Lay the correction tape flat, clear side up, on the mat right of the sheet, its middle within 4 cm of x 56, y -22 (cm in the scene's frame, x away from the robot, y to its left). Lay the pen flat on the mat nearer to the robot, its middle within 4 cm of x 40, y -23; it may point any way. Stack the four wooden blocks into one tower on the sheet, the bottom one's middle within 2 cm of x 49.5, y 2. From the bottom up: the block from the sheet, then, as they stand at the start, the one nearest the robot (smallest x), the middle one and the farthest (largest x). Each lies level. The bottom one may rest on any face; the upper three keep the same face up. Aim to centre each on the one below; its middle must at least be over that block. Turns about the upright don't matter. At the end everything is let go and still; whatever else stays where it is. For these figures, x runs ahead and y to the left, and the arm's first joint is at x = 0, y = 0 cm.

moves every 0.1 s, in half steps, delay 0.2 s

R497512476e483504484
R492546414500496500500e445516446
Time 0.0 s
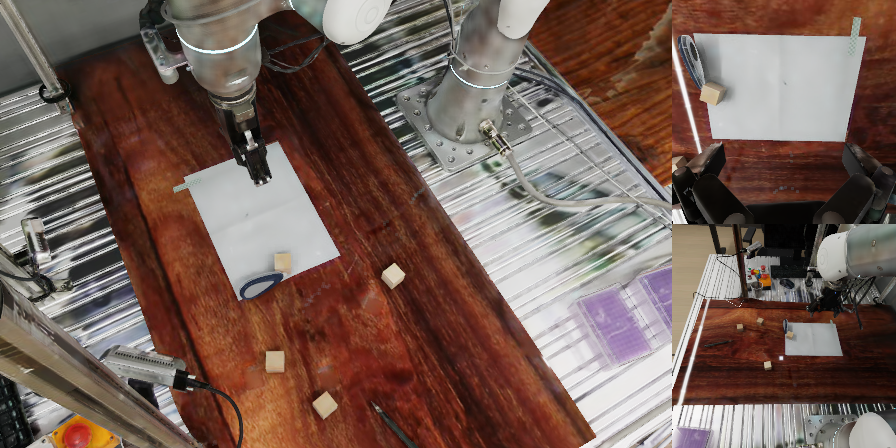C562 R468710386501600500546500411098e554558440

R497588344500492500500e407536398
R520624306503490499500e397556363
R541632318503488499500e415566359
R543602373502488496500e447554392
R526554448502494496500e477528447
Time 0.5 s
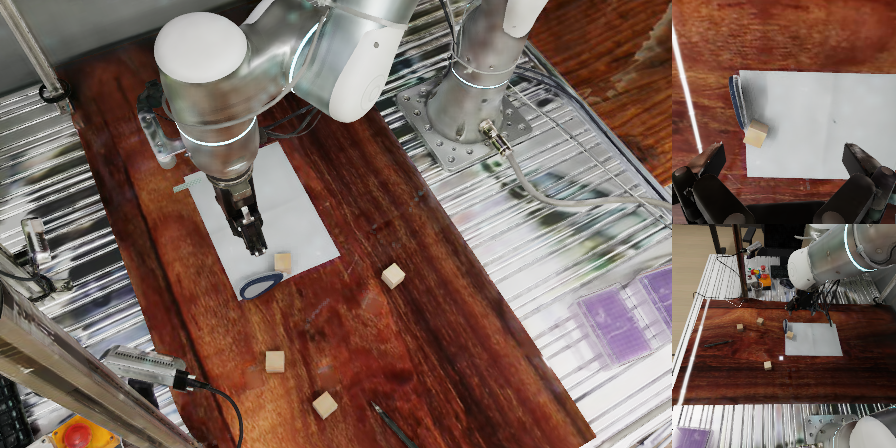C562 R468728352499600499549500413098e542564425

R500516487
R492500498
R494500499
hold
hold
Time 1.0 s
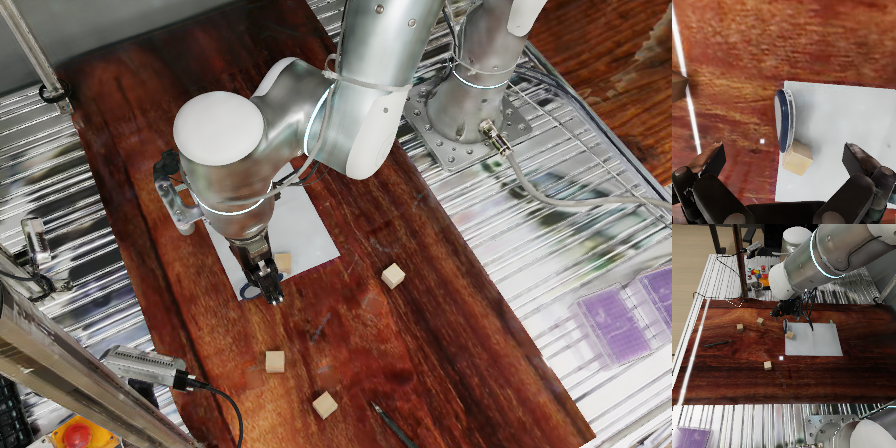C562 R472735345500600500551500414098e536569414

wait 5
R500512500500500500460
R500524500500500500460
R503532504503500499460
R506534506503498499461
R505526503500498500480
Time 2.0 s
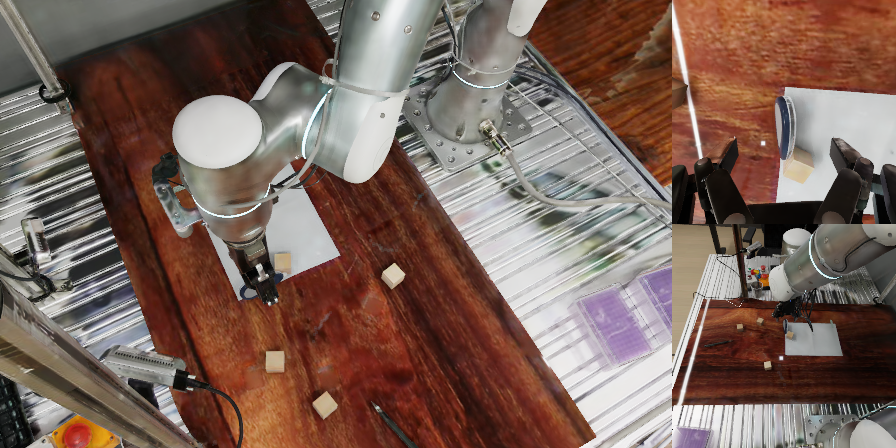C562 R471738345500600500551500414062e535571412

R504520505500500500485
R505518507
R504514505503500499460
R504508505503498499460
R504504502501498498460
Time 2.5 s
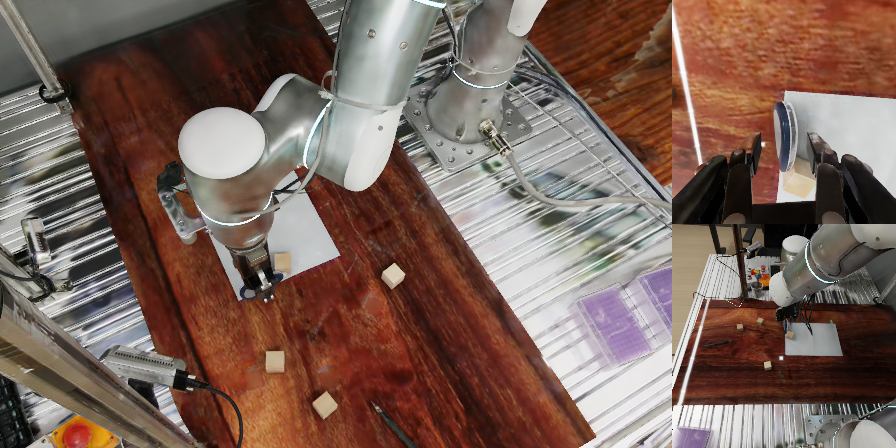C562 R471743345500600500551500414041e533572410

R502500501500500500476
R502500501500500500485
R502500501500500500485
R504500502500500500485
hold
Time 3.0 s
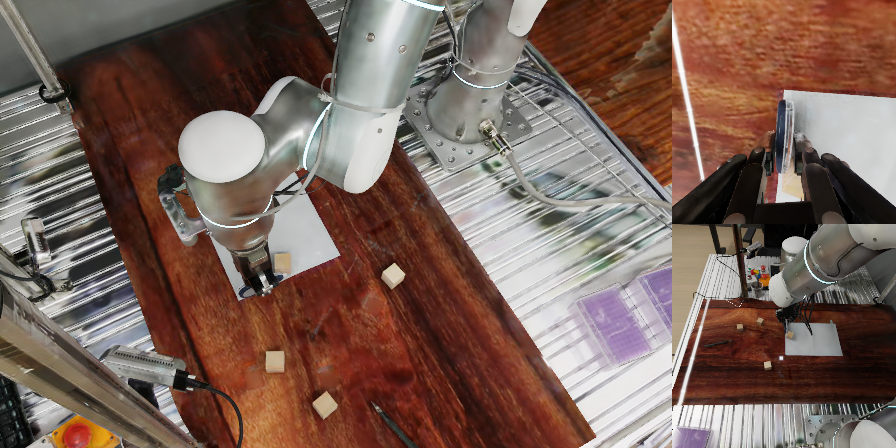C562 R471743345500600500551500414015e534572411

R502456505
R499412506
R477386522510502507490
R458384541522506514490
R470426522514504512490
R486468497
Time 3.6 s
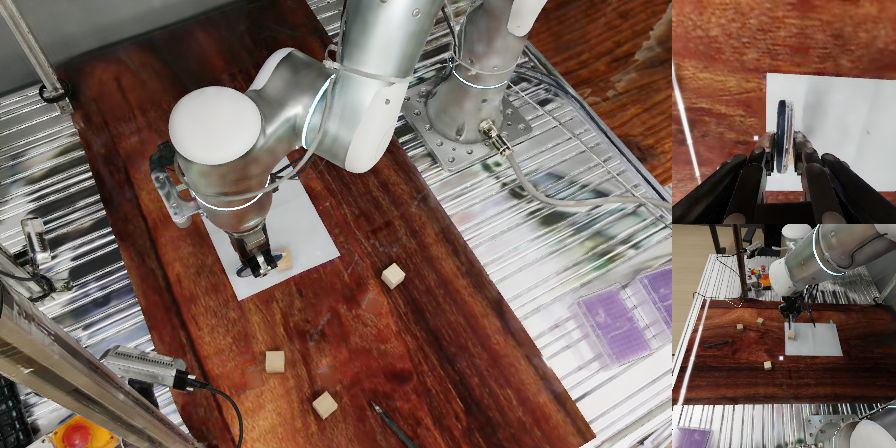C562 R470729352499600508549508413015e539568416

R498494499
hold
hold
hold
hold
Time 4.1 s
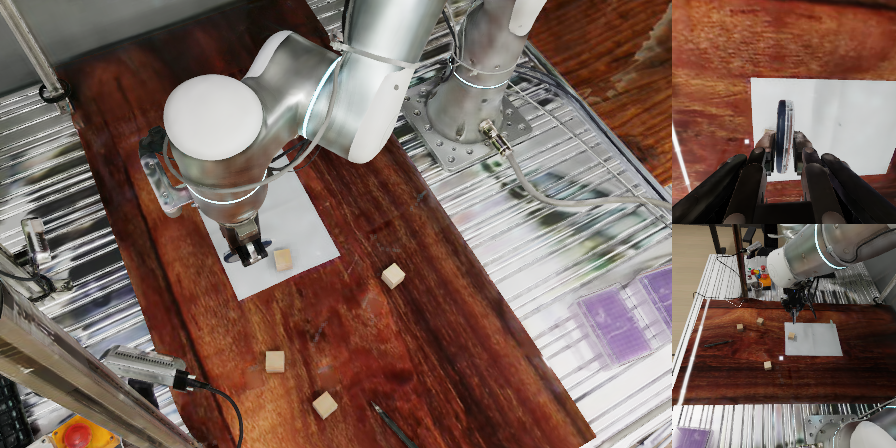C562 R467723353495599512548513413015e541566417

R489510521506502501490e494504494
R451534574520508506490e479516475
R406566645536514513490e460534451
R375584712553520519490e443554433
R371582758563522522490e434568424
R380564765566518522490e435576422
R398538745561514521490e442576430
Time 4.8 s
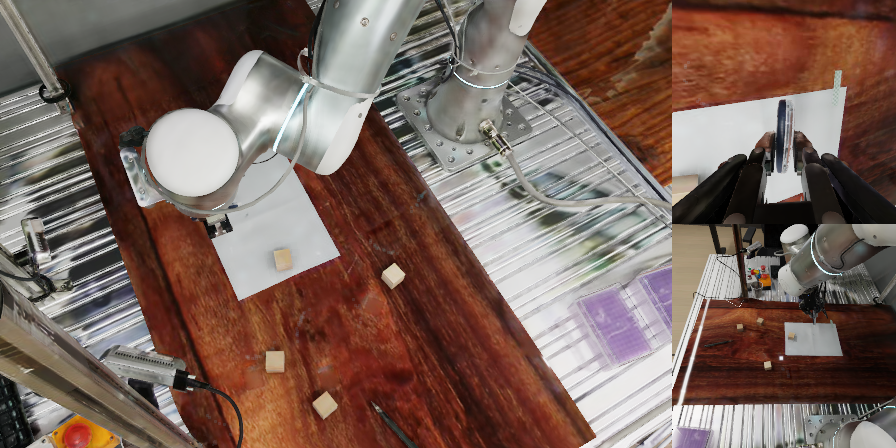C562 R442734388483588544533547419015e533574407

R422518696549510519490e455566444
R457508627531506510490e472544464
R485504558514502503490e486522483
R495502513
hold
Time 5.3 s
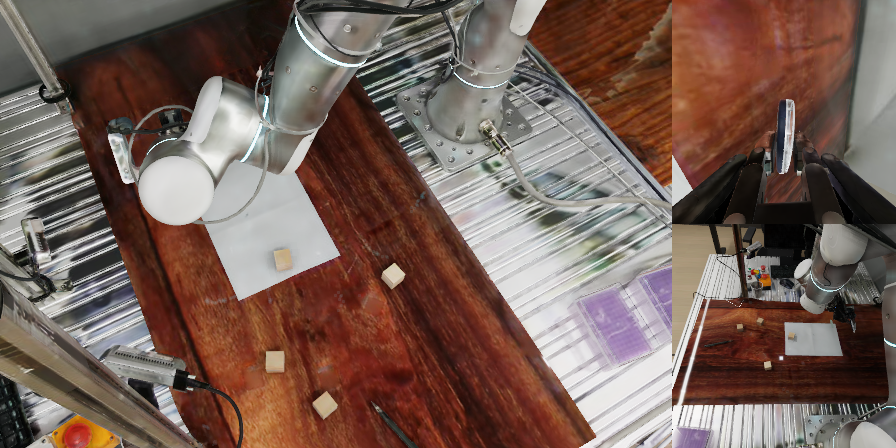C562 R426738427477565572520576438015e524586396

hold
hold
R502514501
R502524501
R501528503
R499520502
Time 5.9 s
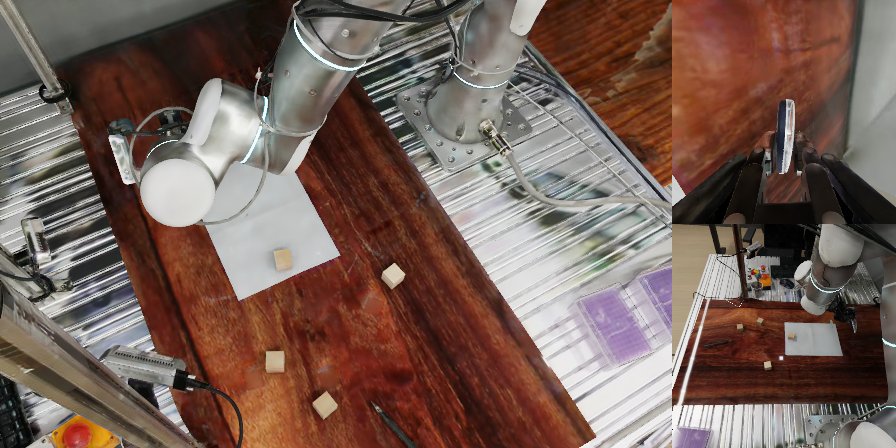C562 R425740428476564573519576438015e523588395

R499512502
R497504501500500500514
R497502501500500500512
R498500495500500500512
R500500487500500500505
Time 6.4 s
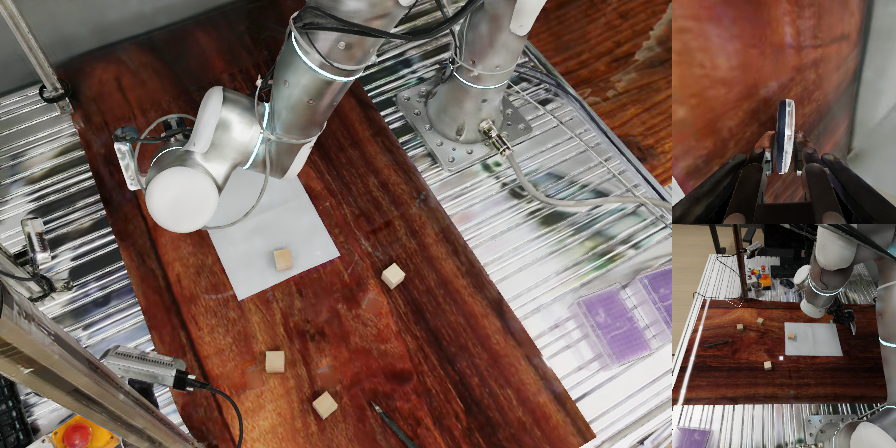C562 R426743428476564573520577439021e522590393

R503500477
R508500468
R508502464
R506458472
R503412481
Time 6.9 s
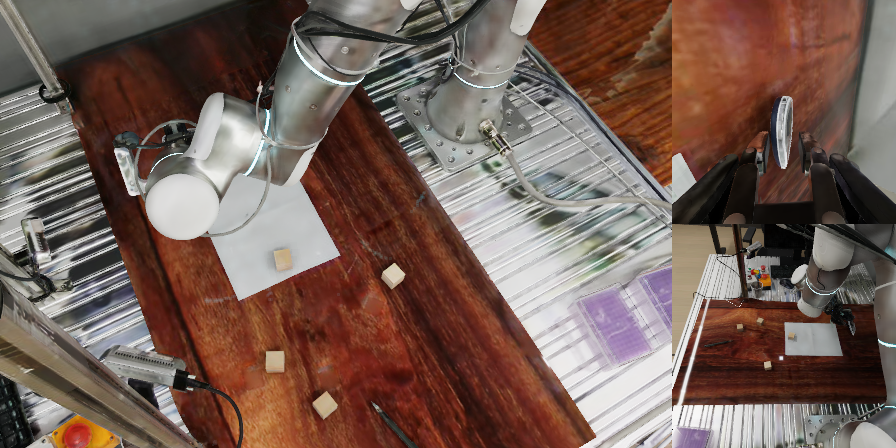C562 R427743424476564573520577439027e524588394

R517392459486512504528
R534396437477524508528
R536396417475524509528
R533396409473522508514
R513432437481510506500
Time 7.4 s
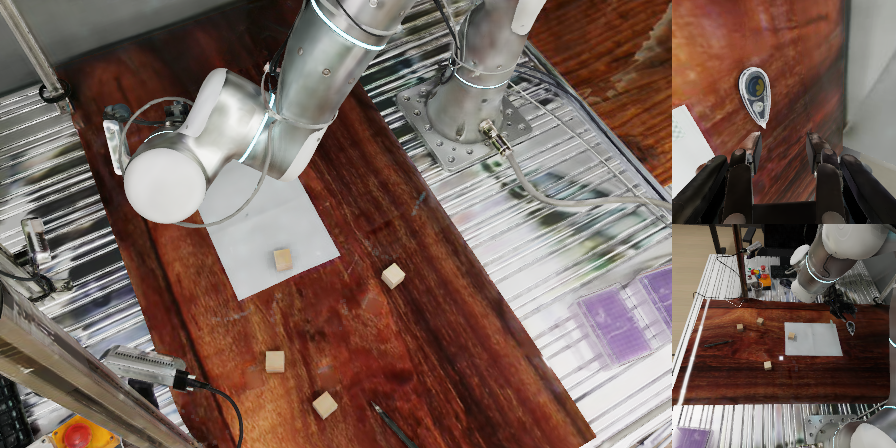C562 R436722417486570570509572431054e531579400

R495468468491500504500
R499494493
hold
hold
hold
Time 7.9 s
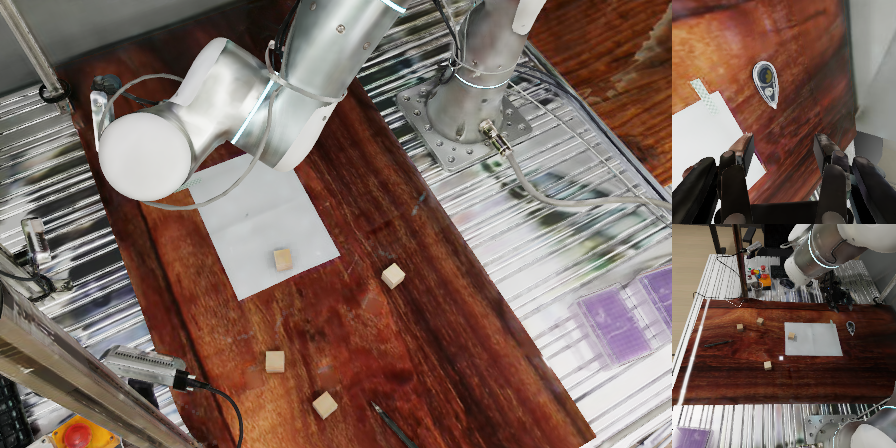C562 R437714409487575565504566425055e536573405

R503502490499502502500e501500498
R508508468495504504500e504502493
R515518433489504508500e508504486
R525528398484506512500e511506479
R539536369479510514500e515508472
R552542344475512514500e521510466
R564544326472514514500e524512463
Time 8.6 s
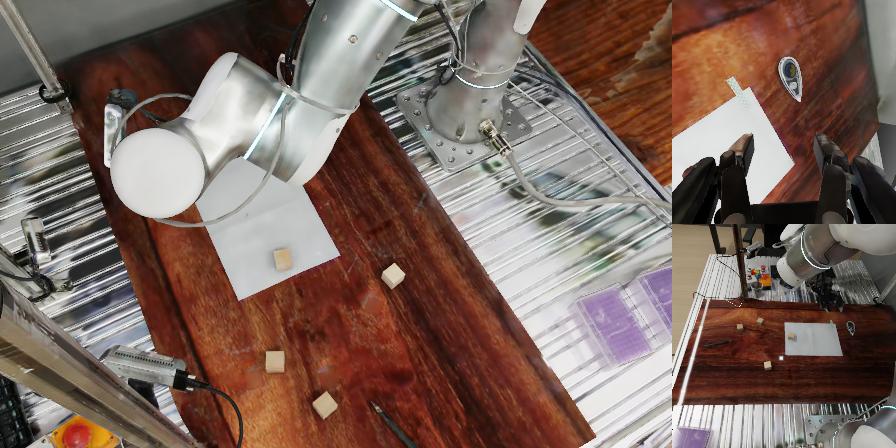C562 R442719392485581557490557418055e539574402

R582546310470516513500e528512461
R600546302468518512500e532514458
R618542298468520510500e537514456
R636540301468522505500e541514458
R647536307467524503500e542514459
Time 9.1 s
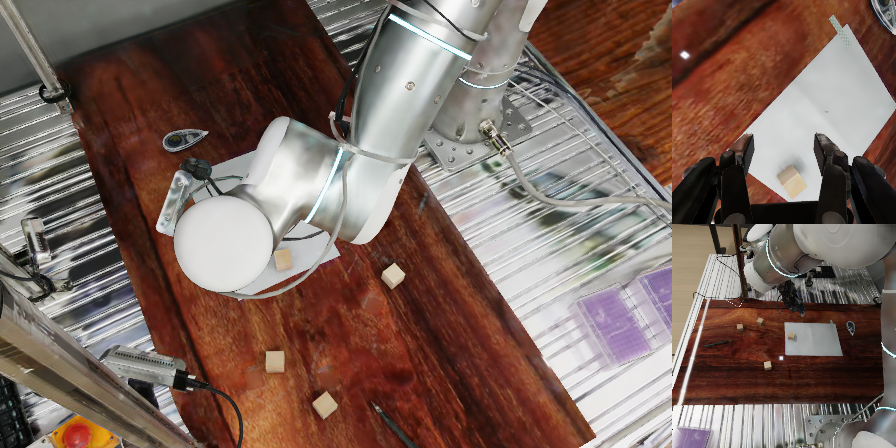C562 R464730347484592536465529411055e545577393

R657532317469524499500e543514462
R662526333472524497500e544514465
R665522350474524493500e545514467
R660518368477522492500e543514471
R645514390481520492500e538512475
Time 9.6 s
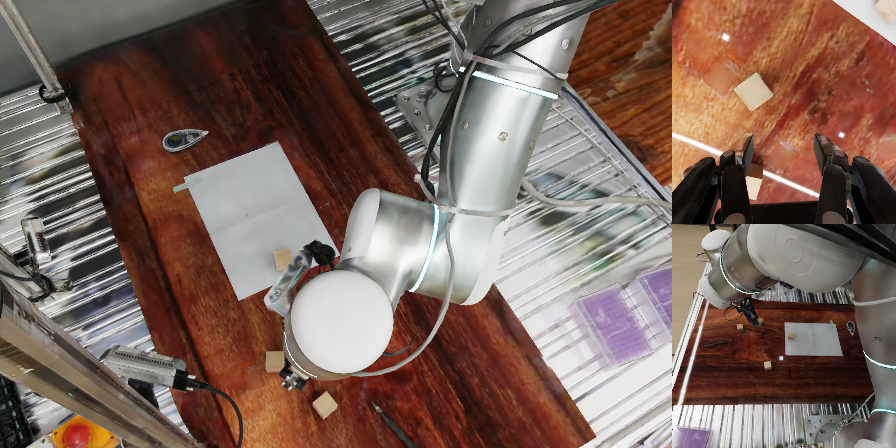C562 R502738303492599513440505420055e555580384

R632510410484518491500e534512480
R610506430489514492500e529510484
R584504450492510494500e521508486
R549502467495506497500e514506491
R521502486e505504496
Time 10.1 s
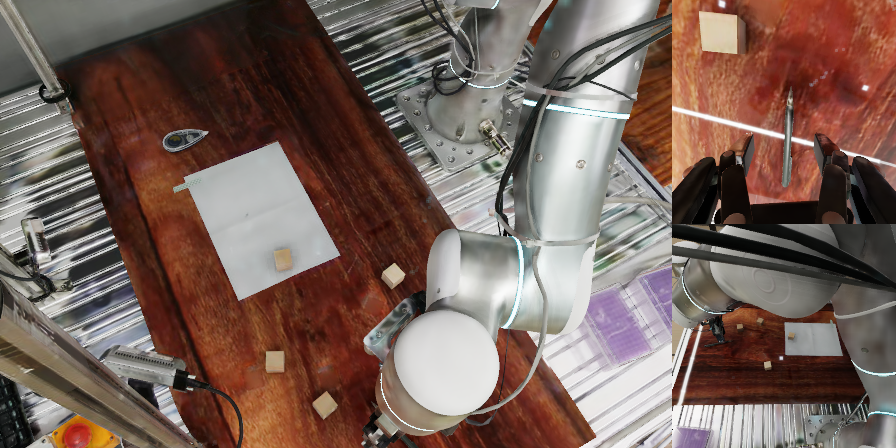C562 R531740283499600501427500432055e562582380

R505502496
hold
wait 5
R500512500
R500524500
R500532504
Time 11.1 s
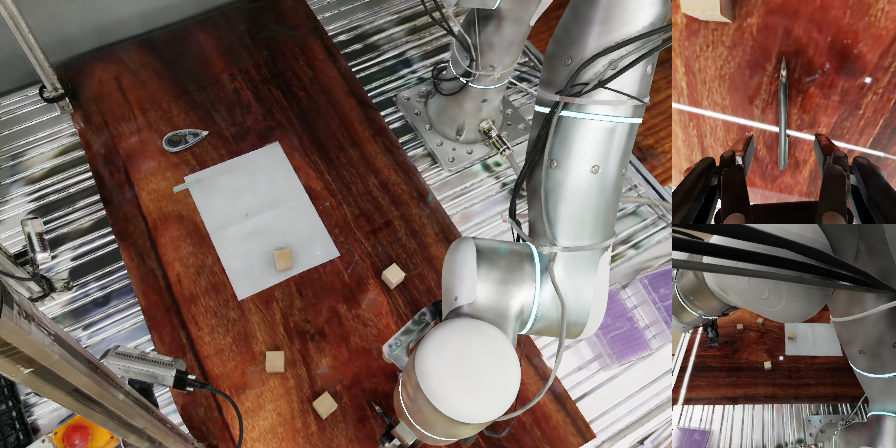C562 R534741281500600500427500432055e564583378

R502534505
R502534505
R502530505
R502524505
R502512505501500498460
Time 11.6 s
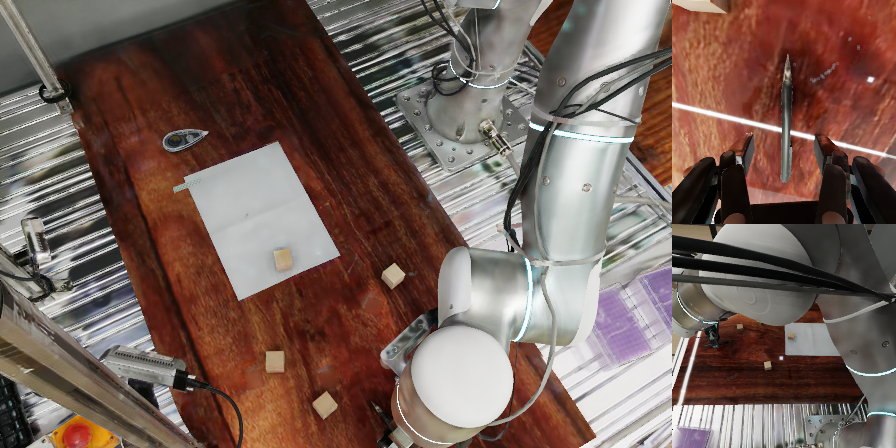C562 R534747280500600500427499432055e563586376

R502506505501500498460
R499502502500500500460
R500500500500500500463
R501502503500500500481
R501502503500500500486
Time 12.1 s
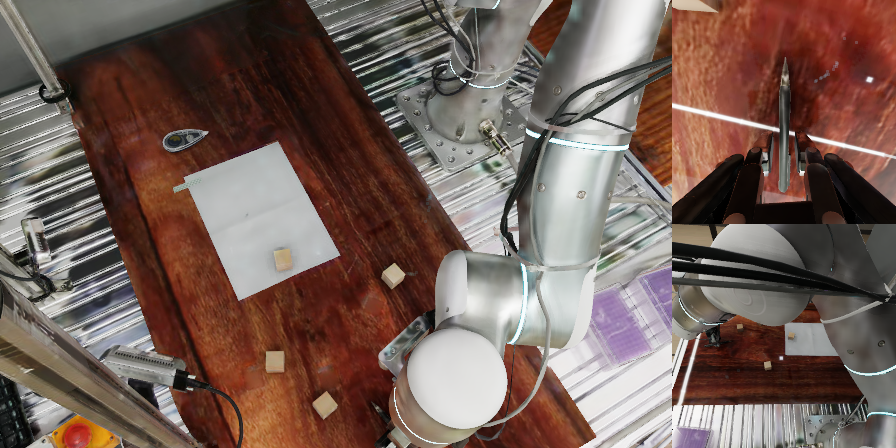C562 R534749281500600500427500432017e563587375

R501500503502500501491
R500502504502500501491
R500458504500500500491
R498414508
R484386525497484501491
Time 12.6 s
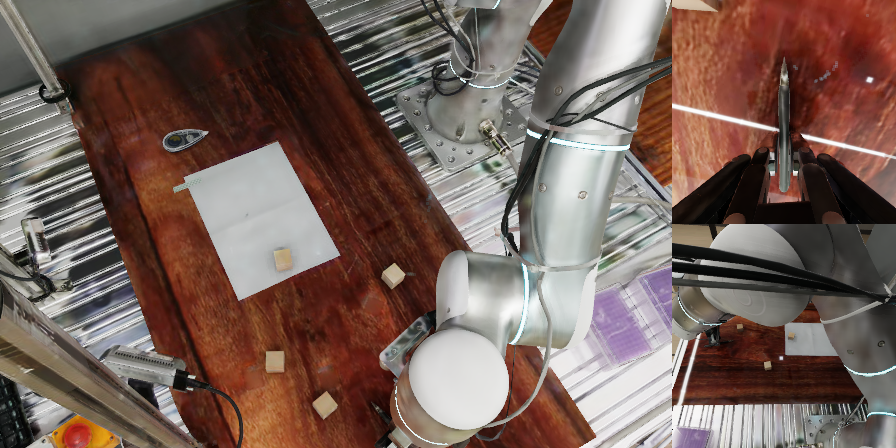C562 R534749282500600501427501432009e563585376

R471384546496470500491
R479432543498484499491
R491474520
R504498509
R505502507
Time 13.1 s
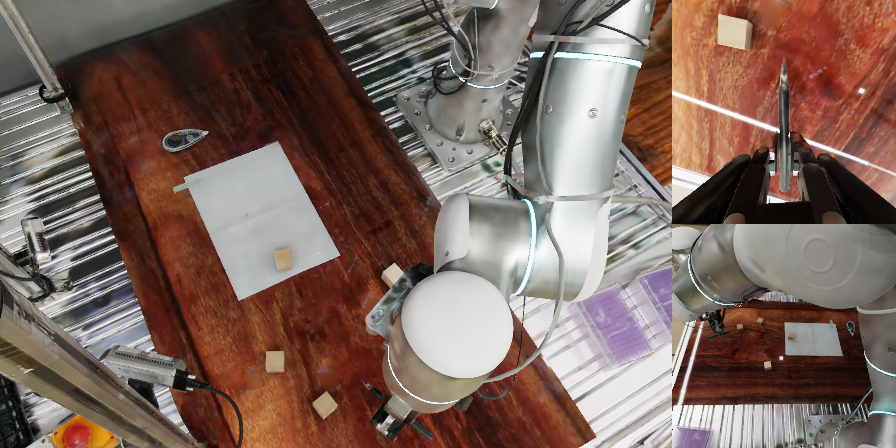C562 R530729288500600499436499423009e562575389

R503500504
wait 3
R496498503e499500502
R484500509500498500491e494498503
R462502520500496500491e487498507
R438506535500494500491e478496511
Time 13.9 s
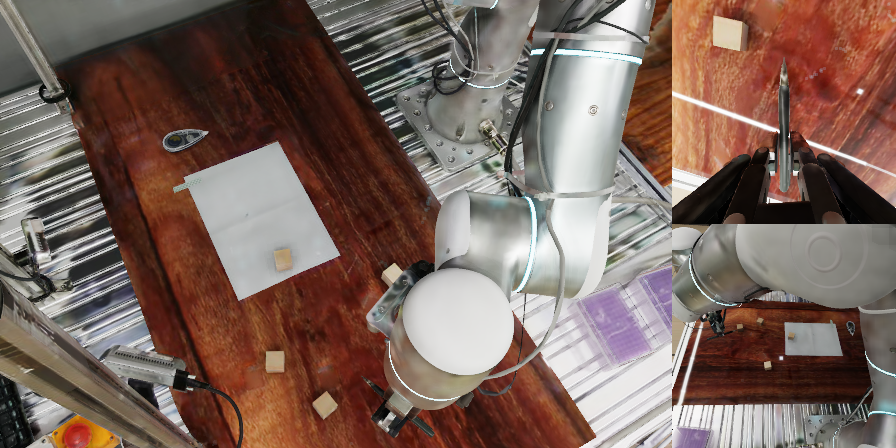C562 R530729289500600500437500422009e561574390

R419508550500494500491e474494515
R402510563502494501491e468494521
R390510577502494501491e463492526
R382512589500492500491e461492531
R378512605500492500491e459490535
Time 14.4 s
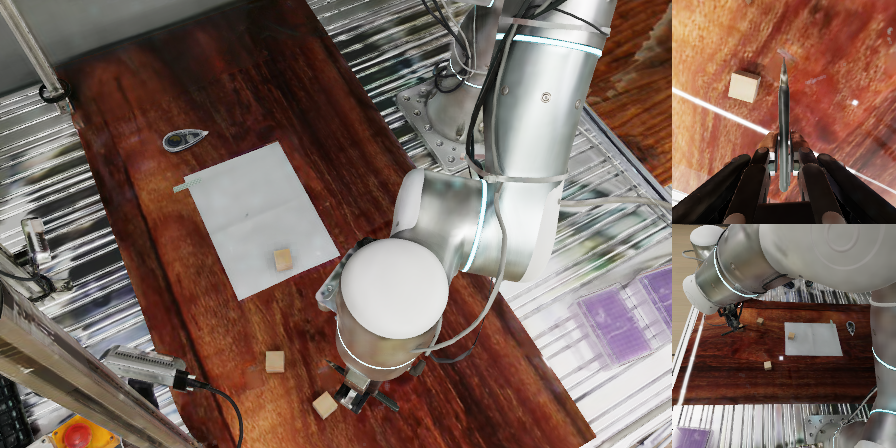C562 R511731301500600500446500416009e555573394

R374514621502492501491e458490541
R375516635503490499491e458490545
R379516649501490498491e458488548
R384516658500490500491e460488553
R392516671502490501491e464488558
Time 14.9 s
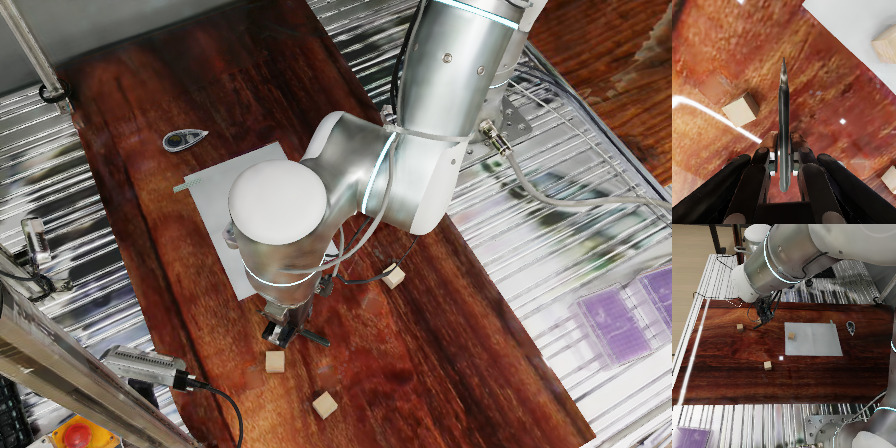C562 R483734328500600500460500408009e545570403

R405516681503490499491e469488558
R419516686501488498491e472488560
R429514687500490500491e476488562
R443514690500490500491e480488562
R462516689501488498491e483490561
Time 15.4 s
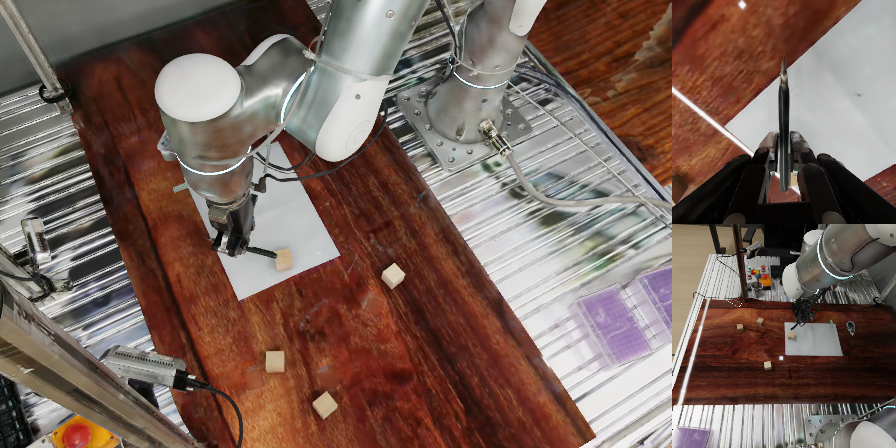C562 R462737364500600500475500403009e538568415

R473514685503492499491e488490560
R487514677501492498491e492490557
R498512669501490498491e496490554
R505510659500492500491e499492552
R515510646500494500491e503492549
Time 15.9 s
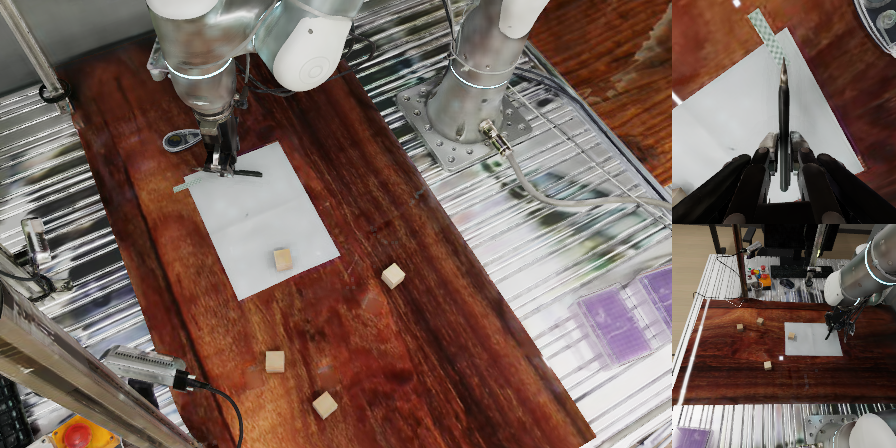C562 R454740406500600500491500400009e535565429

R522510632501494498491e504492543
R526508616501494498491e505494537
R524506599500496500491e507494533
R524506586500496500491e507496529
R522506569e506496523
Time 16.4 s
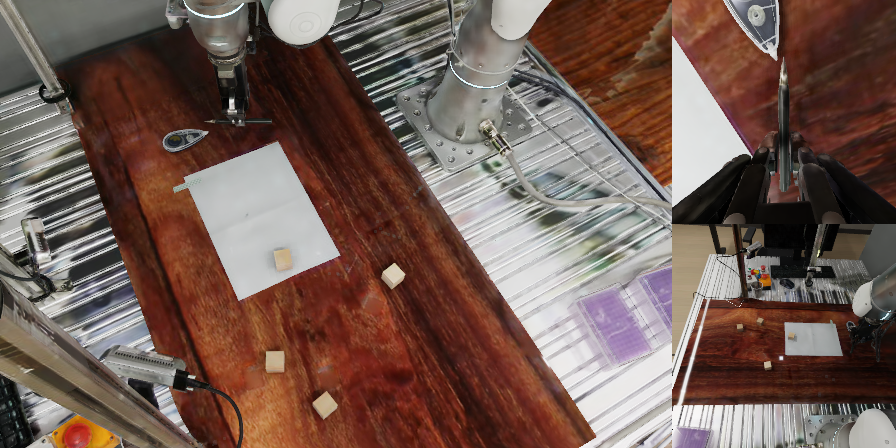C562 R458742439500600500503500400009e536564440

R516504550500500500491e505498516
R511502531e504498509
R506500514e503498504
R502498505
hold
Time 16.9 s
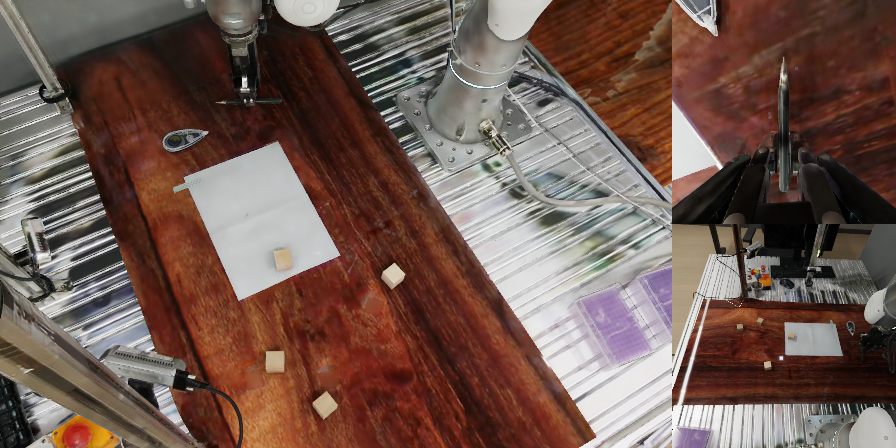C562 R461743449500600500505500400009e537563444

hold
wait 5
R500512500
R500524500
R504532502
R506526501
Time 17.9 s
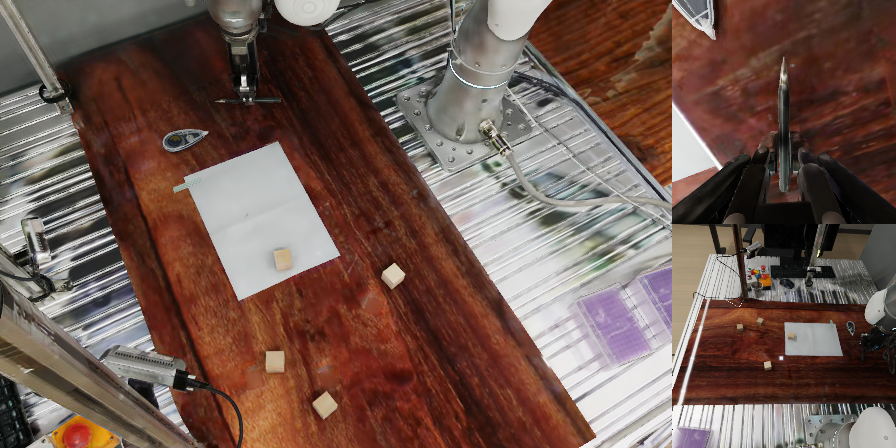C562 R460744450499600500505500400009e536563443

R504518500
R501508498501498498540
R501506498501498498540
R499502497500500500540
R499502497500500500534
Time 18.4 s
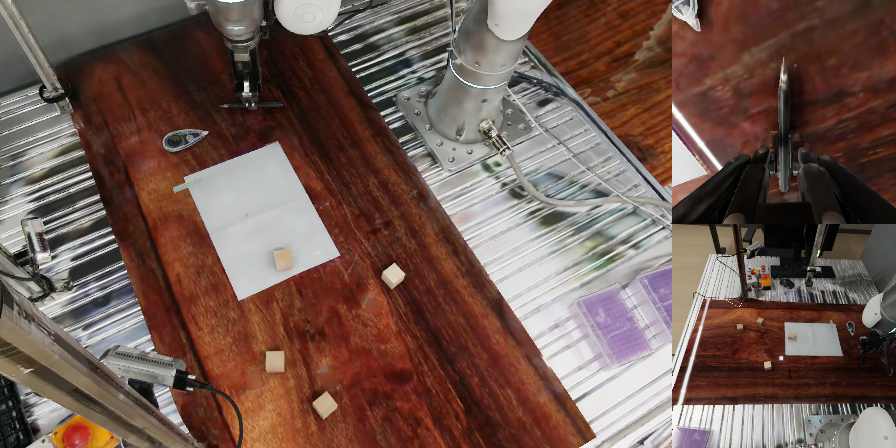C562 R462747450500600500505500400021e534565443

R499454497500500500519
R499408497500500500506
R482422495
R478462495499498506500
R494492499
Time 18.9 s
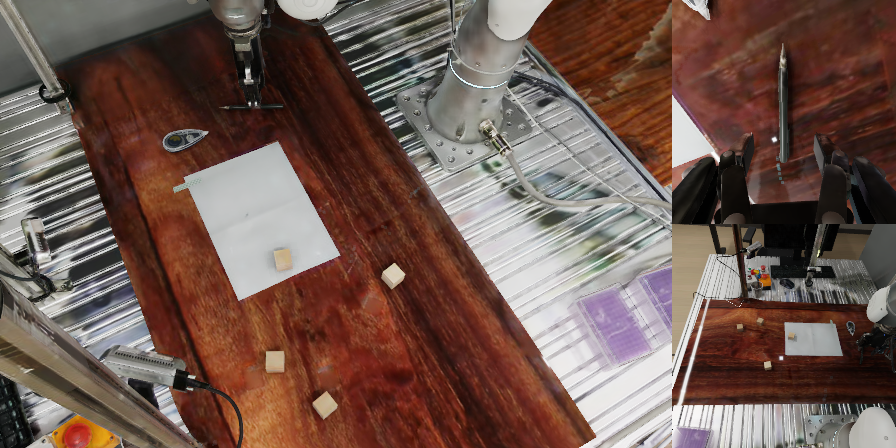C562 R462737450501600500505500400055e540562445

hold
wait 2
R497500485500492500500e499500497
R490502447500470500500e494502490
R487504393500442500500e486506479
R490508338501416498500e481508467
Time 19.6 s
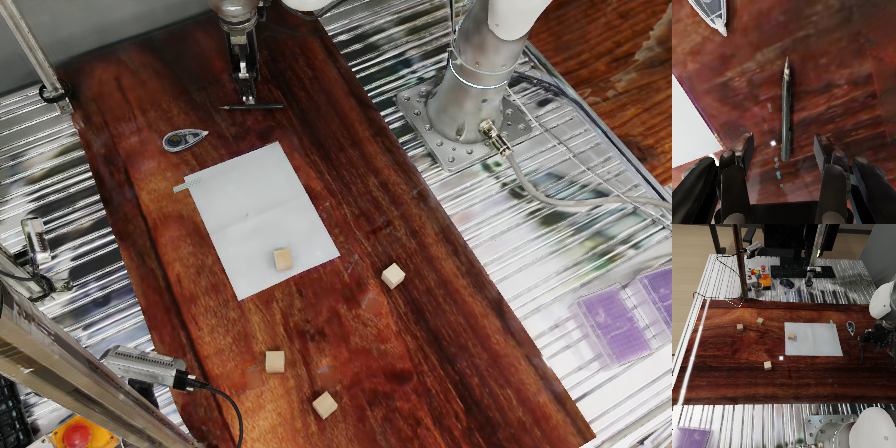C562 R461736447500600501514500401055e543561444

R503510295501398498500e478512456
R524510265501388498500e479512450
R549510252499384497500e481514447
R573510253497384496500e483514448
R588508273496394498500e486514449
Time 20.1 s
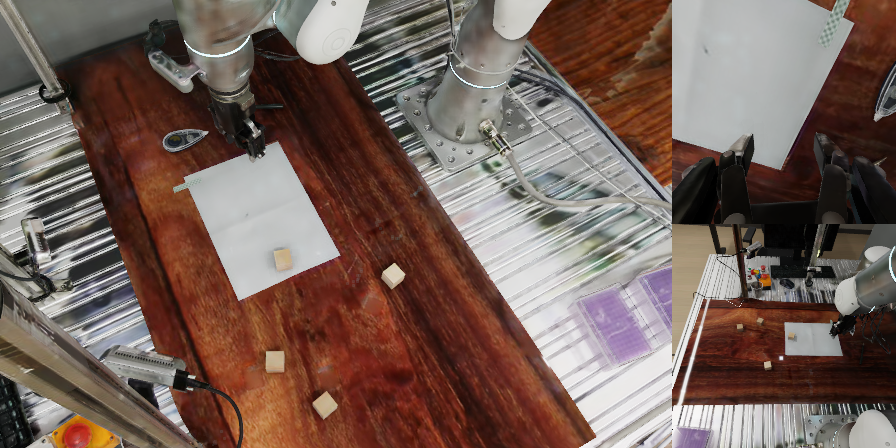C562 R463737401500600502587501451055e539563436

R593506305496410498500e492512455
R587504351496430498500e495510463
R559502407498458499500e496506478
R529502459498484499500e497504489
R509504487
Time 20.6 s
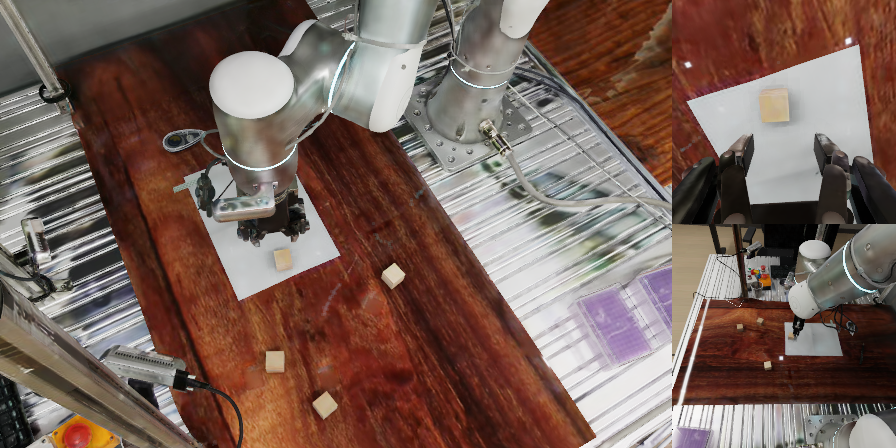C562 R481738360499600500598501520055e538565427

R501504498
hold
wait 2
R501514498
R501524498
R503532504
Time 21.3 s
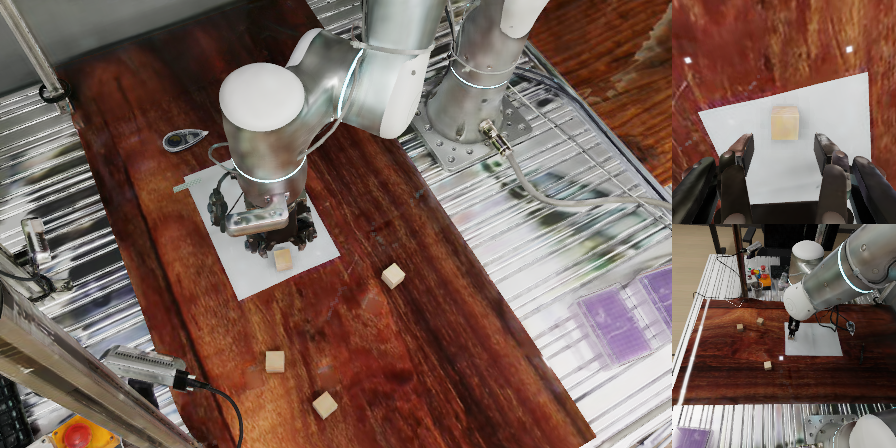C562 R482738358500600499598501522055e537566425

R506536506
R505538507
R505530507
R505522507
R504518505
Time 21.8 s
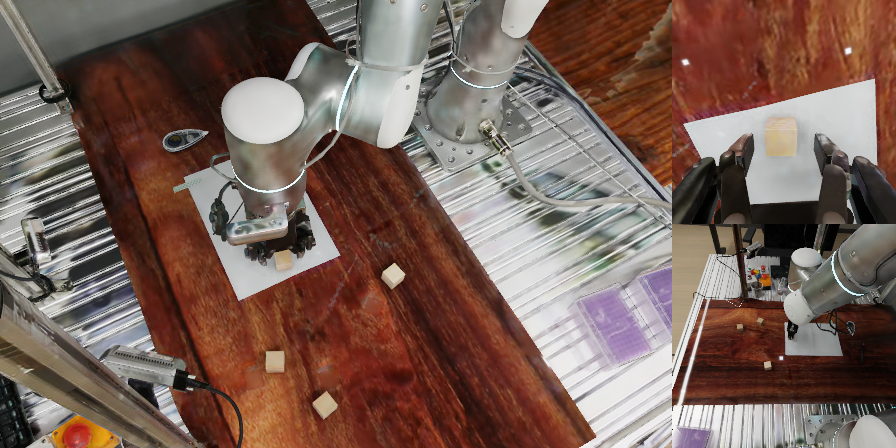C562 R481745358500600499598501522055e533568422

R504512502503500499460
R504508505503500499460
R502502501500500500460
R500500500500500500463
R500500500500500500470
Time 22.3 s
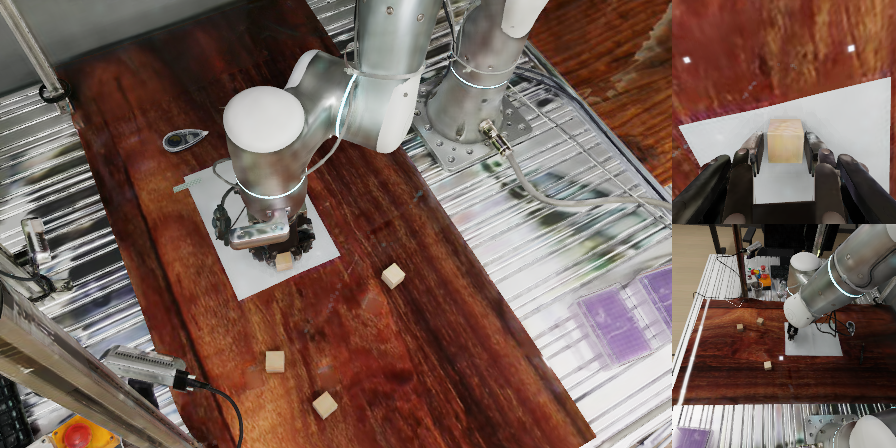C562 R482747358500600500598500522030e532569420

R500500500500500500470
R502454501500500500470
R502408501
R491418484
R486456475495500504490
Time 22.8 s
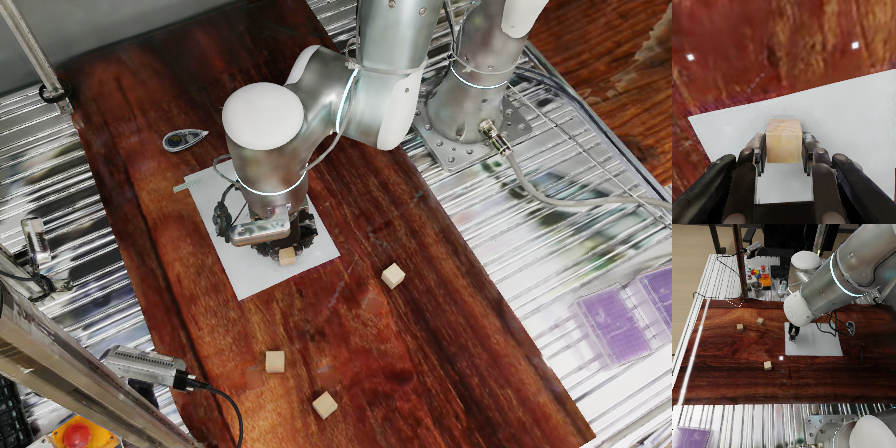C562 R484741362502600503598498522030e534568422

R499490493
hold
hold
hold
R483510527498518499490e496500503
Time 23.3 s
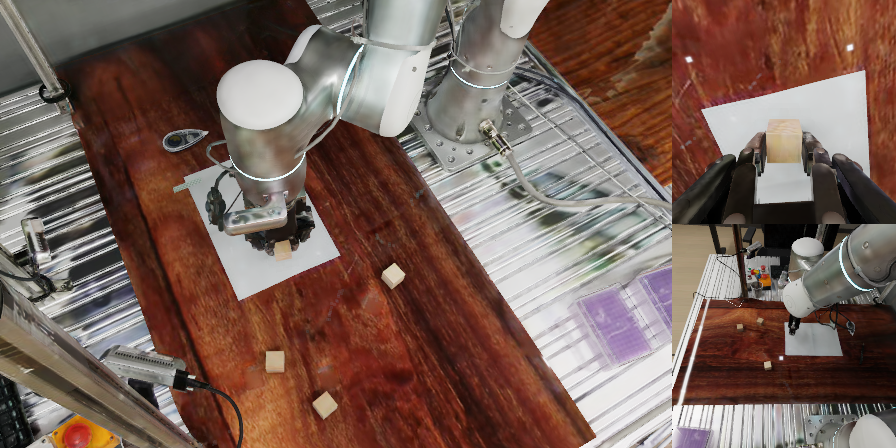C562 R482736359500600501598500522030e538565427

R446532596498558499490e488504505
R418550665502590501490e481506506
R432548668505576498490e482506504
R473530601505534498490e488504501
R494510533503508499490
R501502503
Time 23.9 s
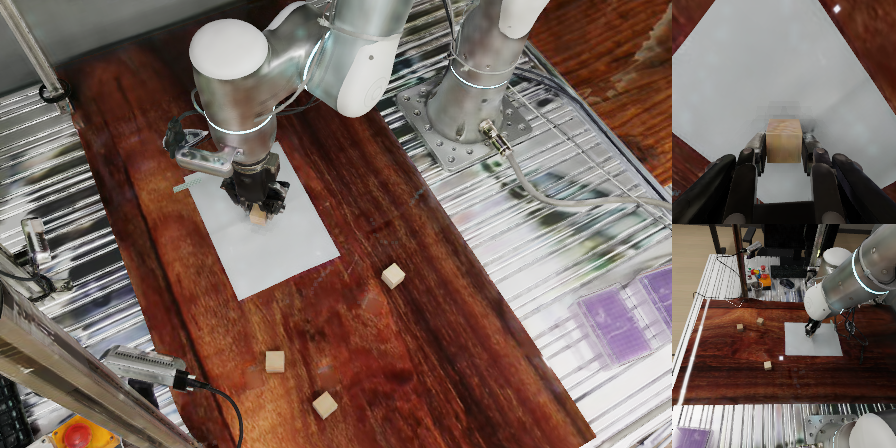C562 R469743384500600500595500470030e536566428

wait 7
R500510500
R500518500
R501518503
R502514505
R501508503500500500525
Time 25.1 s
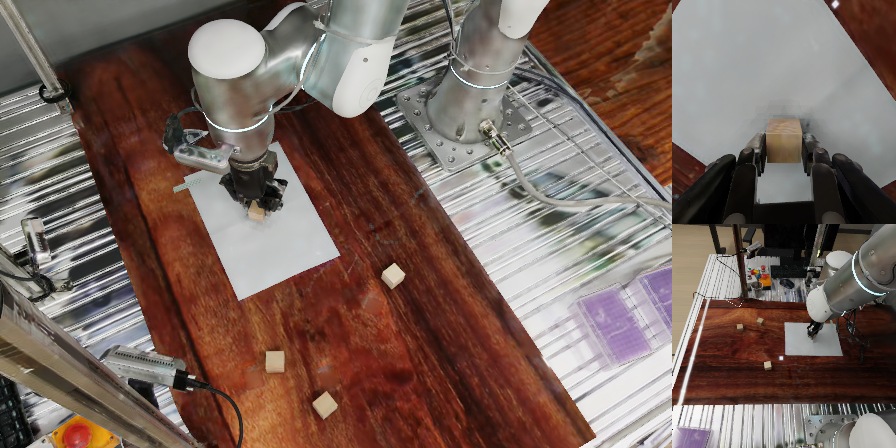C562 R469745383500600500596500470030e534566427

R503504504500500500525
R503502504500500500525
R501500503500500500518
R501454503
R501406503
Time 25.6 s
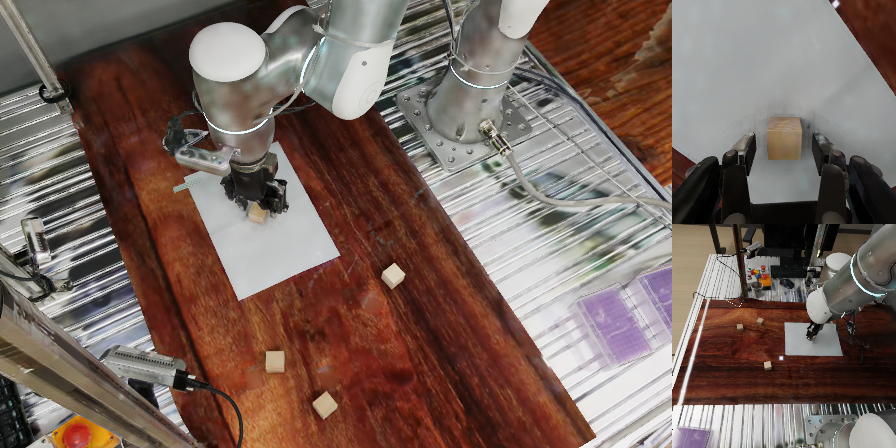C562 R469746384500600500596500471055e535566427

R486418488
R479456480496500507500
R496492495
hold
hold
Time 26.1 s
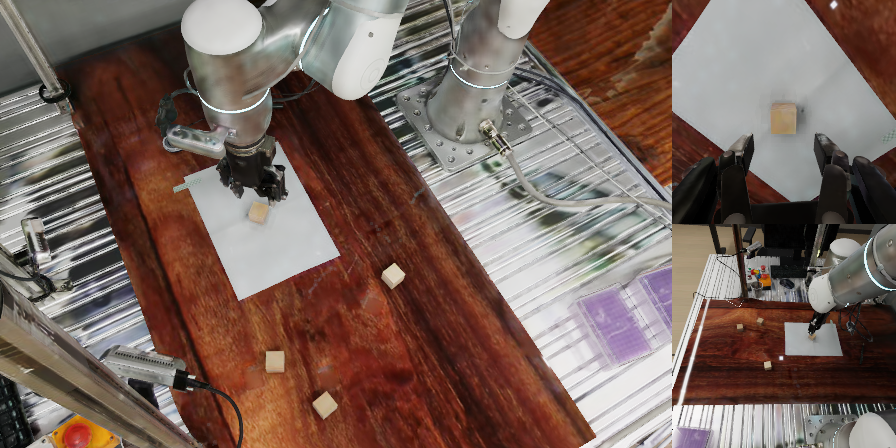C562 R469735384500600500595500470055e542562432

hold
R534502471500482500500e509498496
R620506399500440500500e526494485
R729512335500396500500e546488473
R685510379501424498500e535492480
R721514405502418496500e539492482
R738512424501402498500e544490485
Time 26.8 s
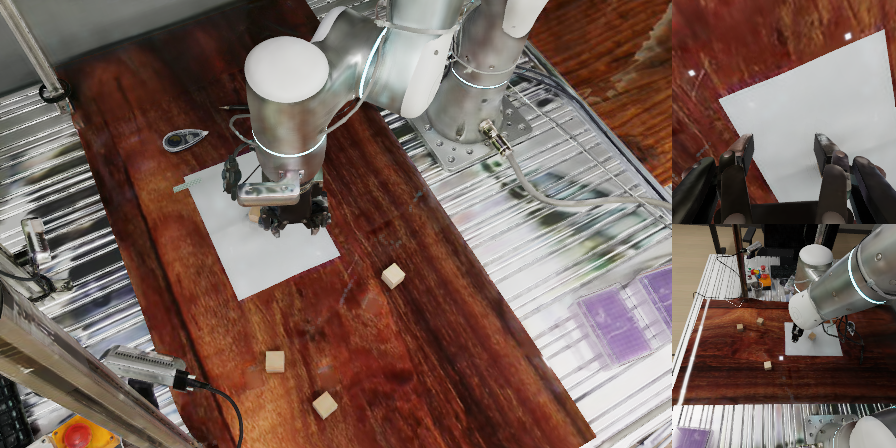C562 R499736361500600500598501519055e547561429

R724510443501414498500e540492490
R615506485501462498500e520496497
R532504504500492500500
hold
hold
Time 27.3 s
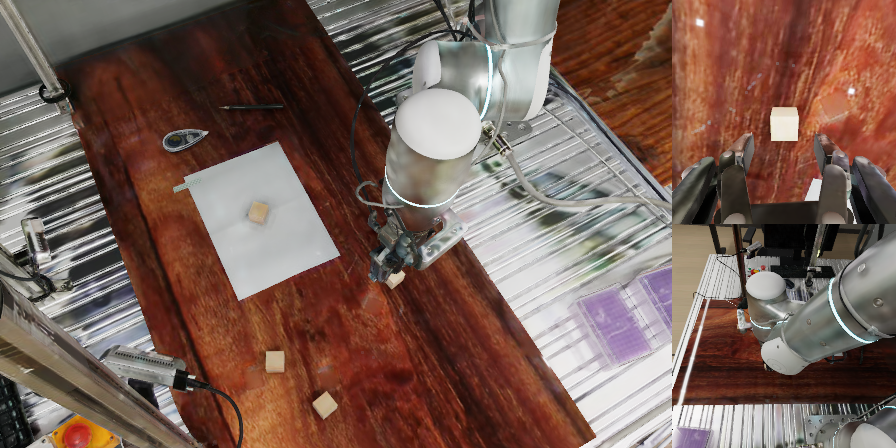C562 R533738351500600500577500564055e553560427

hold
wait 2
R500512500
R500524500
R502534505
R502538510
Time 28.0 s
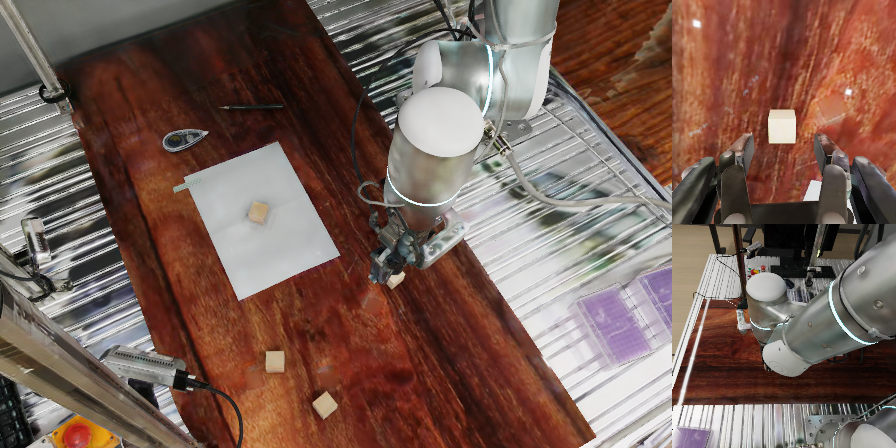C562 R533739349499600498577502564055e553560425

R502538510
R501530512
R501522512
R502518505
R503514504503500499460
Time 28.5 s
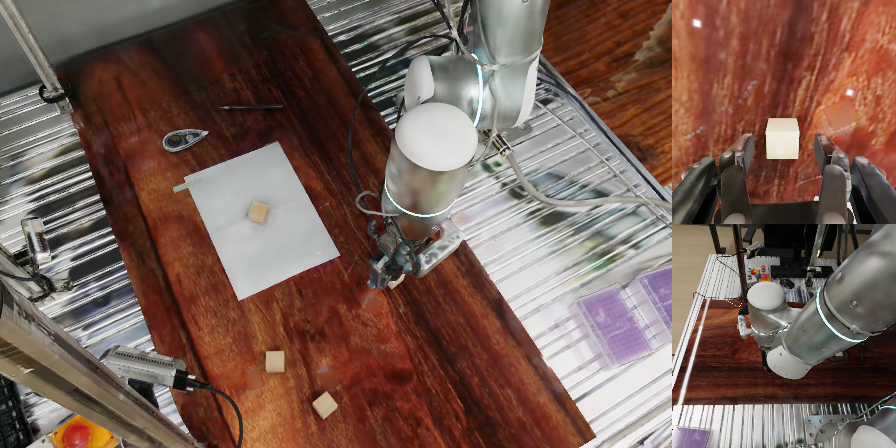C562 R533746350500600499577501564055e550563419

R502510505503500499460
R501504503500500500460
R500502500500500500463
R501502503500500500470
R501502503500500500470
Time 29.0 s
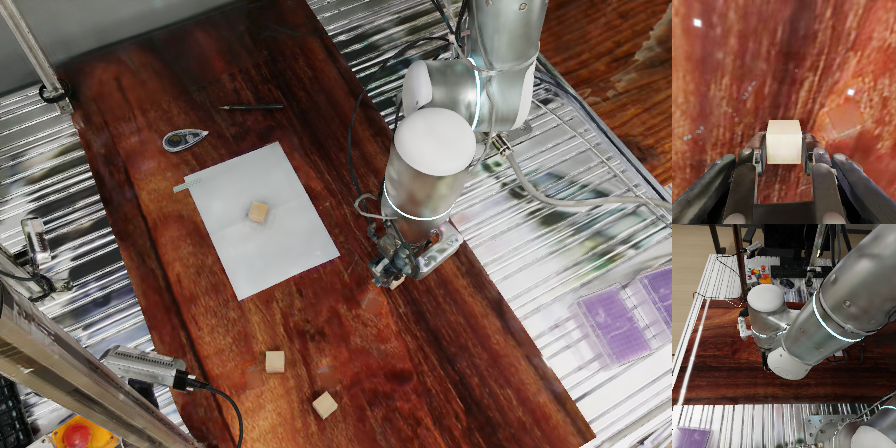C562 R533747351500600500577501564030e550563419

R501456503501500498470
R501408503
R500418475495500502490
R498454461491498504490
R500490487
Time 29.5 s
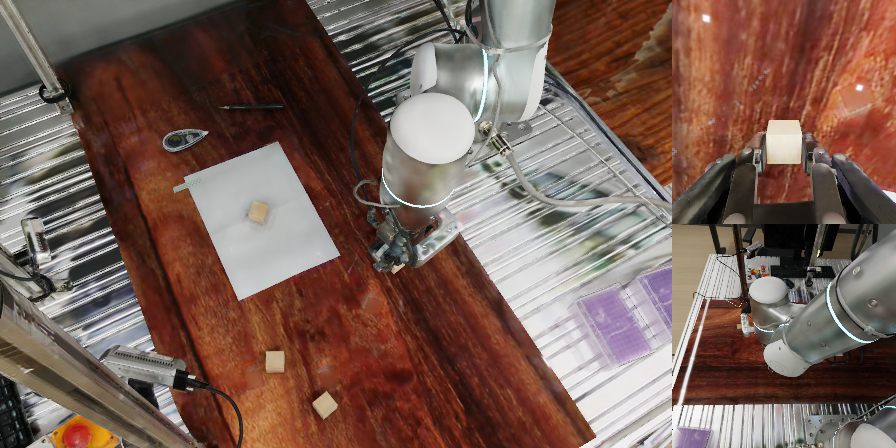C562 R533737352500600501577499564030e553560426

hold
hold
R460502508501518498490e492502498
R360502536501560498490e474506497
R244502583500606500490e452514497
R305502568500576500490e462510498
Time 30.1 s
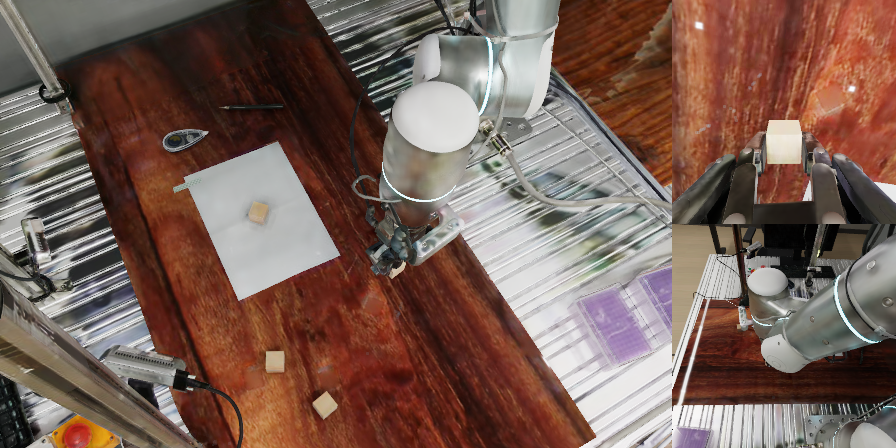C562 R524736353501600500586499550030e552560429

R289502609502582501490e454514500
R280500647500598500490e450516505
R332498614499568502490e463510505
R395498582501540503490e477508506
R460500533502518501490e488504501
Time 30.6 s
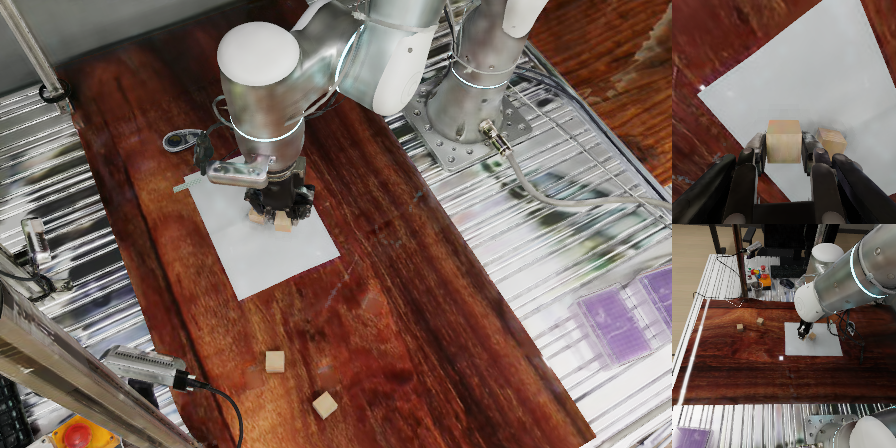C562 R474736380501600500597499478030e544562429

R480502516502508501490
R496502503
hold
hold
hold
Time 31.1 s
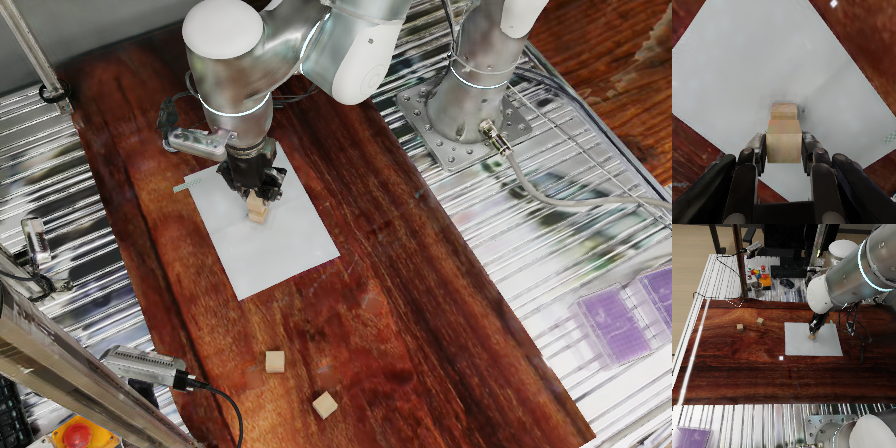C562 R469736384500600501595500470030e541563429

R500510500
R500518500
R502518501
R504514502
R504508502500500500525
R504506502500500500525
R503504504500500500525
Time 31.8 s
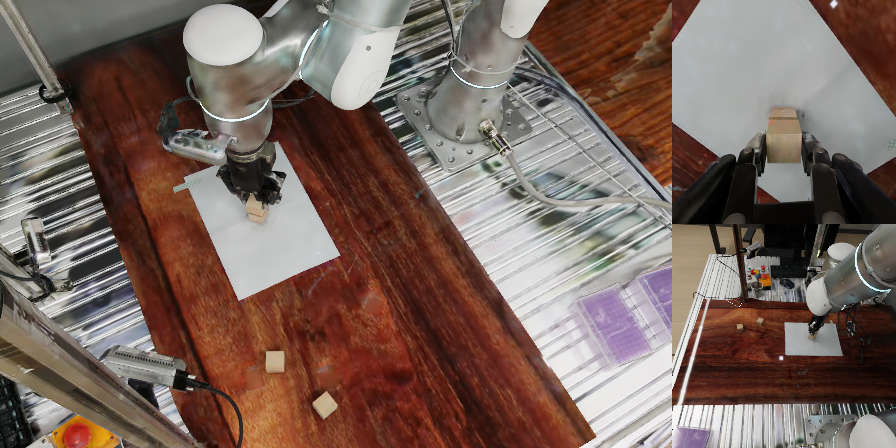C562 R469738383500600500596500470030e540564428

R501502503500500500518
R502454501
R502408501
R487420486
R481458481494500506500
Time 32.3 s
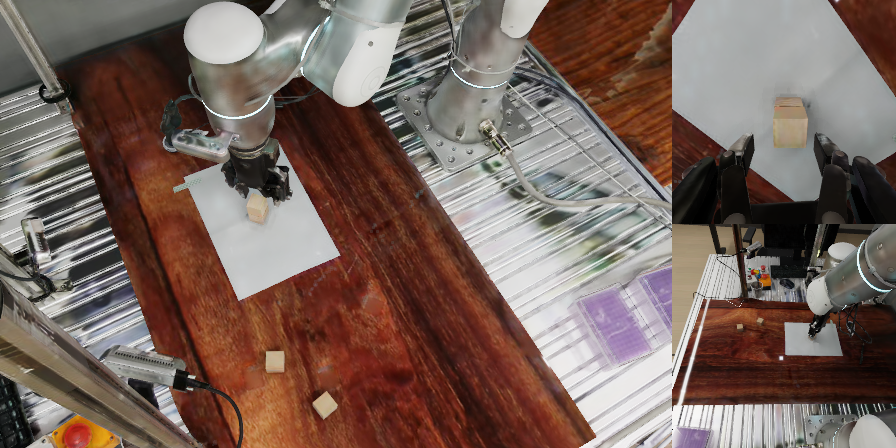C562 R472733386502600503595499470055e542562430

R497492496
hold
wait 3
R502500492e497502496
R501502469500504500500e491504486
R499504434499512497500e483510468
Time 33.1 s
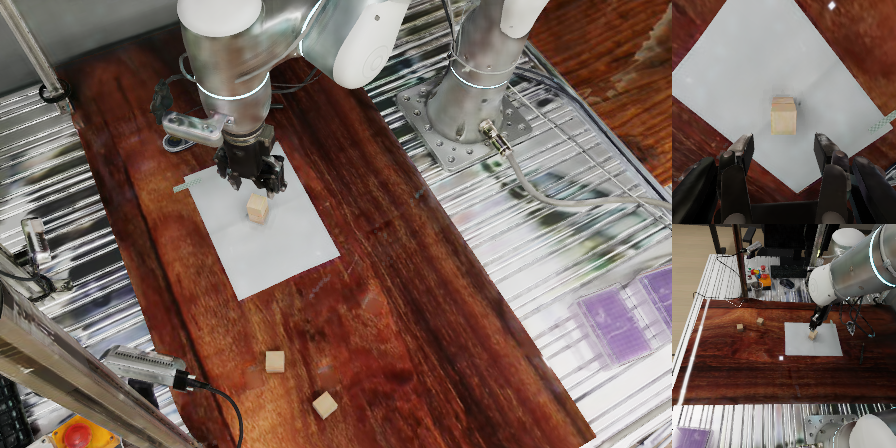C562 R469727384499600500595501470055e546561433

R501506396499514497500e475516450
R502506365499518502500e473522436
R514510344499520502500e475528423
R529516327500520500500e480534410
R541518318500522500500e485540401
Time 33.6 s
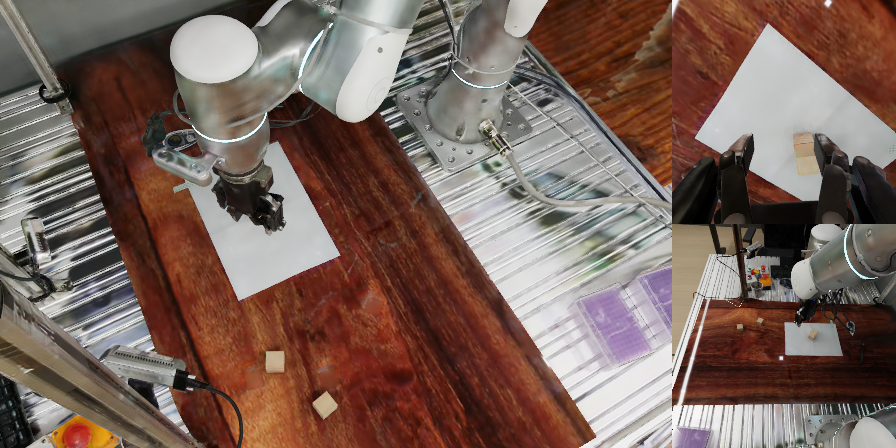C562 R470728363500600500589500454055e543563424

R556520312500522500500e494544397
R569524317500522500500e506546396
R579526324499520502500e515548399
R583526340499518502500e522546408
R583526363500516500500e526544418
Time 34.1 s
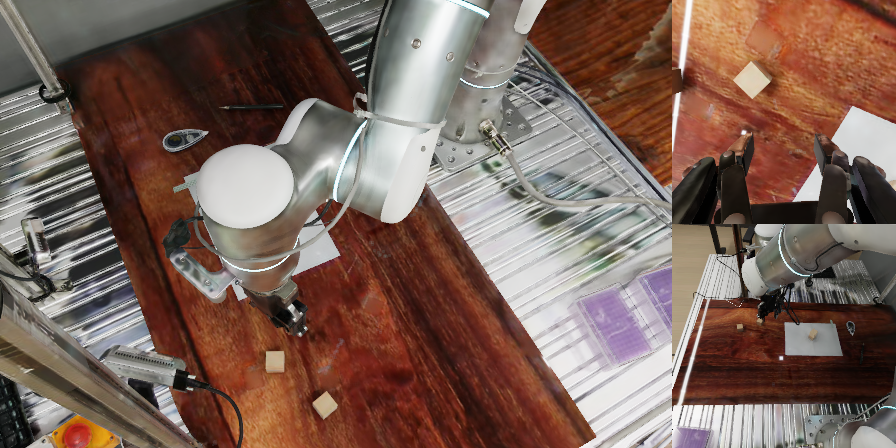C562 R485733317500600500572500431055e542573401

R574522388500514500500e525538432
R556516417499510502500e522530451
R535510448e514520469
R514506478e507510483
R498504495
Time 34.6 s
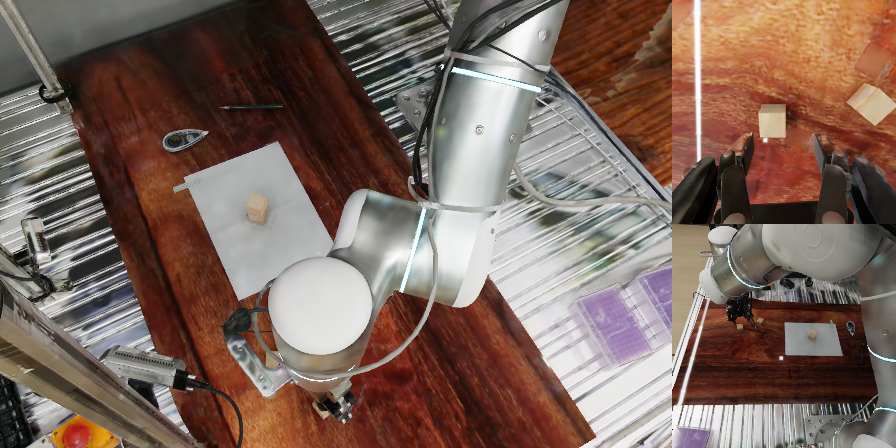C562 R502737293500600499563499423055e547580387

R496502500
R496502500
hold
hold
hold
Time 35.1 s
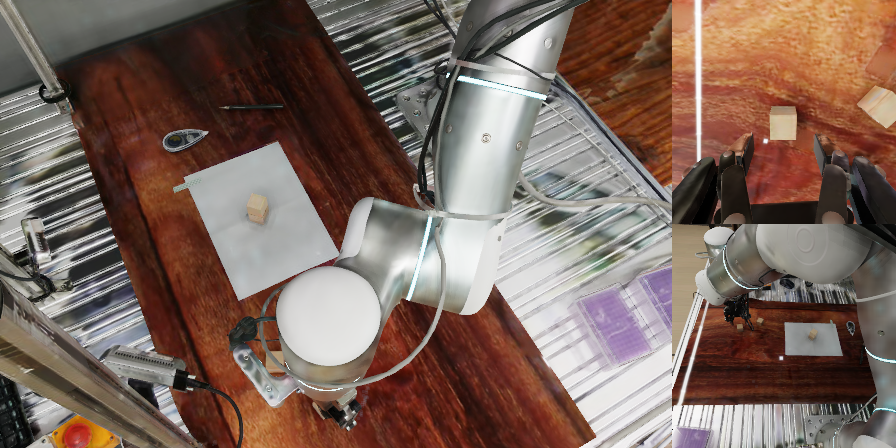C562 R502738293500600500563500423055e548581385

hold
R500514500
R500526500
R502534501
R503534504
R503534504
R502526505
R502522505
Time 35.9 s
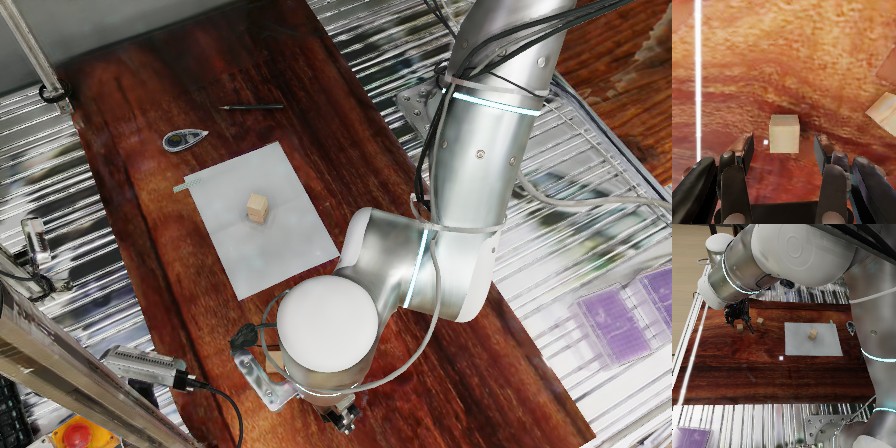C562 R502743292500600499563499423055e547584383

R501518503
R501512503502500501460
R501506503502500501460
R500502500500500500460
R500500500500500500463
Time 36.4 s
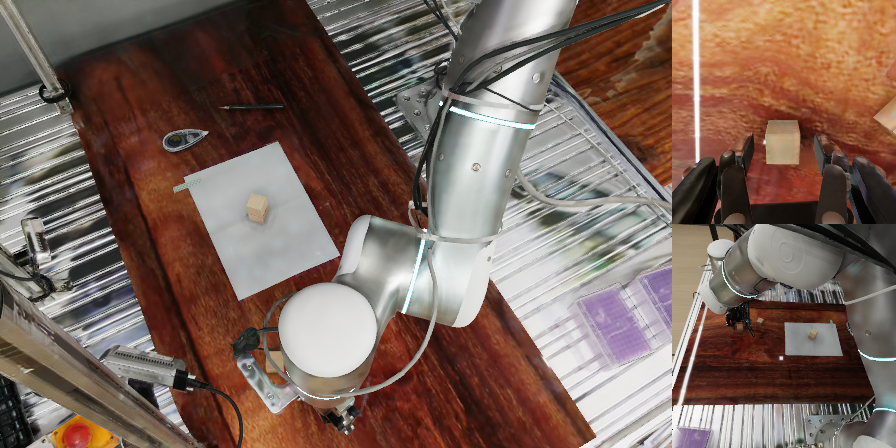C562 R502747293500600500563500422046e547586381

R500500500500500500471
R500500500500500500471
R500454500500500500471
R500406500
R496418486
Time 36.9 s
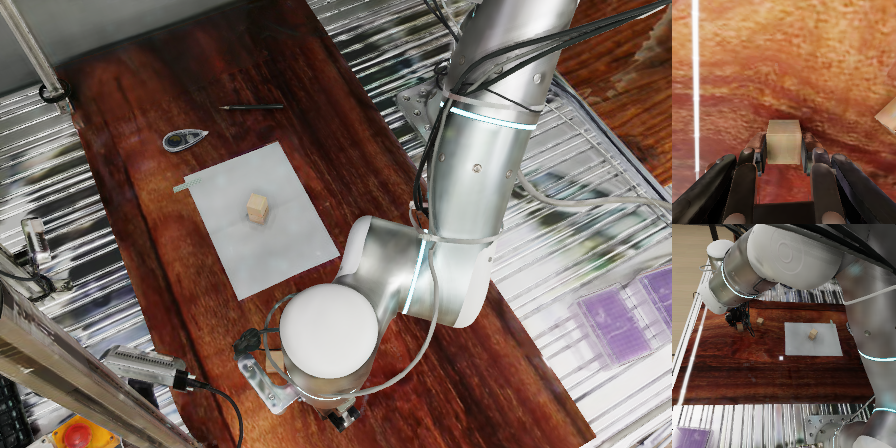C562 R502746295500600502563501423029e547585382

R494456481
R500492496
hold
hold
hold
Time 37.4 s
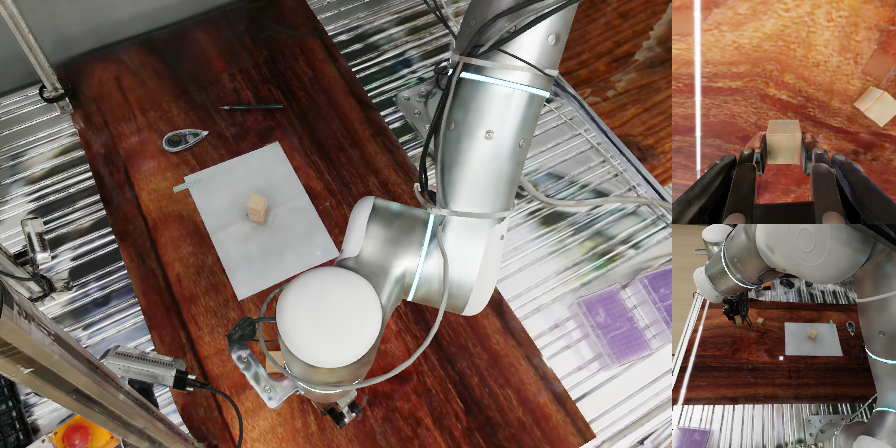C562 R502736292500600500563500423029e548580387

R498498508e497498505
R482496525500496500490e493492512
R463492548500490500490e489484526
R442486571500488500490e484478539
R429484594500486500490e482472550
R421482614500484500490e481466560
R418482635502482501490e484464568
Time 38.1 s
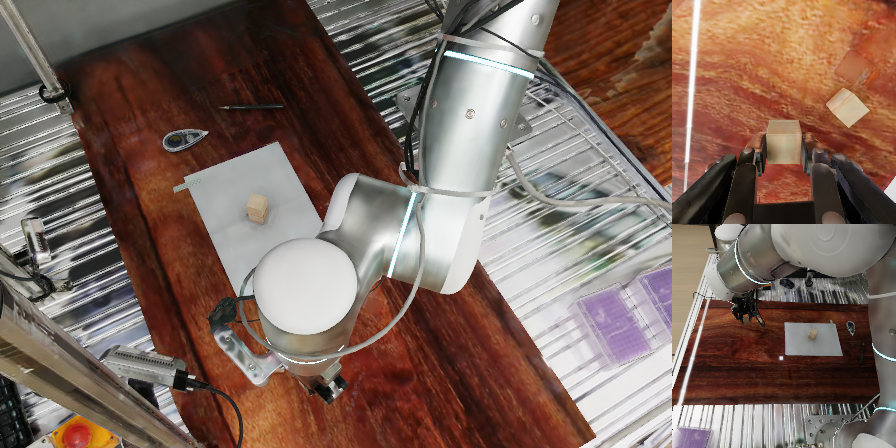C562 R493734304500600500572500431029e546576393

R421484651502482501490e489462576
R429484662500480500490e493462580
R439486669500480500490e498462583
R449488670502482501490e506464582
R464490664502482501490e510468578
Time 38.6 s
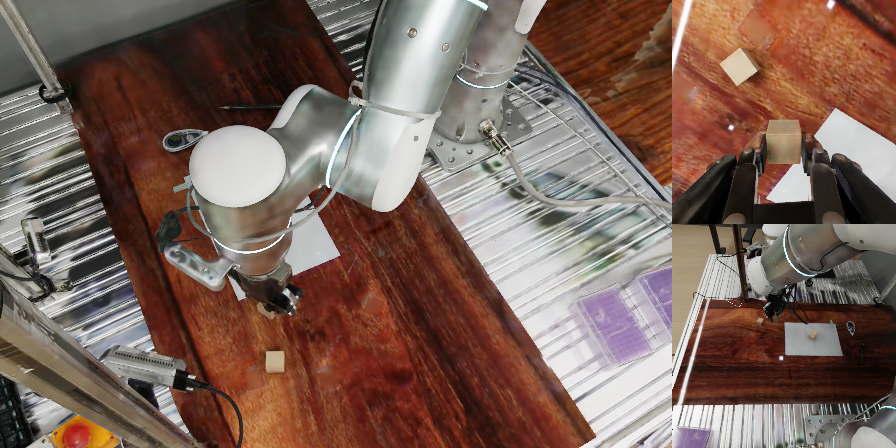C562 R475730338500600500586500450029e543568409

R476492655501482498490e515472574
R486494645501484498490e517476566
R490494624500488500490e519480558
R499496604500490500490e519484549
R502498576500494500490e515488535
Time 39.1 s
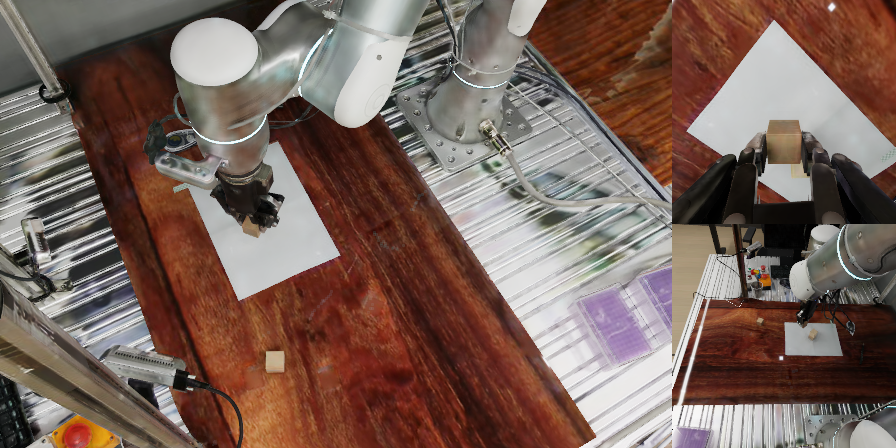C562 R469729370500600500594500466029e545563424

R502498547e511492522
R500498521e506496510
R499498506
hold
hold
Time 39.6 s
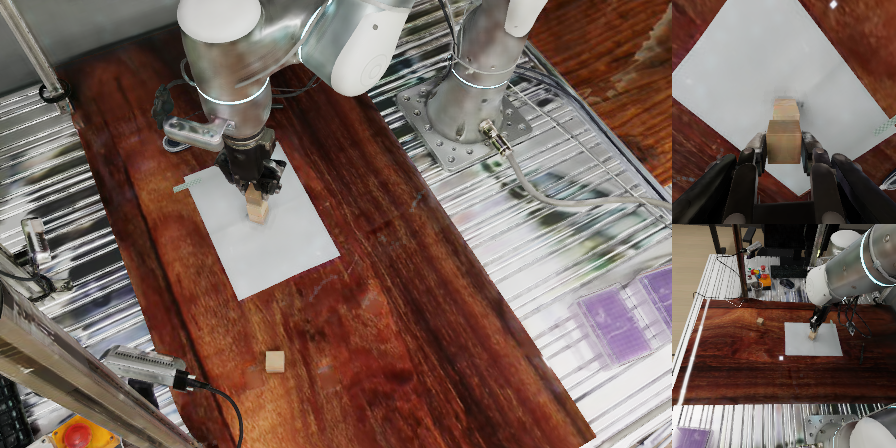C562 R469729383500600500595500470029e547560430

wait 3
R500508500
R500516500
R503520504
R504518505
R503510504501498498526
R504506502501498498526
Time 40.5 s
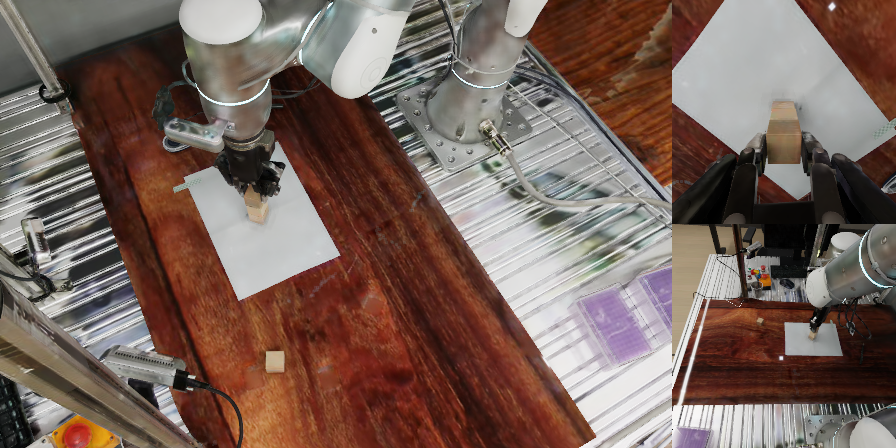C562 R469731383499600500595500470029e547561430

R502504501500500500526
R501502498500500500518
R503456499
R503408499
R487420486
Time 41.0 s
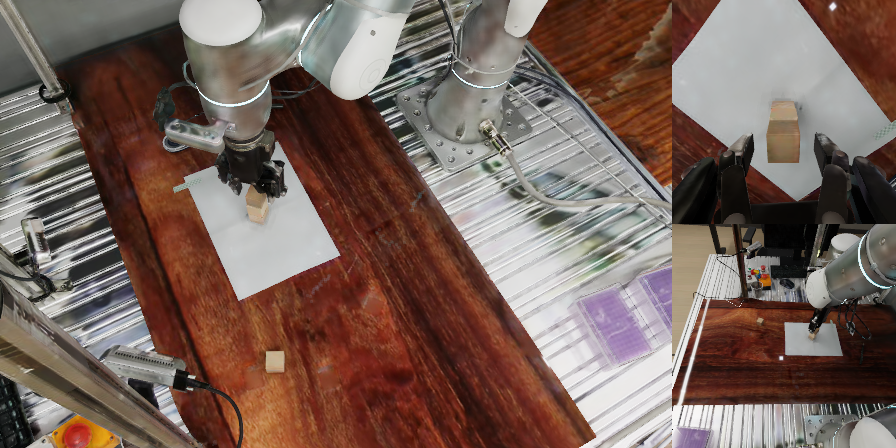C562 R471730386502600502596499471055e547560431

R481458481494500506500
R497494494
hold
hold
hold
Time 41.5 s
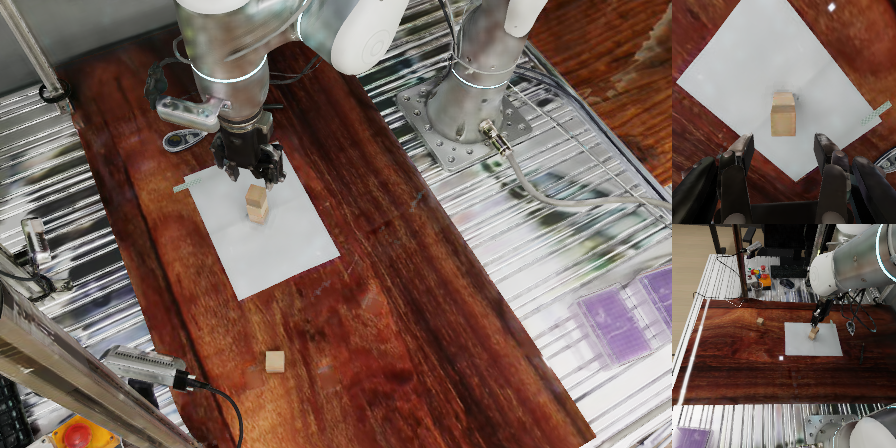C562 R469720384500600500596500471055e552558436

hold
R502500496501496498500e497502496
R499502486503488499500e493502492
R494504469502478501500e486506483
R492508451502464501500e481508476
R493510437502456501500e473512470
R494512422502448501500e470516463
R497516412502440501500e466518457
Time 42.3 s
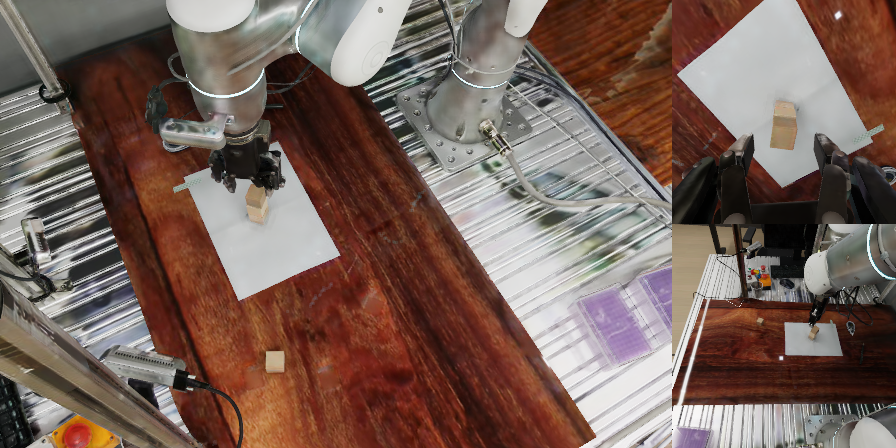C562 R468721377499600501600501495055e549560432

R503520402503436499500e462522452
R507524395503432499500e459526449
R511526386501430498500e459530446
R517530384501428498500e460532444
R522532383501428498500e461536445
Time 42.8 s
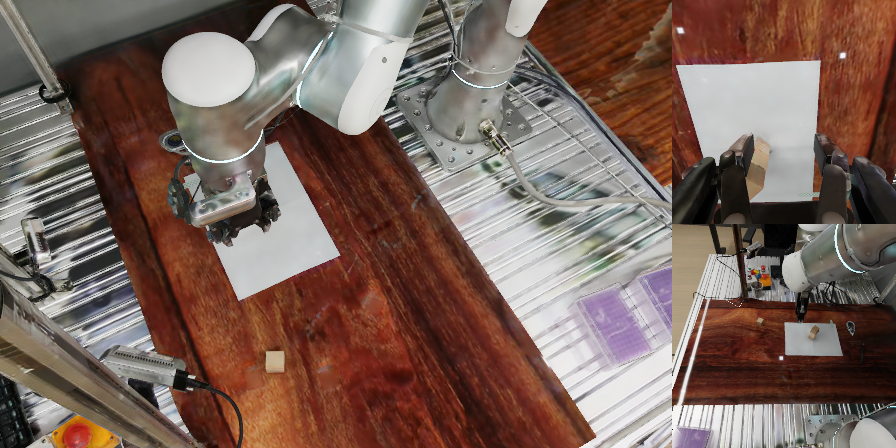C562 R468725354498600503585500553055e541565422

R528532384500430496500e463536446
R531532387500434496500e465538447
R530530393499438497500e469538452
R534530403497442496500e474536456
R535528414497450496500e476532460
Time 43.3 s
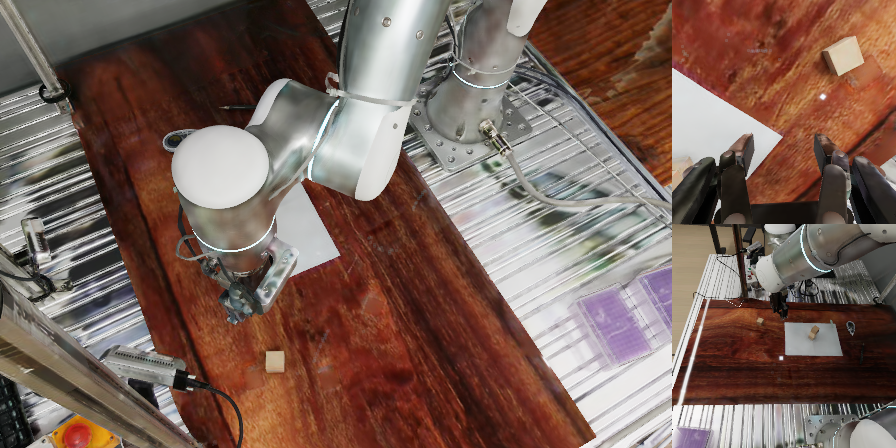C562 R472732331498600502541499591055e534572411

R529524425499456497500e480530466
R526520439498464499500e483526473
R521514452496476498500e488518480
R515510472499486497500e493512487
R505504487e498506492
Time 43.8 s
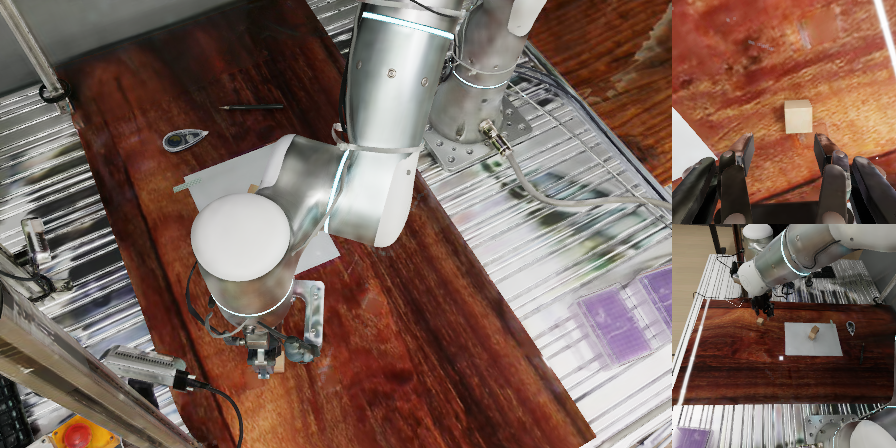C562 R480737313500600500499500600055e529579403

R502500492
hold
hold
hold
hold
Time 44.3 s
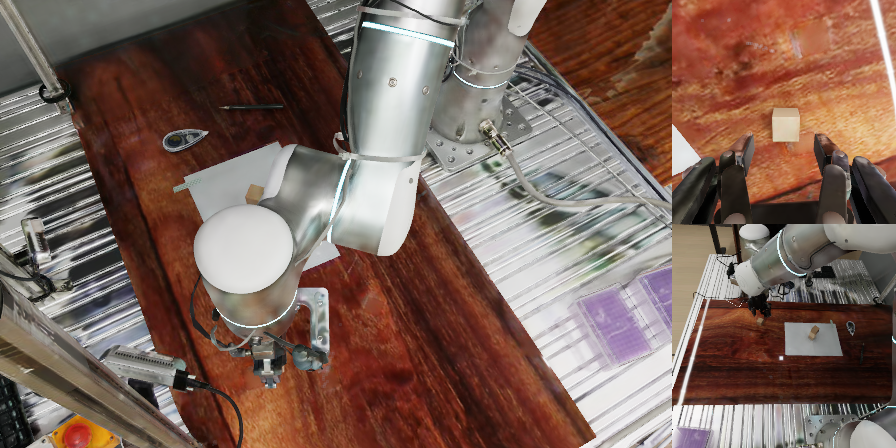C562 R480738311500600500497500600055e528580401

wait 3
R499514502
R499524502
R501532503
R502536505
R502536505
R502528505
R502520505
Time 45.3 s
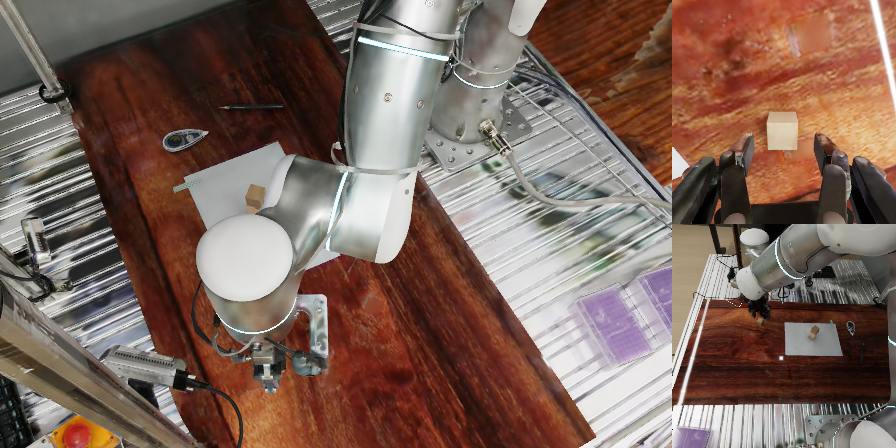C562 R480744310500600500497500600055e527583399

R501516503
R501512503500500500460
R503508504500500500460
R503504504500500500460
R501502503500500500463
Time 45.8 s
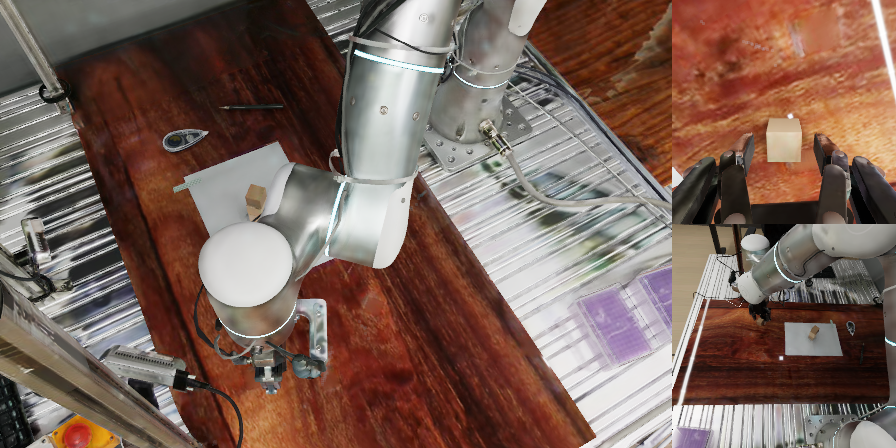C562 R480747311500600500497500600037e526584398

R501502503500500500470
R501502503500500500470
R503454504500500500470
R503406504
R497418489
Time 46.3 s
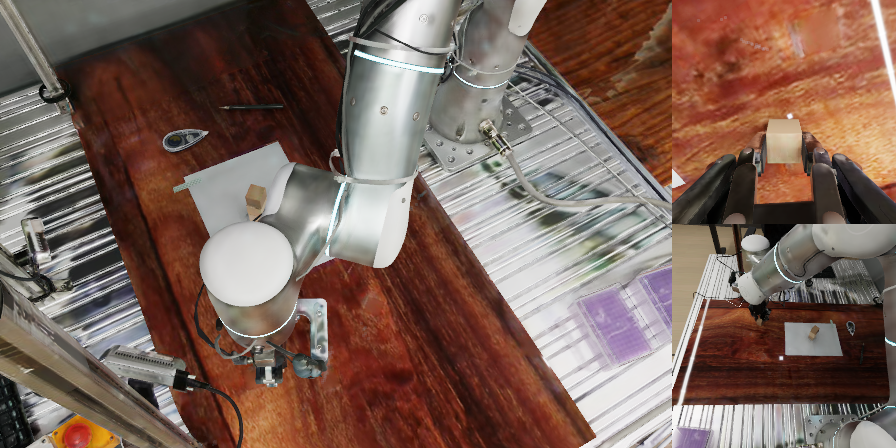C562 R481746312501600501497499600030e526583399

R492454477
R499490493
hold
hold
R487488532502504501490e507486517
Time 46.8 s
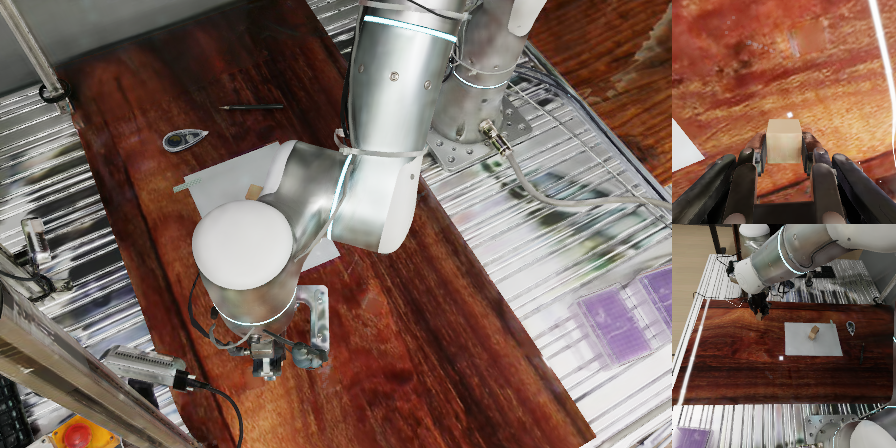C562 R480736311500600499497501600030e530577406

R457464613502512501490e521456563
R427436713502526501490e548422619
R416420796503538504490e578406655
R447446705503526504490e560438605
R479456704501528503490e574448599
R506464708498528499490e588452602
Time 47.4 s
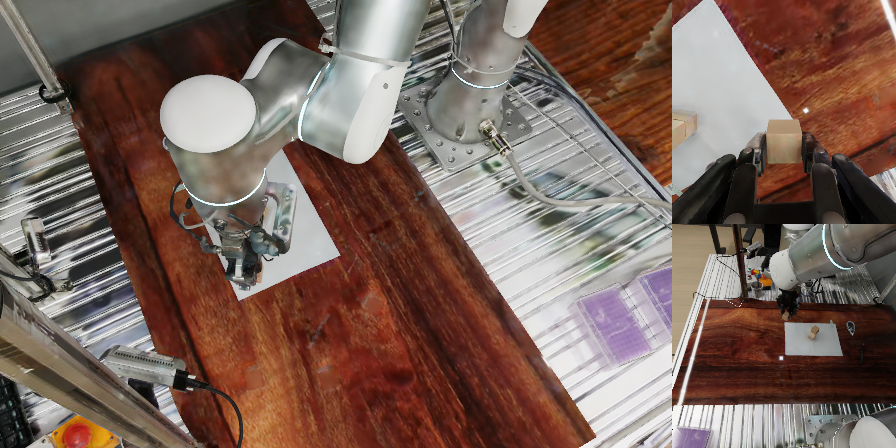C562 R468724354500600501516499599030e539566424

R505470689500528500490e581464586
R501486596501516503490e544484542
R503494524
R501496503
hold
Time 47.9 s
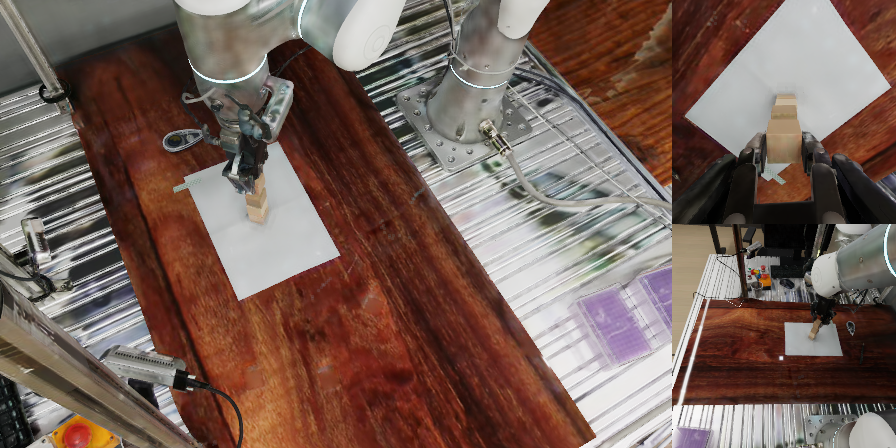C562 R469719384500600500530500595030e551558439

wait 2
R498510499
R498522499
R504530502
R506526506
R504518505
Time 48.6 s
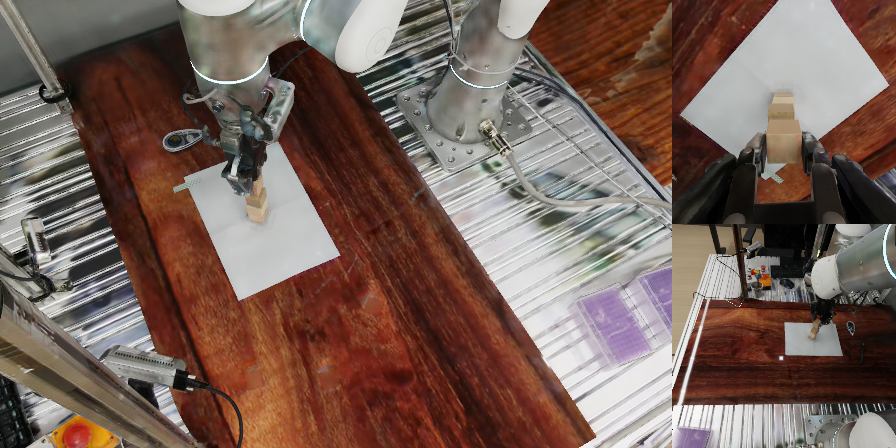C562 R469722383499600499530501596030e551559439

R501510503501500498525
R501506503501500498525
R499504502500500500525
R498500499500500500518
R500452500500500500528
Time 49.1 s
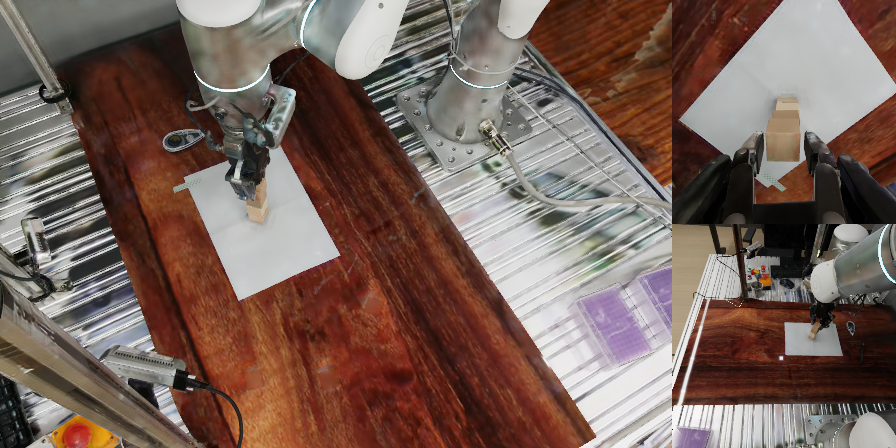C562 R469724384500600500529500596051e550559439

R500404500500500500525
R483366486495500504540
R476356481494500506534
R482408483495500504520
R483458484495500504505
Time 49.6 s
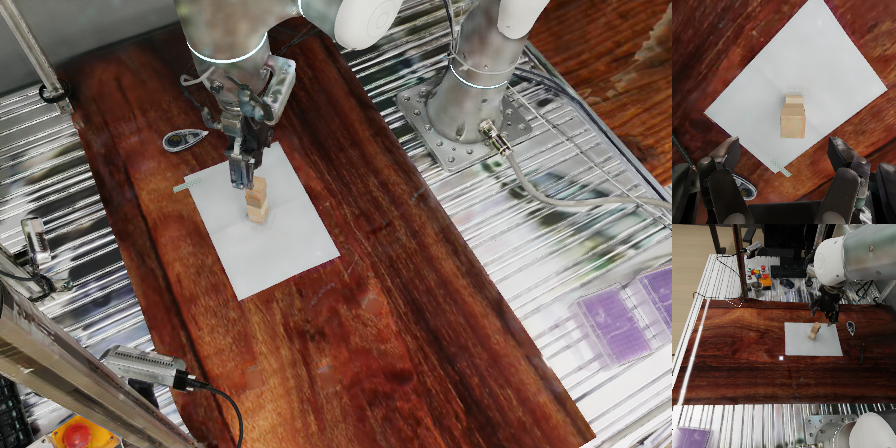C562 R471705386502600502529498596092e558557444

R496494495
hold
hold
hold
hold
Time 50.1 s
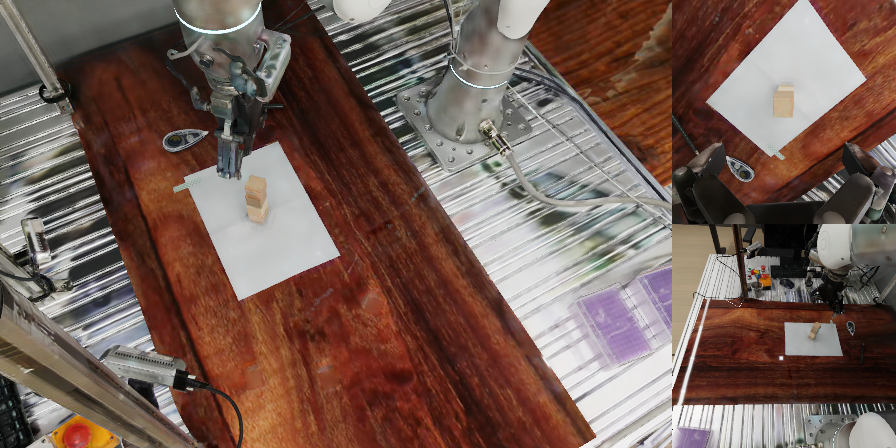C562 R469700384500600500529500596097e562556447

hold
hold
hold
hold
hold
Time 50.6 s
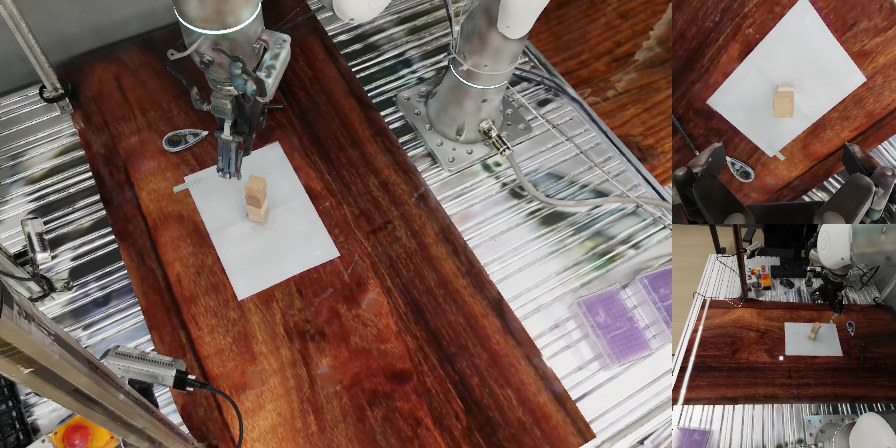C562 R469700384500600500529500596097e562556447

hold
hold
hold
hold
hold
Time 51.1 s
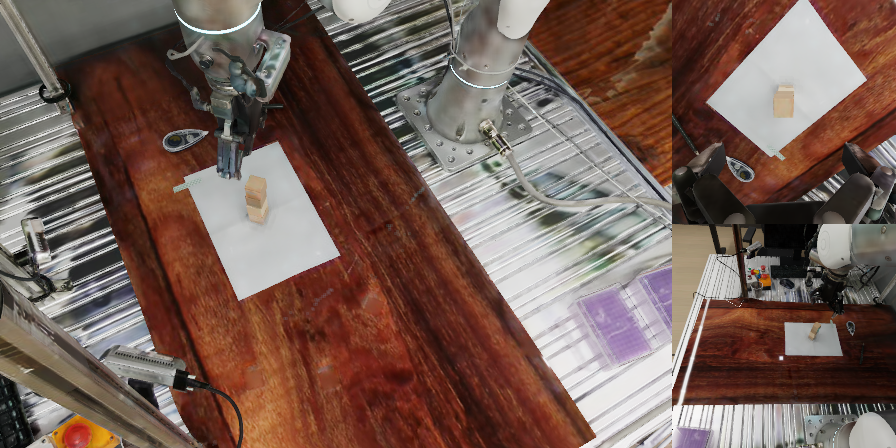C562 R469700384500600500529500596097e562556447

done
